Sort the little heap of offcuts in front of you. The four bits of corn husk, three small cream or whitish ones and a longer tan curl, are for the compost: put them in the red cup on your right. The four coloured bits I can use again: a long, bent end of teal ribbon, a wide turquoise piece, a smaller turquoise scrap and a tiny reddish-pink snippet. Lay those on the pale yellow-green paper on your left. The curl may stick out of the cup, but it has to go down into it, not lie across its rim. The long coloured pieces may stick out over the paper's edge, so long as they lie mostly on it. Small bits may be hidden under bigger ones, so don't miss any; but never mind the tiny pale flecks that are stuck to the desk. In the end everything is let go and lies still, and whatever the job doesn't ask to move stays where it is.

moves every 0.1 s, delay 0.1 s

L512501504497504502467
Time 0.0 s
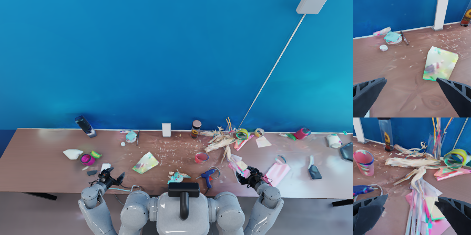C558 R611802337470558576592498538079e583779228 L408805336531559574593497464079e435776225

L525502508494508504467
L545501513490515507481
L557503515487519509500
L567503513487523512500
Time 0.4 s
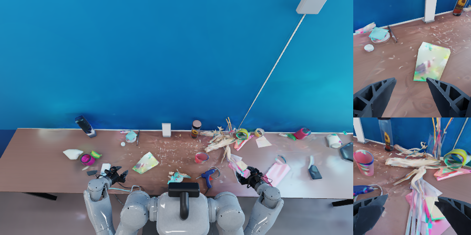C558 R611802337470558576592498538079e583779228 L423807340537572559586498449047e424773230

L571505509487523513500
L574505502488524514500
L573506496489524514500
L571507487490524515500
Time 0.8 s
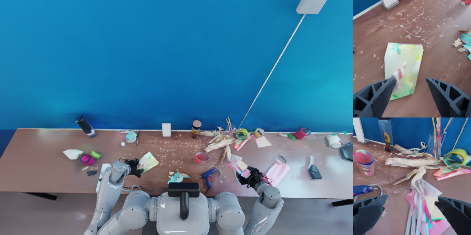C558 R611802337470558576592498538079e583779228 L451810343536588532565501424047e404764248

L567508478493523514500e443384613
L545512477492515515500e463398600
L516515476490507518500e478414576
L517517472492507519500e495420588
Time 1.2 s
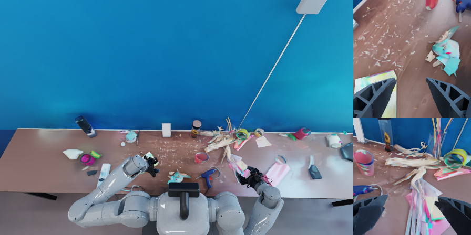C558 R611802337470558576592498538079e583779228 L475808342541589522545501411047e392750272

L498520472491503524500e506415588
L511524462490509532500e534407625
L517532454491515540500e566407652
L519540447493522550500e605404671
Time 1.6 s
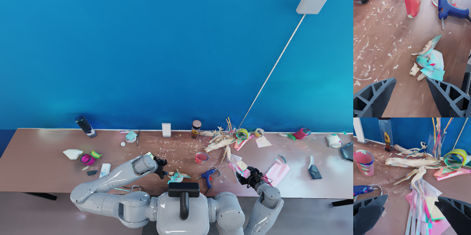C558 R611802337470558576592498538079e583779228 L494807337547587514538494408047e396744294

L501553450497524557500e625398664
L477564460504524562500e640396643
L449566483510518557500e622403602
L438556506514511545500e592423558
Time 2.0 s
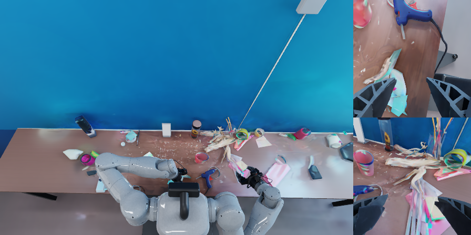C558 R611802337470558576592498538079e583779228 L510818318521598497517493402047e417735326

L453530519511504525500e548457521
L484507510504501507500
L498500502
hold
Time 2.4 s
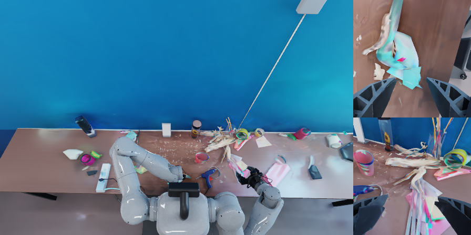C558 R611802337470558576592498538079e583779228 L498826322499600506514506401047e434720338

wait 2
L500501500
L500503500
L500504500e513487503
L500505500e517483503
L498504503
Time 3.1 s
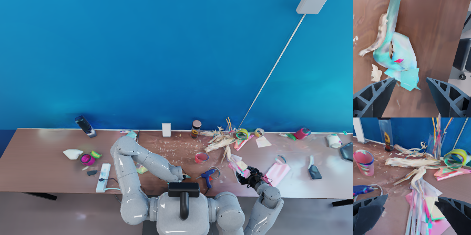C558 R611802337470558576592498538079e583779228 L498827322500600505514505401047e436718339

L499503502
L500503501
L500504501e513490501
L500505500e515488502
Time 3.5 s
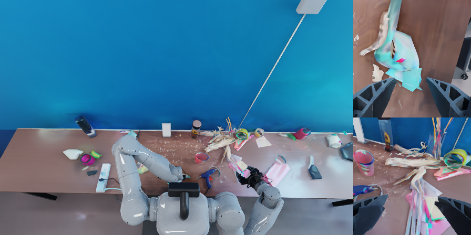C558 R611802337470558576592498538079e583779228 L498828322500600505514505401047e439715339

L498504503
L499504502
L500503501
L501503500e508496501
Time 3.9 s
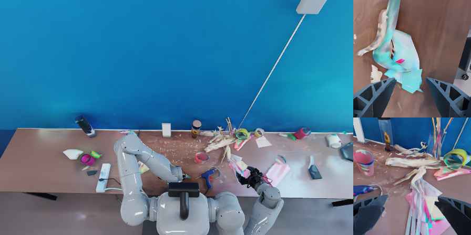C558 R611802337470558576592498538079e583779228 L498830323499600506514506401047e442713340

L501504500e510495501
L499504501
L499504501
L500504501
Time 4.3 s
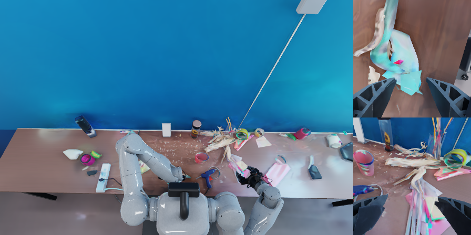C558 R611802337470558576592498538079e583779228 L498831322499600506514506401047e444713340

L500505500
L500505500
L500505500
L501504500
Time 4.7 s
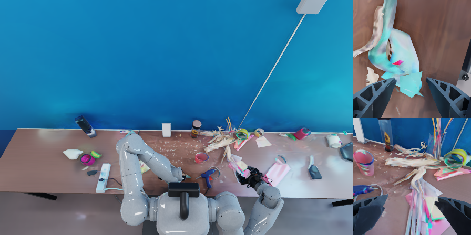C558 R611802337470558576592498538079e583779228 L498833322499600506514506401047e445713340

L500504500e506500501
L500505501e506500501
L500503501
L500502501
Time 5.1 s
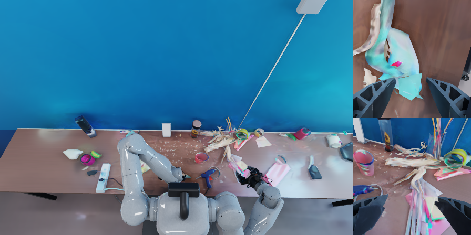C558 R611802337470558576592498538079e583779228 L498834322499600506514506401047e446714341

L500503500
L500503500
L500503500
L500500500
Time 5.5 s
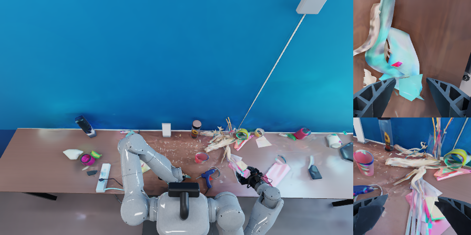C558 R611802337470558576592498538079e583779228 L498834322499600506514506401047e446714341

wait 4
L500501500500500500475
L500501500500500500475
L500501500500500500483
L500501500500500500484
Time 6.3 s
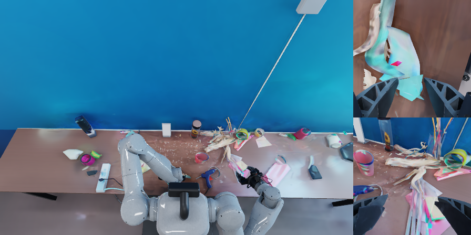C558 R611802337470558576592498538079e583779228 L498834322499600506514506401038e446714341

L500496500500500500484
L500491500
L500486500500500500487
L500483500500500500493
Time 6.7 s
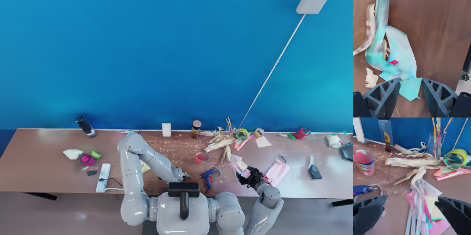C558 R611802337470558576592498538079e583779228 L498831322499600506514506401025e446712340

L500489500
L500496501
hold
hold
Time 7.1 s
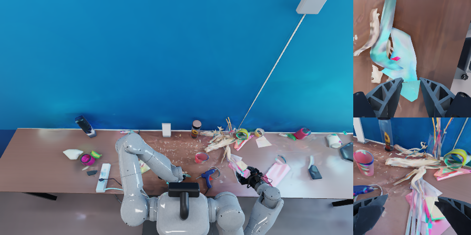C558 R611802337470558576592498538079e583779228 L498829322499600506514506401024e444709339

hold
L496490503499498500500
L493479505498496500500
L479481520499490499500
L464488531499485499500
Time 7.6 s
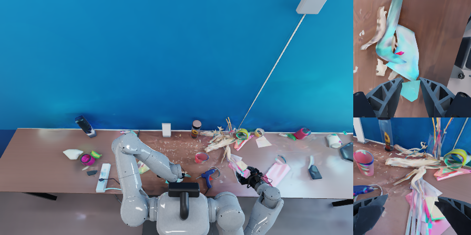C558 R611802337470558576592498538079e583779228 L494823325500600504520504402024e437705335

L453495538499481500500
L451498542499481500500e459491475
L449500543499480500500e466492475
L448499544499480500500
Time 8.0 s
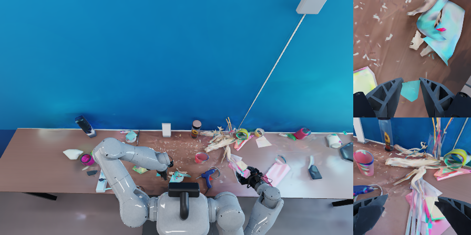C558 R611802337470558576592498538079e583779228 L474822340500600501545501411024e420702326

L452502540499481500500
L457506536501483500500
L470516524501488500500e498504500
L481524515500491501500e507507509
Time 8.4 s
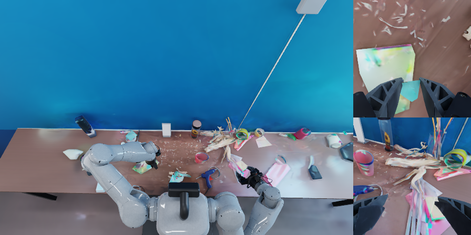C558 R611802337470558576592498538079e583779228 L458824354501600501564500423024e413703320

L490522505499496501500
L496518501
L499510500
L499504500
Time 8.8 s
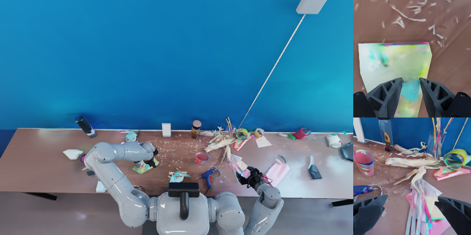C558 R611802337470558576592498538079e583779228 L455831355500600500567500426024e414706323

hold
hold
L500500501500500501511
L500500501500500501511
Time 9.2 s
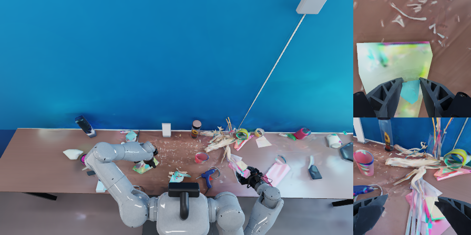C558 R611802337470558576592498538079e583779228 L455831355500600500567500426028e414705323

L502488500500501500507
L503477499
L524474493501510500500
L543477486500518500500e525479509
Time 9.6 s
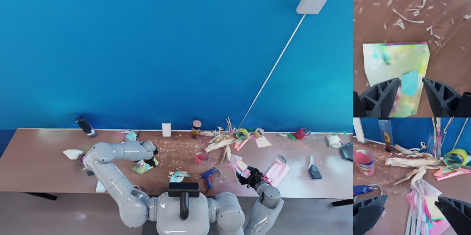C558 R611802337470558576592498538079e583779228 L458825354500600500563500422034e417702323

L557487481500523500500e538485520
L561496481500524500500
L565501477499524499500
L564501477500524499500
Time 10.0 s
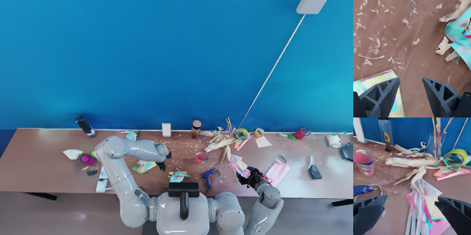C558 R611802337470558576592498538079e583779228 L483822347500600500534500406034e432699331

L563500477500524500500
L563500478500524500500
L562501481500523500500
L558501482500521500500e558502503
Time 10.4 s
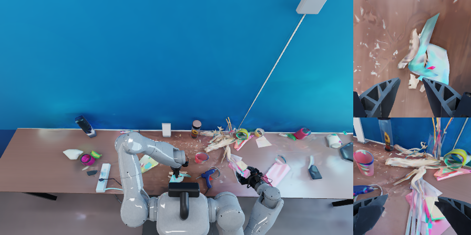C558 R611802337470558576592498538079e583779228 L509822339500600500500500400034e452700337

L545509486500517500500e551503500
L533516491500514500500
L516518496500506500500
L506517498
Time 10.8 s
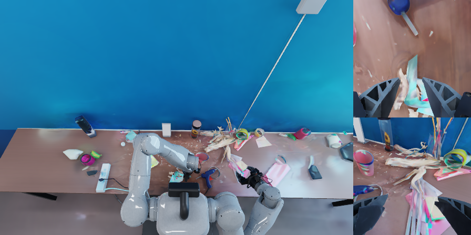C558 R611802337470558576592498538079e583779228 L523827335500600500481500402034e468703338

L500510499e509502499
L500503499e507497498
L499499502
hold
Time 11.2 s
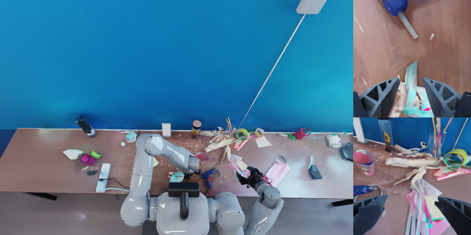C558 R611802337470558576592498538079e583779228 L523829335500600500481500402034e471705339

hold
L500501500500500500495
L500503500500500500495
L500504499
L500505499
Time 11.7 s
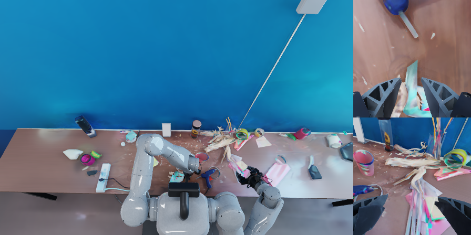C558 R611802337470558576592498538079e583779228 L523830335500600500481500402030e471705339

L500504499e507499498
L500504500e508498498
L500504501
L500504501
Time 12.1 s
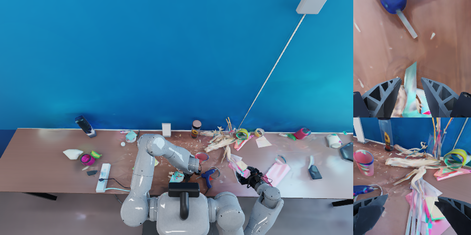C558 R611802337470558576592498538079e583779228 L523832335500600500481500402030e473705338

L500504499
L500503499
L500503500
L501504500
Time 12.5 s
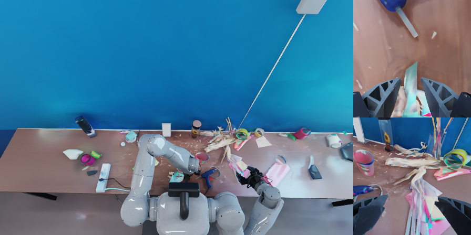C558 R611802337470558576592498538079e583779228 L523833335500600500481500402030e473706339

L500505500
L500504500
L500503500
L501504500
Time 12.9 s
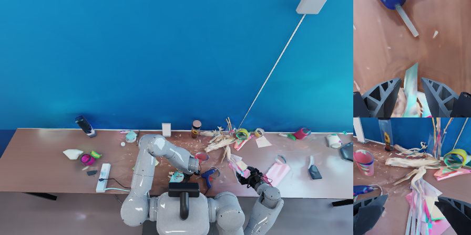C558 R611802337470558576592498538079e583779228 L523834335500600500481500402030e474707339

L501503500
L500502500
L500502500
L500502500
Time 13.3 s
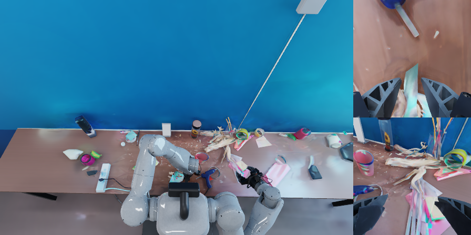C558 R611802337470558576592498538079e583779228 L523835335500600500481500402030e474707339

L500500500
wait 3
L500501500500500500482
L500501500500500500482
L500501500500500500491
L500500500500500500494
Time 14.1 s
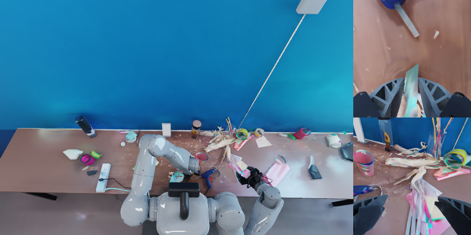C558 R611802337470558576592498538079e583779228 L523835335500600500481500402019e474707339

L500494500500500500494
L500489500500500500494
L500484499500500500504
L499482499
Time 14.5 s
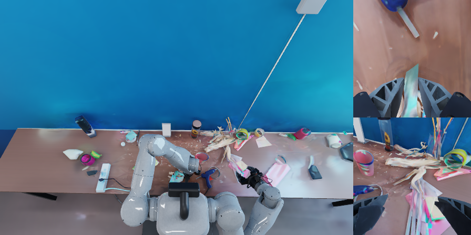C558 R611802337470558576592498538079e583779228 L523831335500600500481500402019e473705338

L500488499
L500496500
hold
hold
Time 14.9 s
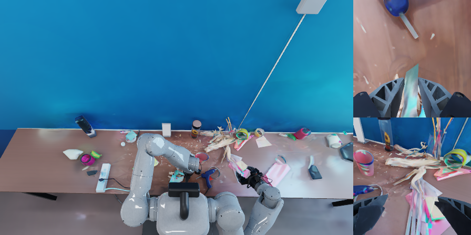C558 R611802337470558576592498538079e583779228 L523829335500600500481501402019e471701337

L495490501
L491480503499502500500
L475482514500506500500
L459488522501508500500
L447495525500508501500
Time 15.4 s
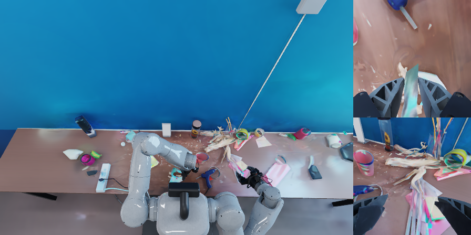C558 R611802337470558576592498538079e583779228 L514823340501600500473500404019e464696336

L444498526500508501500
L442499527500508501500e459493495
L442499527500508501500e458496494
L444500526500507500500
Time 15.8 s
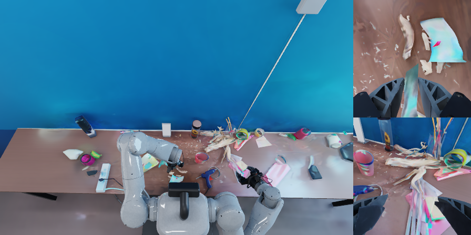C558 R611802337470558576592498538079e583779228 L491822350500600500459500409019e450691333

L444499527500508500500
L447502526500507501500
L452506525501506501500e474506496
L468516516501505500500e480515503
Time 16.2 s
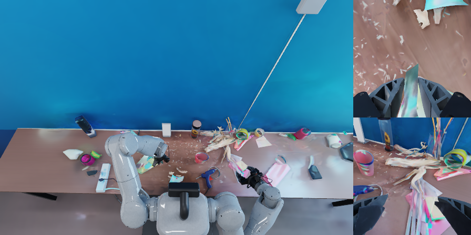C558 R611802337470558576592498538079e583779228 L470823360500600500447500415019e440691331

L481524508500502500500
L493522502
L497516501
L500508500
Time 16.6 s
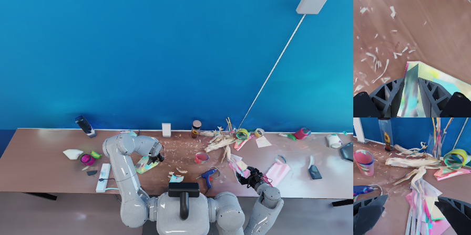C558 R611802337470558576592498538079e583779228 L465831362500600500446500416019e437696332

L500503500
hold
hold
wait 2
L500500501500500500514
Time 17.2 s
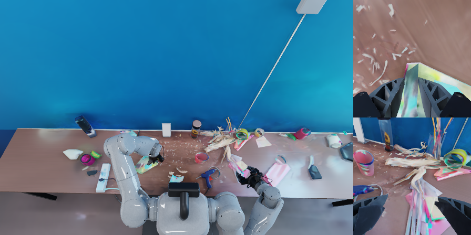C558 R611802337470558576592498538079e583779228 L465832362500600500446500416019e437697333

L500500501500500500509
L501489499
L502478497500501500500
L517475486500511499500
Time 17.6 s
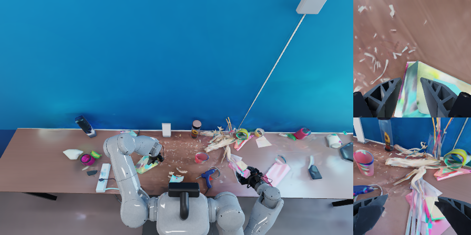C558 R611802337470558576592498538079e583779228 L465828362499600500445500416028e438694332

L531476475500520499500
L542487465499524500500
L545496462499526500500e518498503
L547500459499526500500e520503506
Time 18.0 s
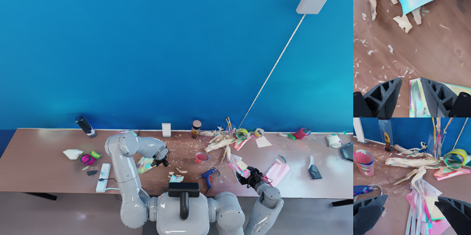C558 R611802337470558576592498538079e583779228 L478822352499600501425500434028e443689330

L548501457499526499500
L546502458499525499500
L542502461499524500500
L532510470499519500500
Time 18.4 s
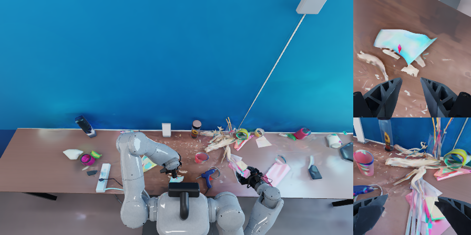C558 R611802337470558576592498538079e583779228 L499823336500600501405500470028e455691333

L523517478499514500500e521520510
L511518489499507500500e510521510
L505515495
L501509500
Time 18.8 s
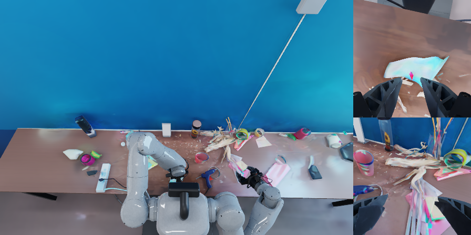C558 R611802337470558576592498538079e583779228 L505829330500600500402500482028e463696336

L500503500
hold
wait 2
L499501500501500500492
L499503500501500500492
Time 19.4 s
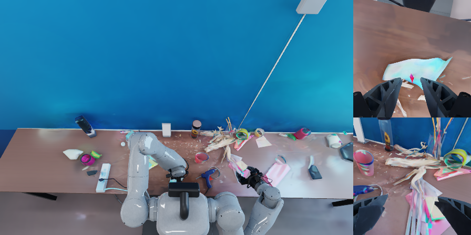C558 R611802337470558576592498538079e583779228 L506830331500600501402500482025e463697337

L498504499
L498505499
L499504500
L500503501
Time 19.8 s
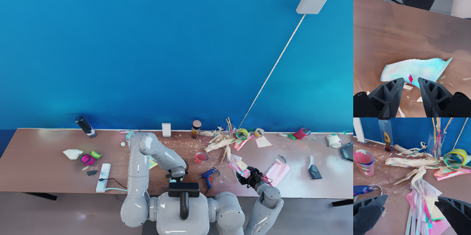C558 R611802337470558576592498538079e583779228 L505832330500600500402500482021e464698337

L500504501
L500504501
L500503501
L501503501
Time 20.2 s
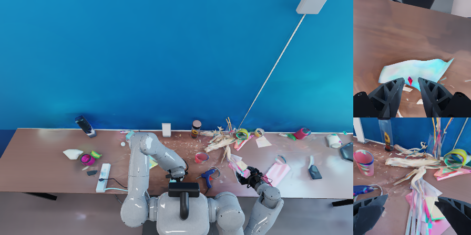C558 R611802337470558576592498538079e583779228 L505833330500600500402500482021e464699337

L500504500
L500503500
L500502501
L500500500
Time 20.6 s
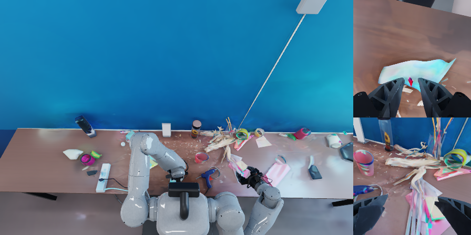C558 R611802337470558576592498538079e583779228 L505834330500600500402500482021e464700338

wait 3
L500500500500500500485
L500501500500500500485
L500501500500500500493
hold
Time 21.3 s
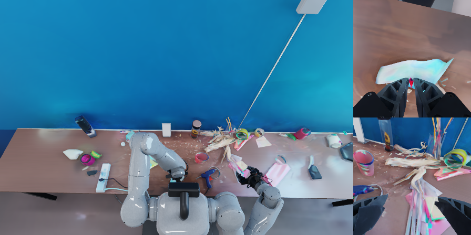C558 R611802337470558576592498538079e583779228 L505834330500600500402500482006e464700338

L500495500
L500490500
L500485500
L500482500
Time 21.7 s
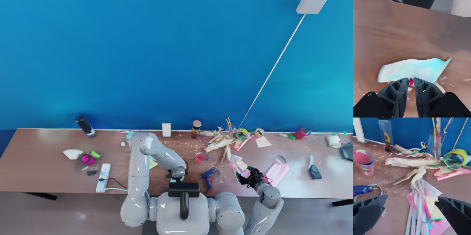C558 R611802337470558576592498538079e583779228 L505831330500600500402500482006e464698337

L500488500
L500496500
hold
hold
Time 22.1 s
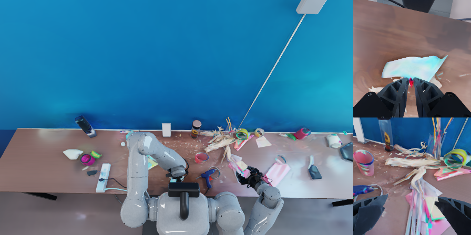C558 R611802337470558576592498538079e583779228 L505828330500600501402500482006e461694335

L496489501
L492479503
L476480515
L460487524
L448494530501500500500e454492490
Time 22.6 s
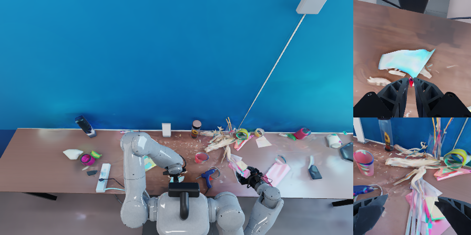C558 R611802337470558576592498538079e583779228 L496821335500600500401500483006e453689332

L445497530e452497490
L443499529
L444499531500499501500
L444499533
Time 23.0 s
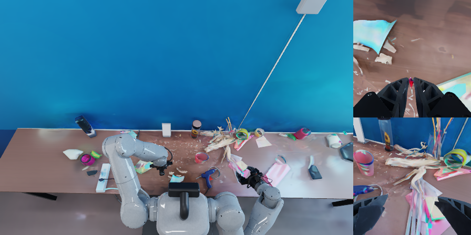C558 R611802337470558576592498538079e583779228 L473821346500600500401500485006e436688327

L444499533e462506486
L448502531501499500500e464511489
L454506527
L469516518
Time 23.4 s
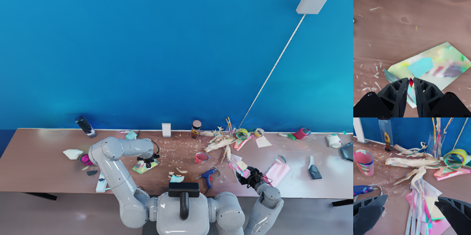C558 R611802337470558576592498538079e583779228 L453822357500600500401500486006e426690323

L480524511
L491522503
L496517501500500500505
L499509500e496509502
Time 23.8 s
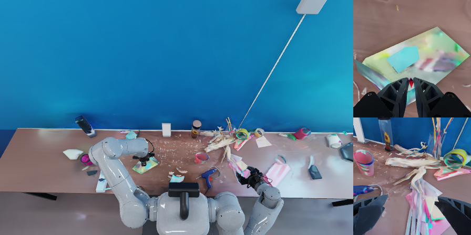C558 R611802337470558576592498538079e583779228 L448830359500600500401500485006e423695325

L500503501e496505500
hold
hold
hold
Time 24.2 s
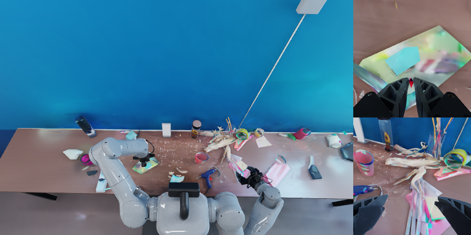C558 R611802337470558576592498538079e583779228 L448830360500600500401500485006e423697325

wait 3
L499499500500500500525
L499499500500500500525
L501489499500499500515
L503478499
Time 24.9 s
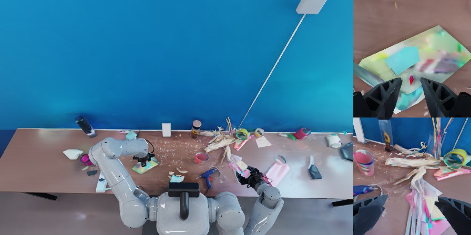C558 R611802337470558576592498538079e583779228 L448829360500600500401500485030e423696325

L519475489500485500500
L534477479500471500500
L547487470500467500500
L552496468500466500500e501510507
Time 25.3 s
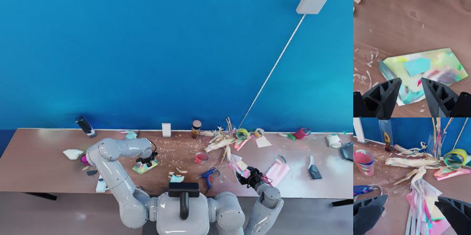C558 R611802337470558576592498538079e583779228 L459821354500600501414500449030e423693323

L554501464499467499500e500520513
L556501463499466498500
L555501464499465499500
L555501464499466499500
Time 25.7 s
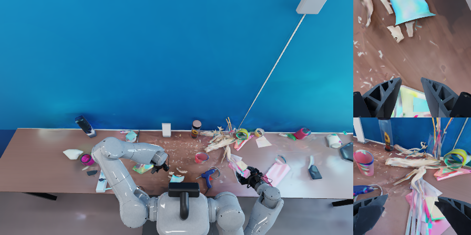C558 R611802337470558576592498538079e583779228 L480821341499600501453500412030e425701328

L553503465499468499500
L552504465499470498500
L541511472499476497500
L530517480501478500500e535518516
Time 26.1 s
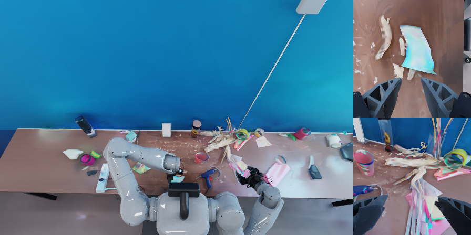C558 R611802337470558576592498538079e583779228 L499823331501600500494500400030e430716336

L517520487500487501500e530509512
L506518495500496501500
L499510500
L499503499e505496501
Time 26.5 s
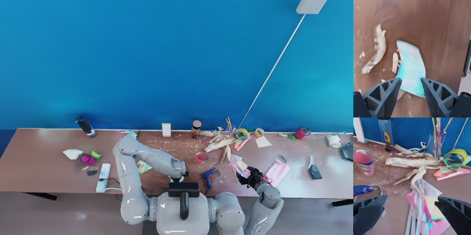C558 R611802337470558576592498538079e583779228 L503829327500600500506500400030e438720339

Le505495501
hold
hold
hold
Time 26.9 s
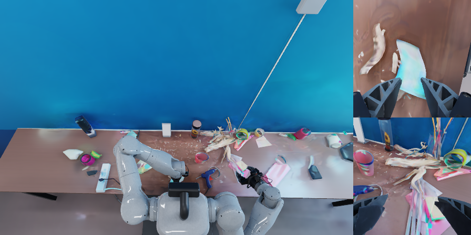C558 R611802337470558576592498538079e583779228 L503829328501600500506500400030e439719340

L499501500500500501539
L498503500500500501539
L498504501500499500524e512486501
L498504501500499500506e515481501
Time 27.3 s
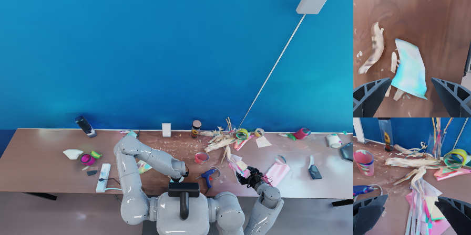C558 R611802337470558576592498538079e583779228 L503830327501600499507499400067e440718340

L495503504
L497504502
L500504501e513489500
L501505500e517487501
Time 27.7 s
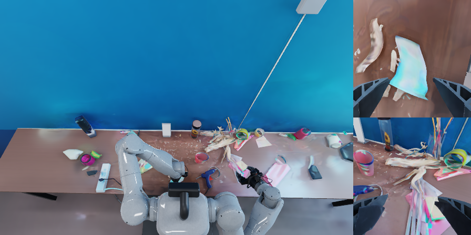C558 R611802337470558576592498538079e583779228 L502831327501600499507499400068e444714340

L498504503
L498503502
L500503501
L501504501e511494500
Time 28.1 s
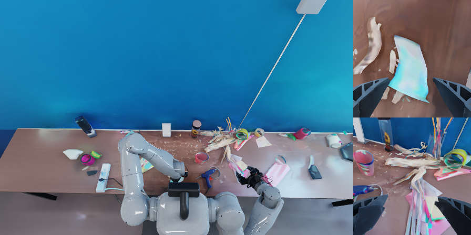C558 R611802337470558576592498538079e583779228 L502832327500600500507500400068e447712340

L501505500e512493500
L499502502
L499502501
L500503501
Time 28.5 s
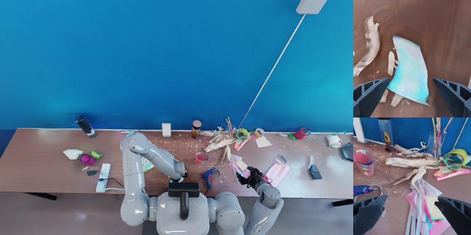C558 R611802337470558576592498538079e583779228 L502834327500600500506500400068e450711341

L500503501
L500503500
L501503500e507497500
L501503500e507497500
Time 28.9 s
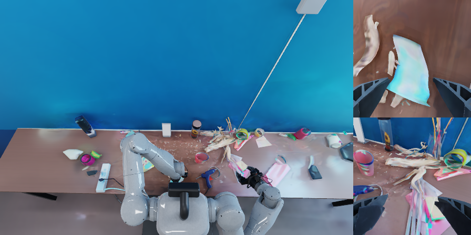C558 R611802337470558576592498538079e583779228 L502835327500600500507500400068e450711341

L500502501
L500500500
hold
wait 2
L500501501500500500475
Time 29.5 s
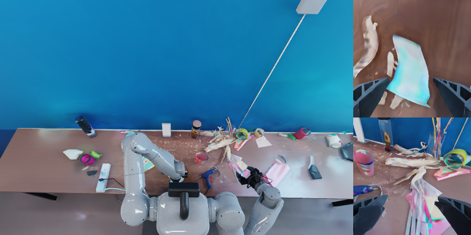C558 R611802337470558576592498538079e583779228 L502835327500600500507500400068e452710341

L500502501500500500475
L500502501500500500485
L499502502500500500490
L499496503501500500491
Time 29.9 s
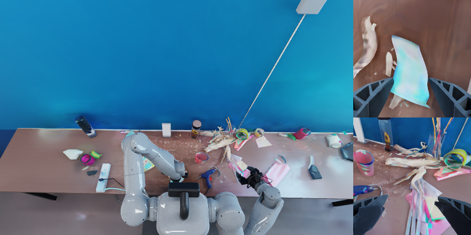C558 R611802337470558576592498538079e583779228 L502835327500600499506499400053e452709340

L499490503501500500491
L499485502500500500493
L500482500
L501489500
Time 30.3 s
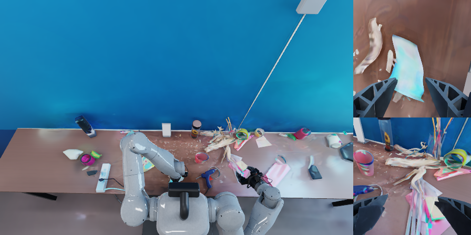C558 R611802337470558576592498538079e583779228 L502830327500600500506500400044e451707340

L501496500
hold
hold
L500500501500500500530
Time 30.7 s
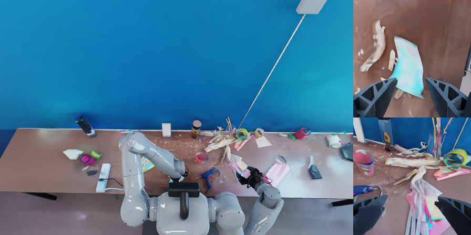C558 R611802337470558576592498538079e583779228 L502829328500600500506500400044e450705339

L500501502500500500530
L500502503499500500518
L500502504
L499503504e505497499
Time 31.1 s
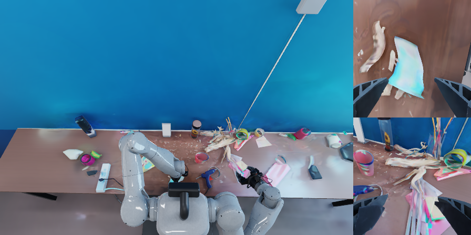C558 R611802337470558576592498538079e583779228 L502829328500600499506499400073e450705339

L499503504e506496499
L499503505
L500502505
L501503503
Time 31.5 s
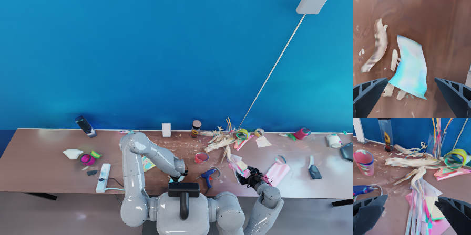C558 R611802337470558576592498538079e583779228 L502830329500600499506499400073e451705339

L501504501
L500505500
L500505500
L501503501
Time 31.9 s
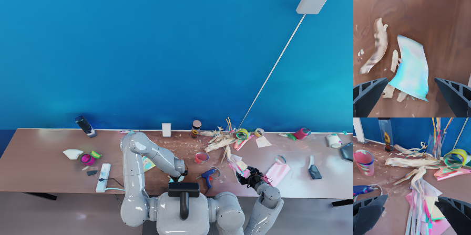C558 R611802337470558576592498538079e583779228 L502832329500600499506499400073e452705339

L501503501
L501504501
L500505501
L500503501
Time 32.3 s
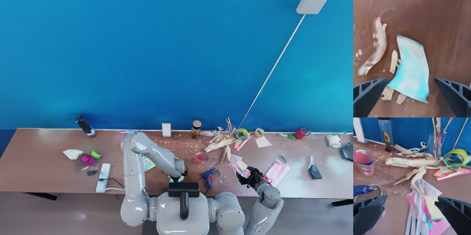C558 R611802337470558576592498538079e583779228 L502833329500600499506499400073e452706340

L500503501
L501504501
L501504501
L501503501
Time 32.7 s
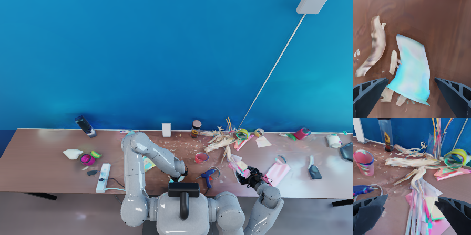C558 R611802337470558576592498538079e583779228 L502834329500600498506499400073e452707340

L500503501
L500503501
L500503501
L501502501
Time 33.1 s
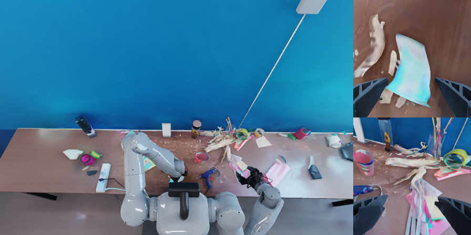C558 R611802337470558576592498538079e583779228 L502835329500600498506499400073e453708340

L501502501
L500500500
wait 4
L501501500500500500473
L502503500500500500473
L502502500500500500485
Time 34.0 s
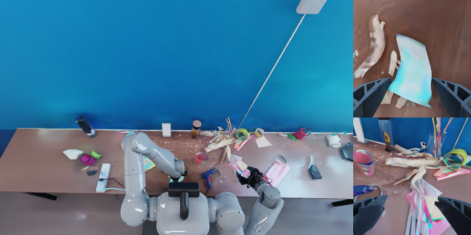C558 R611802337470558576592498538079e583779228 L502835330500600499506499400063e453708340

L502502500500500500485
L501496500500500500485
L501490500
L501484500
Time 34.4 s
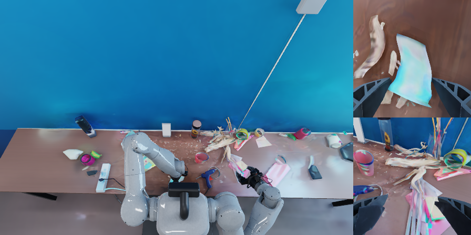C558 R611802337470558576592498538079e583779228 L502833329499600499506499400063e453707340

L501482501
L501489501
L501496501
hold
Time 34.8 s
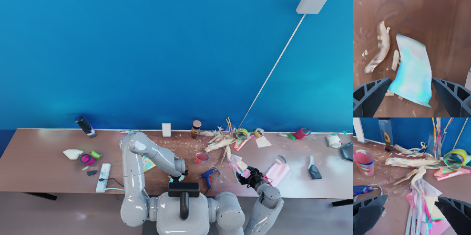C558 R611802337470558576592498538079e583779228 L502829330500600499506499400063e451703338

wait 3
L495489502500501500490
L491479503500503500490
L472481511501507500490
L454488517501511500490
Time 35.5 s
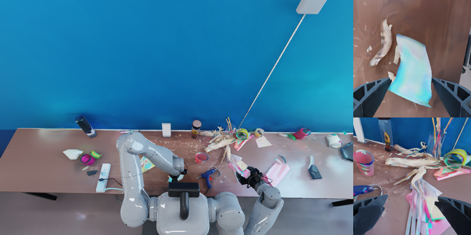C558 R611802337470558576592498538079e583779228 L497823331500600499499499400063e445698335

L440495520500512500490
L437498520500512500490
L434500520501511501490
L435500520501511501490e467489476
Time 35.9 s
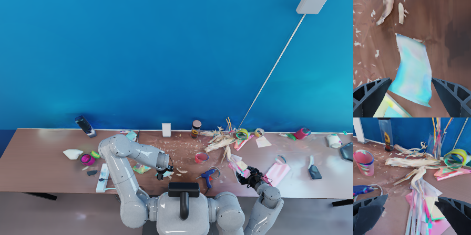C558 R611802337470558576592498538079e583779228 L473822339501600500479500402063e431691326

L435499520500512501490e468493476
L435499523500511501490
L440502522501510501490
L444505520501509501490
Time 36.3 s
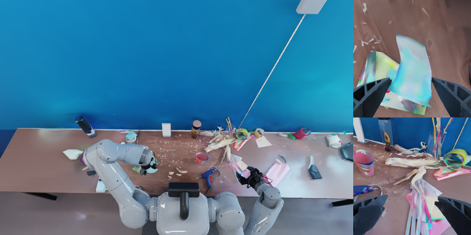C558 R611802337470558576592498538079e583779228 L448822346500600500460500408063e421688319

L460516513500507501490e487513499
L474524509500504501490e490521507
L490523501
L496518501
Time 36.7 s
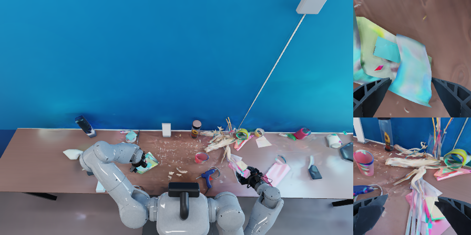C558 R611802337470558576592498538079e583779228 L437829349500600499454499411063e418692318

L499509501
L499503501
hold
hold
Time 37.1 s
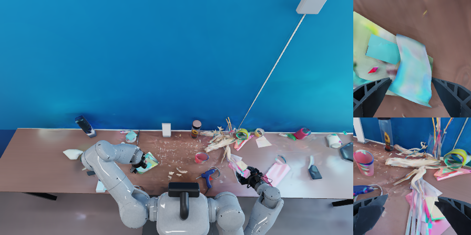C558 R611802337470558576592498538079e583779228 L437831349500600499454499411063e417694320

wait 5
L500500500500500500514
L500500500500500500509
L502488500500499500505
L504475499
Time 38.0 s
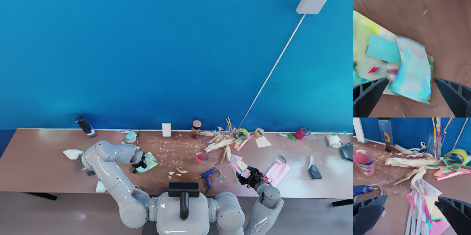C558 R611802337470558576592498538079e583779228 L437830349500600499454499411071e418693319

L527475495499493497500
L548481490498488494500
L563491486497487492500e496509503
L568498485497486492500e496519510
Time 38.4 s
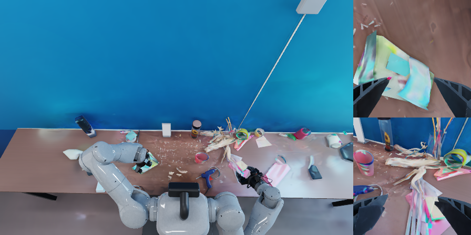C558 R611802337470558576592498538079e583779228 L452822348506600499469500405071e418692318

L571503483497486492500
L571503483498487492500
L568503483498488492500e502533519
L564504483498488492500e502538518
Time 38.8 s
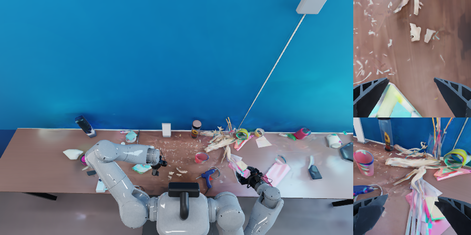C558 R611802337470558576592498538079e583779228 L480824343516599499491501400071e419701324

L552511485498489493500
L538518487499493494500
L519519492499496497500
L507517495
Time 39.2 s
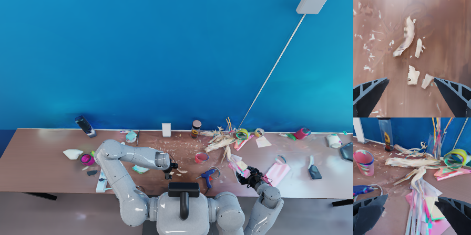C558 R611802337470558576592498538079e583779228 L496829339524597501503500400071e420713330

L502510499
L501503499
hold
hold
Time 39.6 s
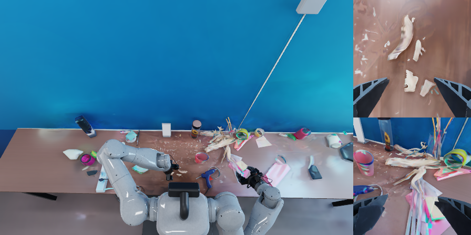C558 R611802337470558576592498538079e583779228 L496832339524597501504500400071e422715331

L501502499500500500462
L501503499500500500462
L500504499500499500476
L500504500500499500494
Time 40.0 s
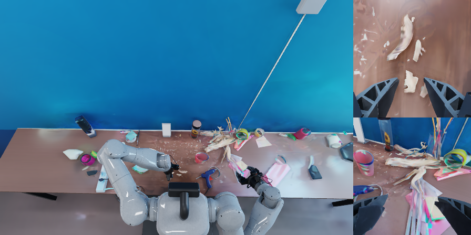C558 R611802337470558576592498538079e583779228 L496833339524597501504500400034e422716332

L500504499
L500504500
L500504499
L500504499
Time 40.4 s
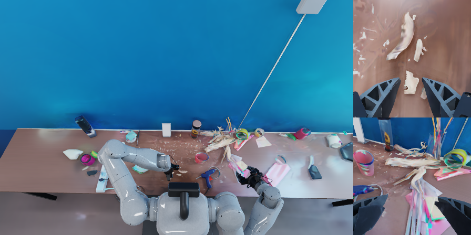C558 R611802337470558576592498538079e583779228 L496834339524597501505500400033e422717332

L500504499
L500503500
L500502500
L500502500
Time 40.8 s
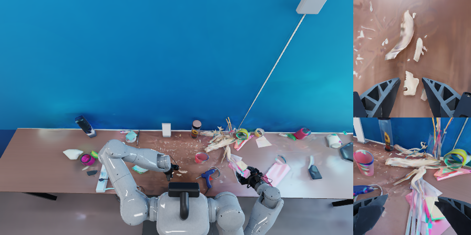C558 R611802337470558576592498538079e583779228 L496835340524597501505500400033e423718332

L500502499
L500503499
L500500500
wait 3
L500502498500500500467
L499502498500500500467
L498502499500500500480
L498502499500500500480
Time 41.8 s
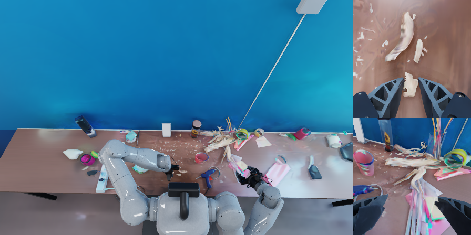C558 R611802337470558576592498538079e583779228 L497835339524597501504500400021e423717332

L498496499500500500480
L498491499
L499485499
L501481499
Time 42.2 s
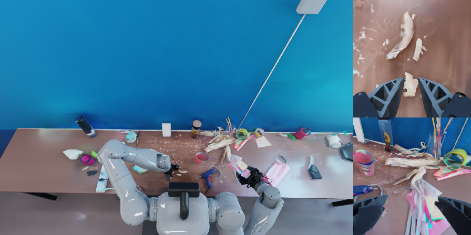C558 R611802337470558576592498538079e583779228 L496832339524597501504500400021e422716331

L501487500
L501495500
hold
hold
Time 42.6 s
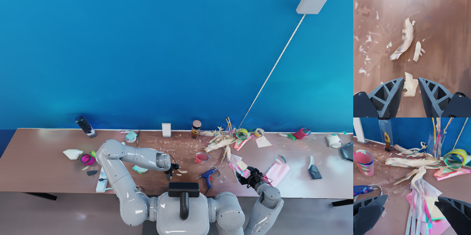C558 R611802337470558576592498538079e583779228 L496829339524597502504501400021e422712331

L501489500500505501490
L502478500500511502490
L514471507501524505490
L525468512502534507490
L538475522505539508490e559475514
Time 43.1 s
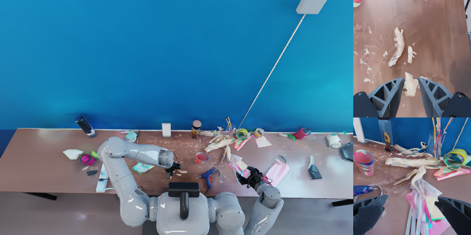C558 R611802337470558576592498538079e583779228 L501819340517598493472498404021e432705333

L544484525507541508490e565486513
L549490522506541506490
L548492522507541506490
L548492524509541505490
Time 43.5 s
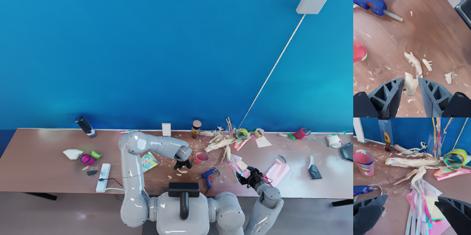C558 R611802337470558576592498538079e583779228 L519815349502600496421499439021e457699337

L548492522509540504490e547505497
L548492522510540502490e537509497
L549493519509540500490
L544494516506531500490
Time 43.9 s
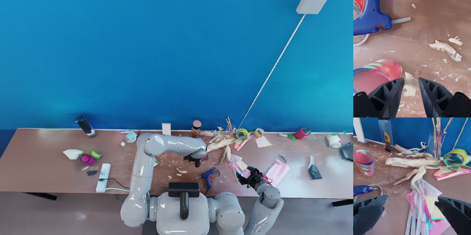C558 R611802337470558576592498538079e583779228 L538812358500599510400500496021e474701336

L539494516504520500490e520517500
L529496513503509499490e511520503
L523498506
L512499502
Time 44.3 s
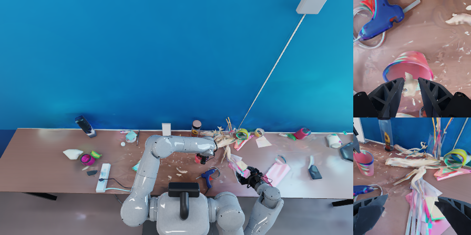C558 R611802337470558576592498538079e583779228 L550810364502599514401500513021e481705336

L504499501
hold
hold
L500509499499500501505
L499517499
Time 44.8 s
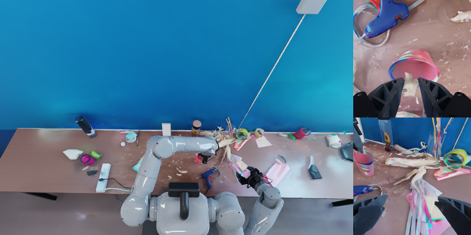C558 R611802337470558576592498538079e583779228 L551810364502599514401500513021e483707336

L499524499
L500526500e497526507
L500521500e495526508
L501515497
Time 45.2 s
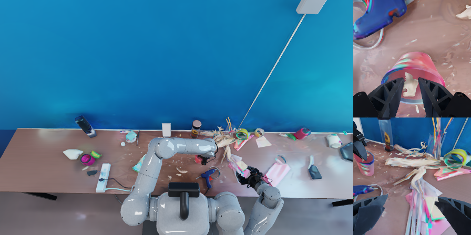C558 R611802337470558576592498538079e583779228 L551820364501599514401499514021e484713337

L501506500
L500502501
hold
hold
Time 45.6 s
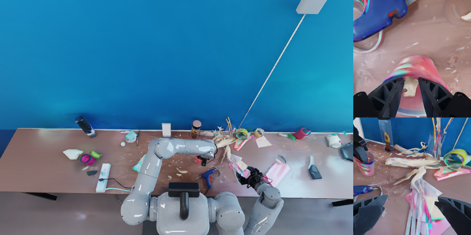C558 R611802337470558576592498538079e583779228 L551821363501599513401499513021e483716338

L500500501501500499514
L500500501501500499506
L499487500
L500474501
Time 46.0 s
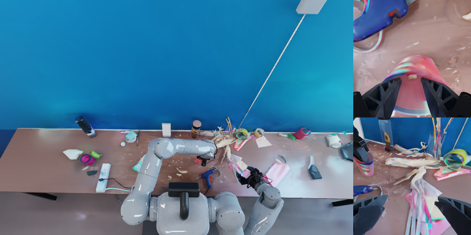C558 R611802337470558576592498538079e583779228 L551820364502599514401500513028e481715339

L488464494499491500500e476488506
L475461487498482500500e465486507
L461484476496474498500
L449507470497470499500
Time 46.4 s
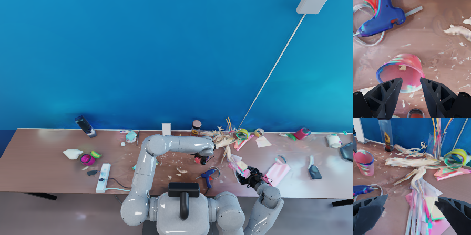C558 R611802337470558576592498538079e583779228 L541808360499599512401501487027e470712340

L440519467496469500500
L440520467496469499500e443519505
L440520467496468498500e437526501
L443521464495468497500
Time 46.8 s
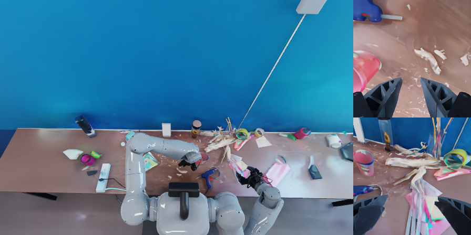C558 R611802337470558576592498538079e583779228 L519815349496600507415500447027e451714341

L445520465496470497500
L446520468496471497500
L460523474497477498500
L472526480498481498500
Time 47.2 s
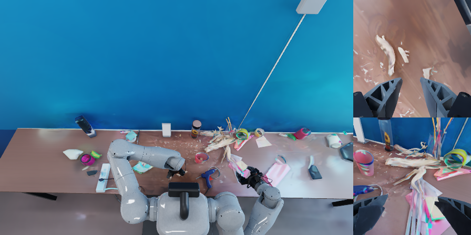C558 R611802337470558576592498538079e583779228 L496824336499600502449501414027e427726335

L486522487498490499500
L495518493
L500509499
L500503500
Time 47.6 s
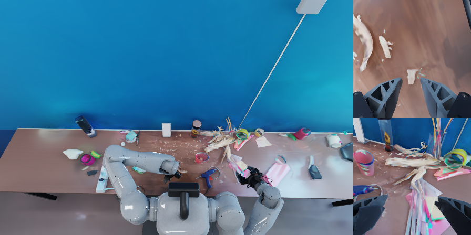C558 R611802337470558576592498538079e583779228 L492832333500600499457499409027e421733331

hold
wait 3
L500501500
L499503500
L499504499
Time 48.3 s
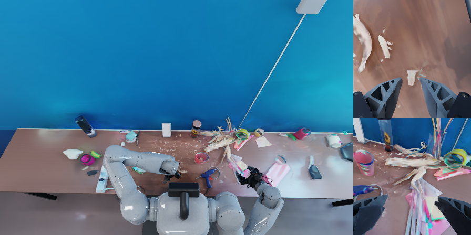C558 R611802337470558576592498538079e583779228 L492832333500600500457500410027e421734331

L499504500
L499505500
L499505500e503495502
L500504500e504493503
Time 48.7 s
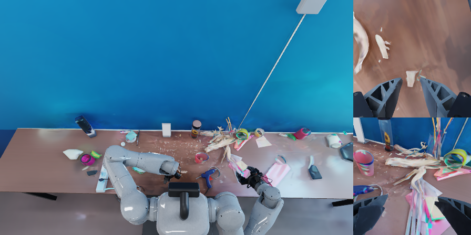C558 R611802337470558576592498538079e583779228 L492834332500600500457500410027e421734331

L499503502
L499503501
L500503500
L500503500
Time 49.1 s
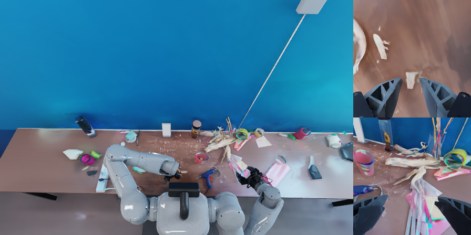C558 R611802337470558576592498538079e583779228 L492835333500600500457500410027e422733332

L500502500e504493503
L500500500
L500500500
hold
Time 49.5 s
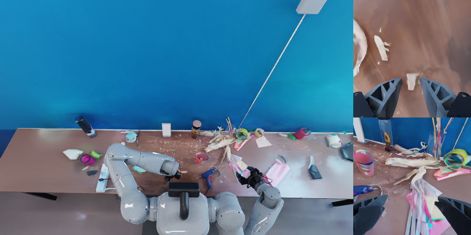C558 R611802337470558576592498538079e583779228 L493835333500600500457500410027e423732333

hold
hold
hold
L499501500500499500473
L498501500500499500473
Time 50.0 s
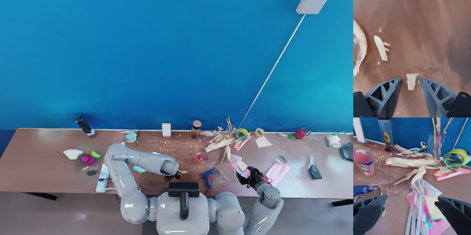C558 R611802337470558576592498538079e583779228 L493835333500600500457500410014e423732333

L498501500500500500487
L498501500500500500487
L498496499500500500487
L498491499
L498485500e500482501
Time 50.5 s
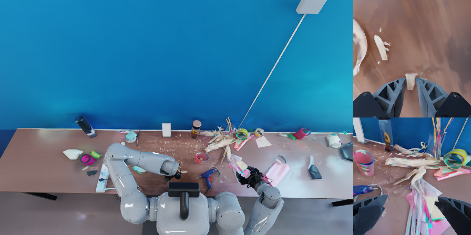C558 R611802337470558576592498538079e583779228 L492834333500600500457500410014e423730333

L499482501e500478501
L500488502
L501495500
hold
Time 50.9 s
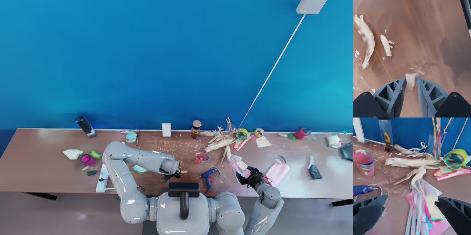C558 R611802337470558576592498538079e583779228 L492829333500600500458500409014e423724333

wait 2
L502487501500505500490
L503475502500509501490
L521468513502521502490
L538468522503530502490
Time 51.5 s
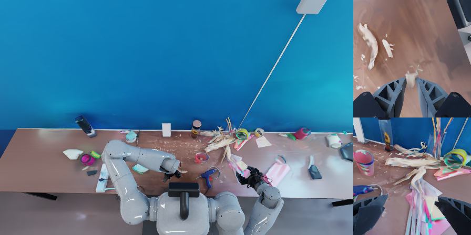C558 R611802337470558576592498538079e583779228 L496821333499600498443498418014e430717335

L551476533506534502490
L558485537506536502490
L561490536505536502490
L561491537505535501490
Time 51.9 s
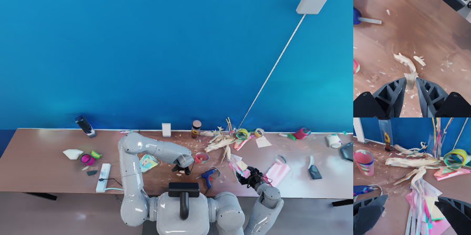C558 R611802337470558576592498538079e583779228 L518814346497600506409500459014e452708339

L561491536505535501490e547507501
L561491535505534500490e543514500
L555493528503525499490
L545494524503517499490
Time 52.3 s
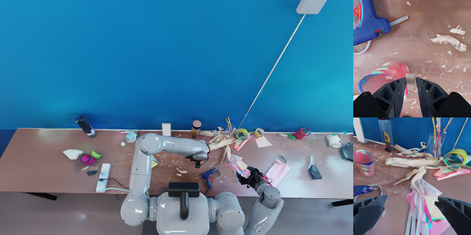C558 R611802337470558576592498538079e583779228 L542811359501599512400500506014e470709340

L531496519502508500490
L522498513e515515499
L511499507e505512501
L505500501
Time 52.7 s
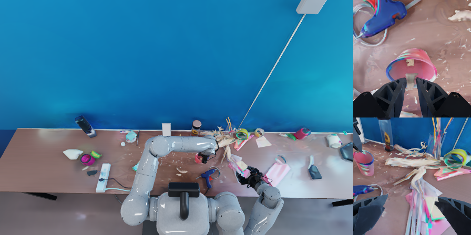C558 R611802337470558576592498538079e583779228 L551810365501599514401500513014e479713339

hold
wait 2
L500507501500500500505
L499513500
L499522499
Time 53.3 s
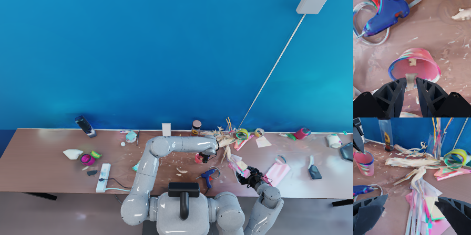C558 R611802337470558576592498538079e583779228 L552812365502599514401500513014e479716339

L499526500
L499525499e499523503
L499522500e498524503
L500517498
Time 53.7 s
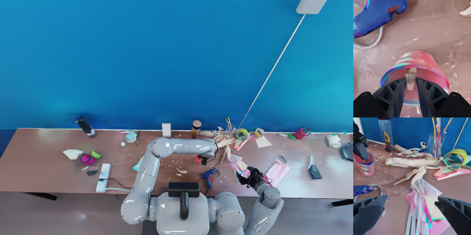C558 R611802337470558576592498538079e583779228 L552822365501599514401499514014e480722340

L499511500
L499506501
L500502501
hold
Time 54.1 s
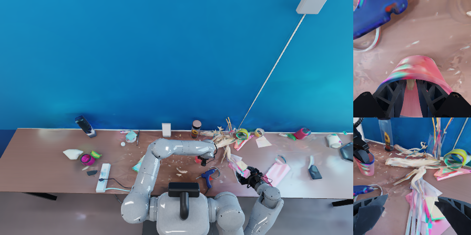C558 R611802337470558576592498538079e583779228 L551824365501599514401500513014e480725340

hold
hold
hold
L500500501500500499517
L500500500500500499517
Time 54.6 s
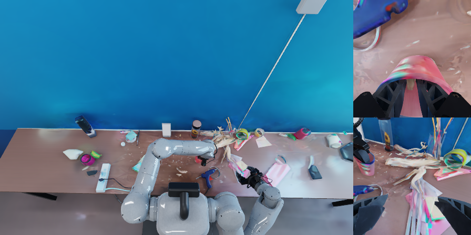C558 R611802337470558576592498538079e583779228 L552824365502599514401500513019e480725340

L499488500500500500510
L499476500
L495460498499492500500
L490450494499485500500e481482504
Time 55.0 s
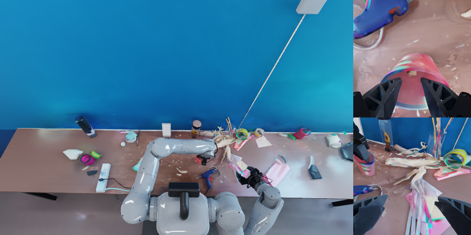C558 R611802337470558576592498538079e583779228 L550816364500599513400499508029e476722341

L476471484498472499500e471493506
L463498472496460498500
L454515467495457499500
L455519467496458498500
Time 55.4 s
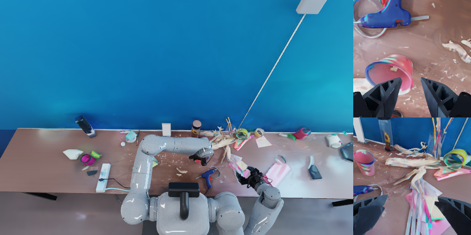C558 R611802337470558576592498538079e583779228 L536811356496600509411500455029e464721342

L455520467496458497500
L455520466496458497500
L457520467497460497500
L460521468497462496500
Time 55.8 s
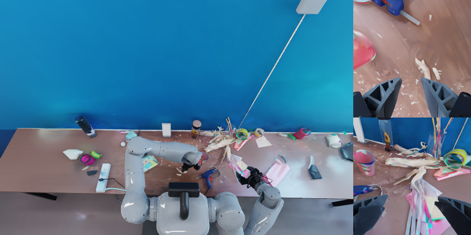C558 R611802337470558576592498538079e583779228 L521819342498600500449499414029e449726342

L459523482501461499500e487458496
L453531486501457501500e480482495
L457532492502466503500e487491497
L465530495502477504500e495495499
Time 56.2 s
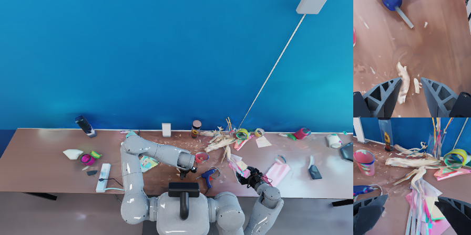C558 R611802337470558576592498538079e583779228 L515826337503600499480500402029e445721341

L477518498501490504500
L492505499
hold
hold
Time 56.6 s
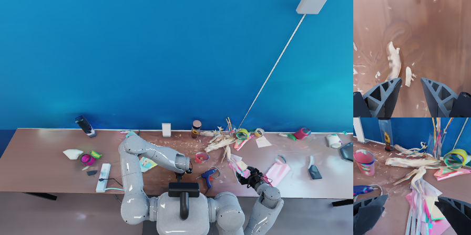C558 R611802337470558576592498538079e583779228 L509831336500600500489500401029e445720341

hold
L500501500
L500503500
L500504500e511488500
L500505499e515484500
L497503503
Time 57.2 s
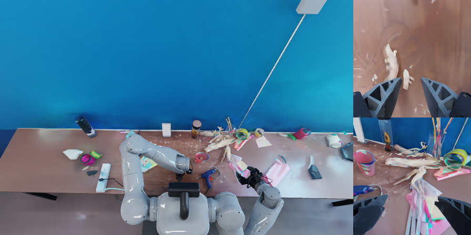C558 R611802337470558576592498538079e583779228 L510832335500600499489499401029e448718341

L497504503
L499504502e513487499
L500504501e517484499
L498502503
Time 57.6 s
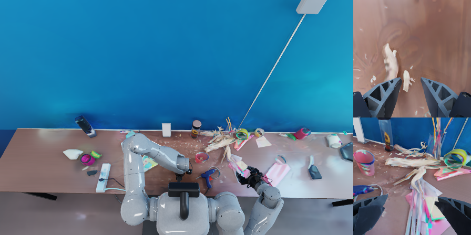C558 R611802337470558576592498538079e583779228 L509834335500600500489500401029e452714341

L498503502
L500504501e510492499
L500503500e513490498
L498502502
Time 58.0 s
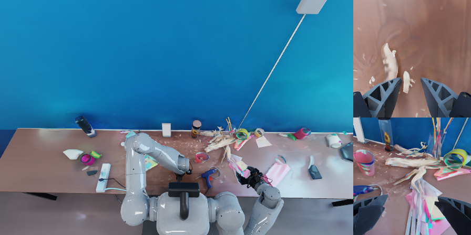C558 R611802337470558576592498538079e583779228 L509835335500600500489500401029e455711341

L498502502
L500502501
L500503501e507495499
L500500500
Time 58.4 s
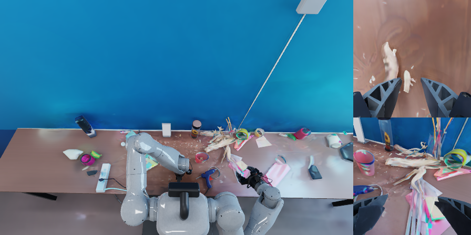C558 R611802337470558576592498538079e583779228 L509835335500600500489500401029e457710341

hold
hold
hold
L499502500500500500471
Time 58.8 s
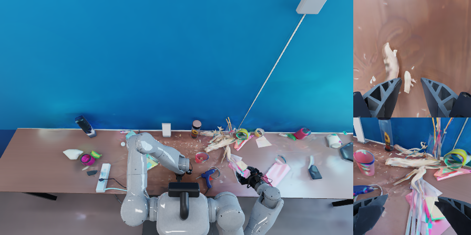C558 R611802337470558576592498538079e583779228 L509835336500600500489500401029e458709341

L498503500500500500471
L498502500500500500485
L498502500500500500485
L498496500500500500485
L498490500
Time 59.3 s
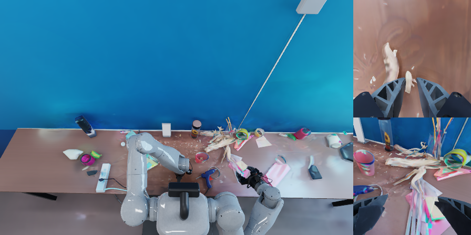C558 R611802337470558576592498538079e583779228 L509835335500600500489500401016e458708340

L499485500e501483495
L501482500e502481494
L500489501
L501496500
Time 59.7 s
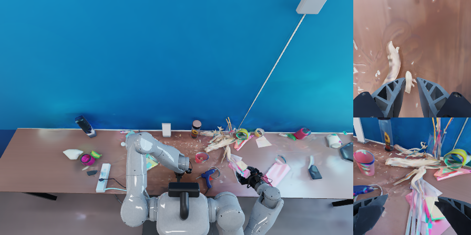C558 R611802337470558576592498538079e583779228 L509829336500600500489500401016e458703339

hold
hold
L501490500500505501490
L501481500500511502490
L510473507501524503490
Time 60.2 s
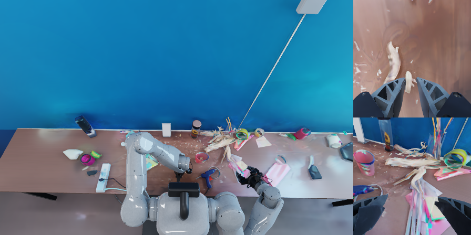C558 R611802337470558576592498538079e583779228 L509826335499600500481499402016e461699337

L517470512502534505490
L527475521505537505490
L532482525505539504490
L535488526505540504490e531496490
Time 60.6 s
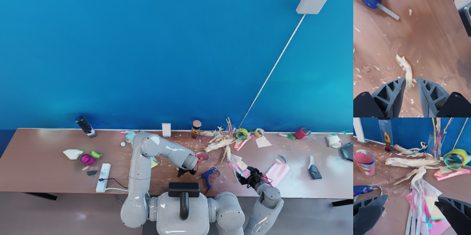C558 R611802337470558576592498538079e583779228 L518816341493600505432499426016e472691332

L536490527507540504490e524503494
L538493523506540502490
L537494522505540501490
L535492525507540501490e507507501
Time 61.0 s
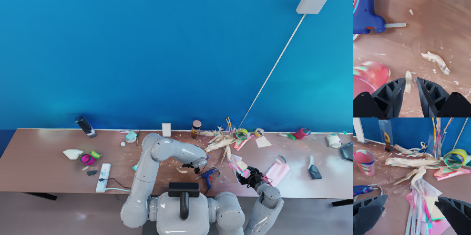C558 R611802337470558576592498538079e583779228 L533813351496598517402500479016e481691329

L534492526508539500490e499511507
L534495519503528498490
L531495519502518499490
L525495517502509499490
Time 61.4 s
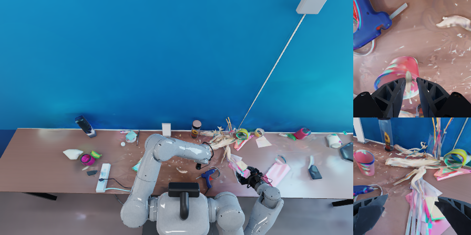C558 R611802337470558576592498538079e583779228 L545810361505597525403499524016e483694330

L518496513e497520512
L509498507e492517512
L506501500
L502500500
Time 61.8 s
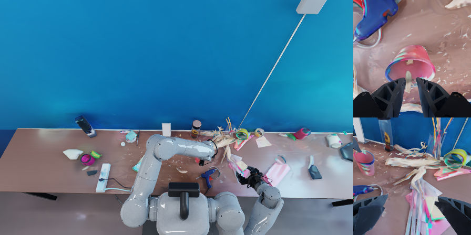C558 R611802337470558576592498538079e583779228 L550810364507596526403500526016e484698332

hold
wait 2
L501508502500499500505
L501517502
L501525500e499526511
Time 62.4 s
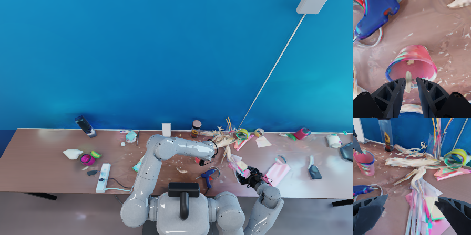C558 R611802337470558576592498538079e583779228 L550813365506596526403500525016e484701334

L500528500e496531513
L501523497
L500515498
L500507501
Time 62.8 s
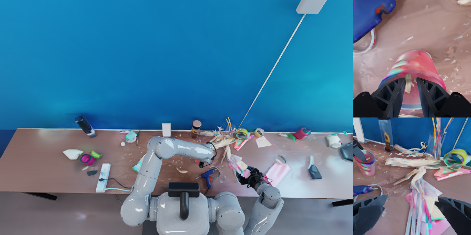C558 R611802337470558576592498538079e583779228 L550821365506596526403500525016e484709336

L500503500e497507503
Le496506503
hold
hold
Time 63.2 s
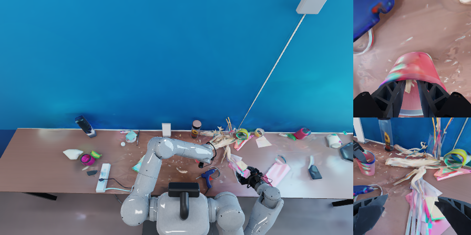C558 R611802337470558576592498538079e583779228 L550822364506597525403500525016e483711337

hold
hold
L500500500500500500514
L500500500500500500512
L500488500500500500508
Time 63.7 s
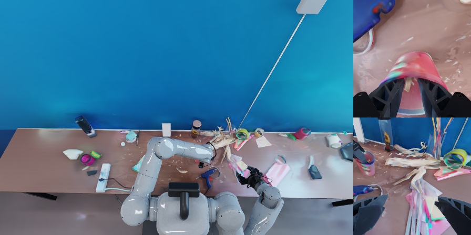C558 R611802337470558576592498538079e583779228 L550822365506596526403500525027e482711337

L500477500e487496504
L497466497499491500500e483494504
L494463490496481500500
L485478484495471499500
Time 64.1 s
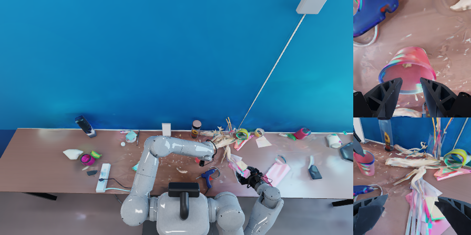C558 R611802337470558576592498538079e583779228 L548810364501597524401499510027e477709339

L477495482495463499500
L471509478494460500500e481519509
L473514477494460498500e477526511
L473517474493460496500
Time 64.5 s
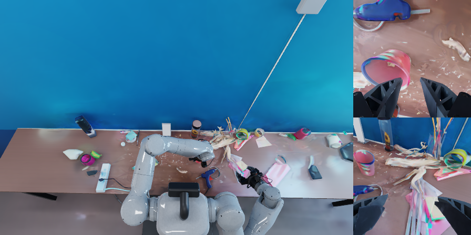C558 R611802337470558576592498538079e583779228 L537811357492598516412500452027e470713340

L473516476493461496500
L472516477494461495500
L473516477495461495500
L475518476496463495500
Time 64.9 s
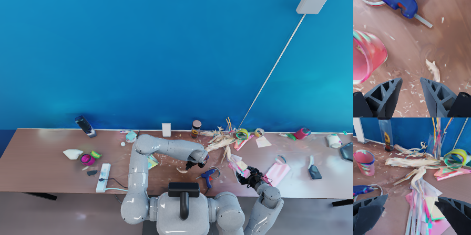C558 R611802337470558576592498538079e583779228 L527817348494600502453499412027e459720343

L471518483499461496500e486475497
L470522489500460498500e483487498
L470526491500461499500e479504499
L475526494500473500500e488505500
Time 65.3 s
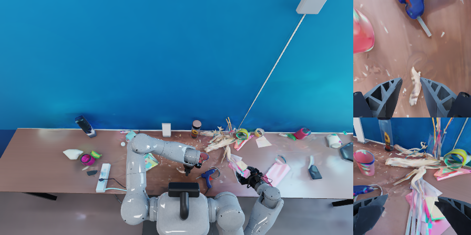C558 R611802337470558576592498538079e583779228 L522823343501600500489500401027e455717342

L483524494500486501500e499503500
L493512496
L500503497
hold
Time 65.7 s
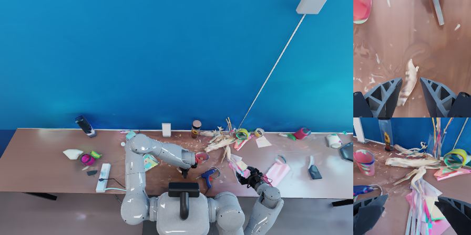C558 R611802337470558576592498538079e583779228 L517829342500600500502500400027e453718342

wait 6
L500502500500501500506
L500503500500501500506
L499504499e512487499
L500504500e516483498
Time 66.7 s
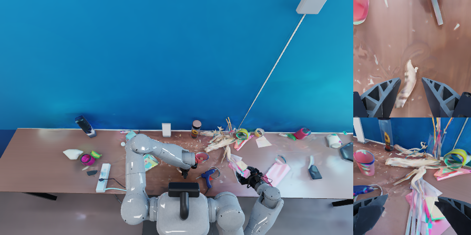C558 R611802337470558576592498538079e583779228 L518830340501600499501499400033e454717342

L497502504
L498503503
L500503502e514488497
L500504502e517485496
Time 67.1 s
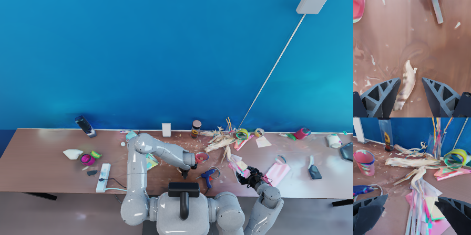C558 R611802337470558576592498538079e583779228 L518832340501600499501499400033e458713342

L498503505
L498502504
L500502502
L500504501e512493497
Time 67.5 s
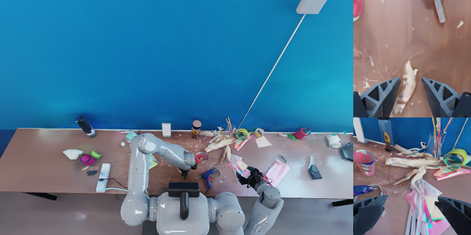C558 R611802337470558576592498538079e583779228 L517833341500600500501500400033e463710341

L500505501e514492497
L498502504
L499501503
L501502501
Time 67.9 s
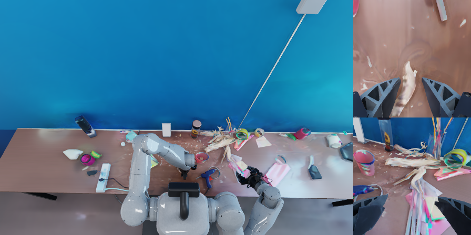C558 R611802337470558576592498538079e583779228 L517834341500600500501500400033e466709340

L501503501
L501503501e507497498
L500502501e508496498
L500502502
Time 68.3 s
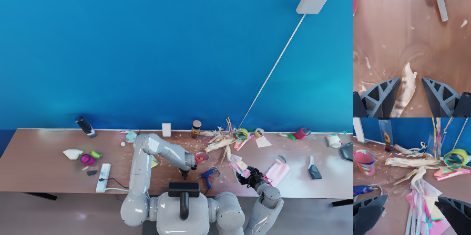C558 R611802337470558576592498538079e583779228 L517835341500600500501500400033e467709340

L500500500
hold
hold
hold
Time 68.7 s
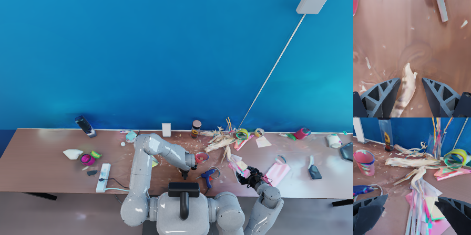C558 R611802337470558576592498538079e583779228 L517835341500600500501500400033e468708340

L500501501500500500467
L499502502500500500467
L499499501500500500480
L500498501500500500480
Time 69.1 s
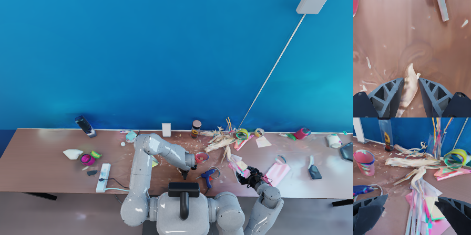C558 R611802337470558576592498538079e583779228 L517835341500600500501500400021e467707340

L500493501500500500480
L500488501
L500484501
L500482501
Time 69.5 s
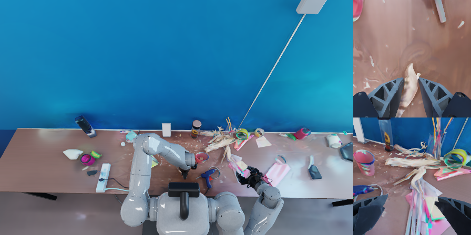C558 R611802337470558576592498538079e583779228 L517832341500600500501500400021e467706339

L500488501
L501495501
hold
hold
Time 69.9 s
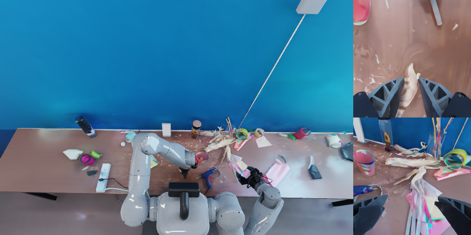C558 R611802337470558576592498538079e583779228 L517828342500600500501500400021e465702339

L501488501500498496490
L503477502500497492490
L517467510500494481490
L530463516501491473490
L540468523503489469490
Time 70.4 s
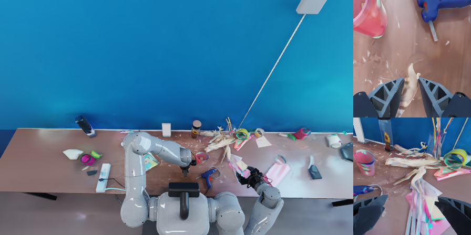C558 R611802337470558576592498538079e583779228 L524817345525597502509500400021e452701337

L547476524504489468490e459529504
L549482524504489468490e467542507
L551484523504489468490
L544486521504492476490
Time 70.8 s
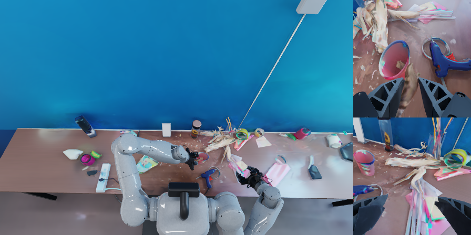C558 R611802337470558576592498538079e583779228 L545807357565574517525501403021e440710338

L535490519503495485490
L527492515502497493490
L519495510e508512503
L510496506e502508502
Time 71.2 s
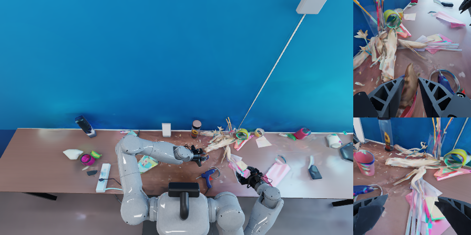C558 R611802337470558576592498538079e583779228 L555804362573564522529500404021e441717340

L503498503
hold
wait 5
L500509501500500500505
L500518501
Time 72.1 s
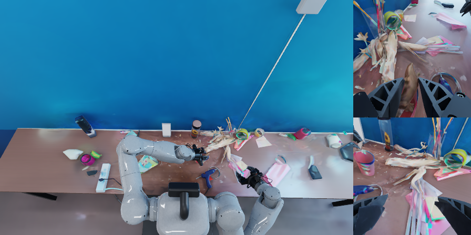C558 R611802337470558576592498538079e583779228 L557804364573564523530500405021e442720341

L500525499
L501528498
L500523499
L500516499e500515500
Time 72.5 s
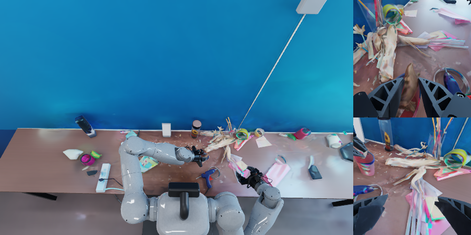C558 R611802337470558576592498538079e583779228 L557814364573564523530500405021e444725341

L501507499e499510500
L501502499
hold
hold
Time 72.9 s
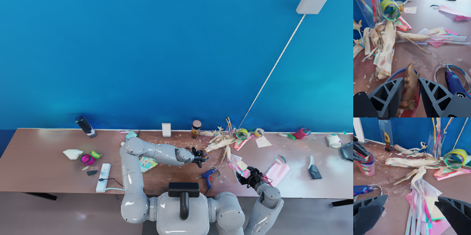C558 R611802337470558576592498538079e583779228 L557816363573564523530500404021e444728341

hold
L500500500500500500514
L500500500500500500506
L500489500
L499479500
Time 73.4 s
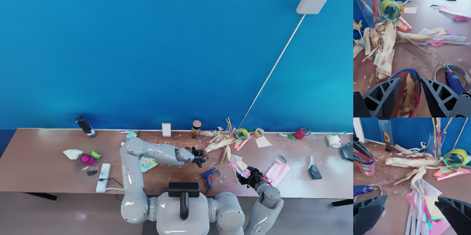C558 R611802337470558576592498538079e583779228 L557815363573565523530500405028e442726341

L487466498
L475461495
L463466493e453484483
L456475491e448492478
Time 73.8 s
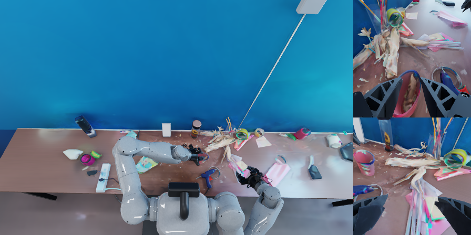C558 R611802337470558576592498538079e583779228 L547801362573564523530501405027e432719337

L460483491
L468486492
L478490494
L484493496
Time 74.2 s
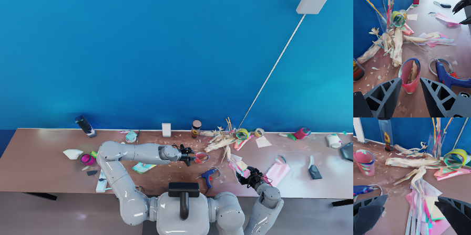C558 R611802337470558576592498538079e583779228 L534795360573564523530500405027e418717329

L493497497
L498499498e496504498
L500500498e498504499
L500500498
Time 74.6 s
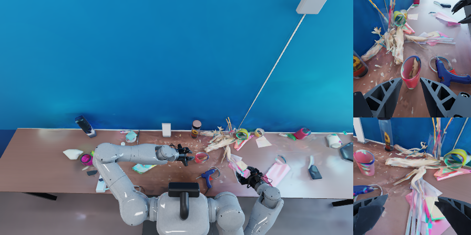C558 R611802337470558576592498538079e583779228 L532795359573564523530500405027e415716327

L500500498
L500500498
hold
hold
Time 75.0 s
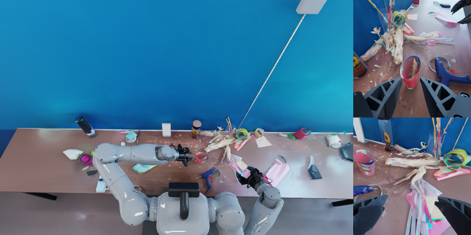C558 R611802337470558576592498538079e583779228 L532795359573564523530500405027e415717327

hold
hold
hold
hold
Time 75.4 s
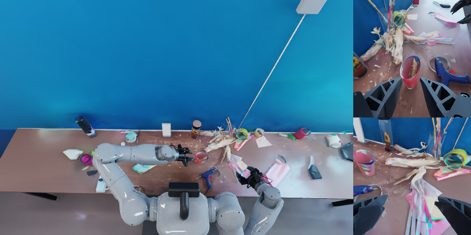C558 R611802337470558576592498538079e583779228 L532795359573564523530500405027e415717327

hold
hold
hold
hold
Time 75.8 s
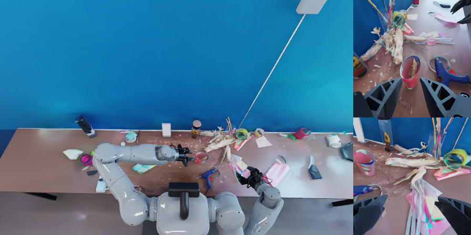C558 R611802337470558576592498538079e583779228 L532795359573564523530500405027e415717327

hold
hold
hold
hold
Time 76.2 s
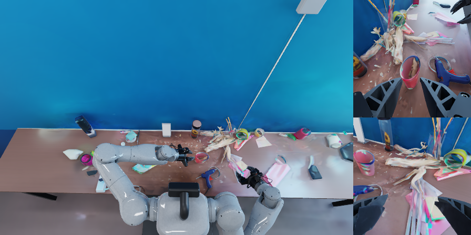C558 R611802337470558576592498538079e583779228 L532795359573564523530500405027e415717327

done
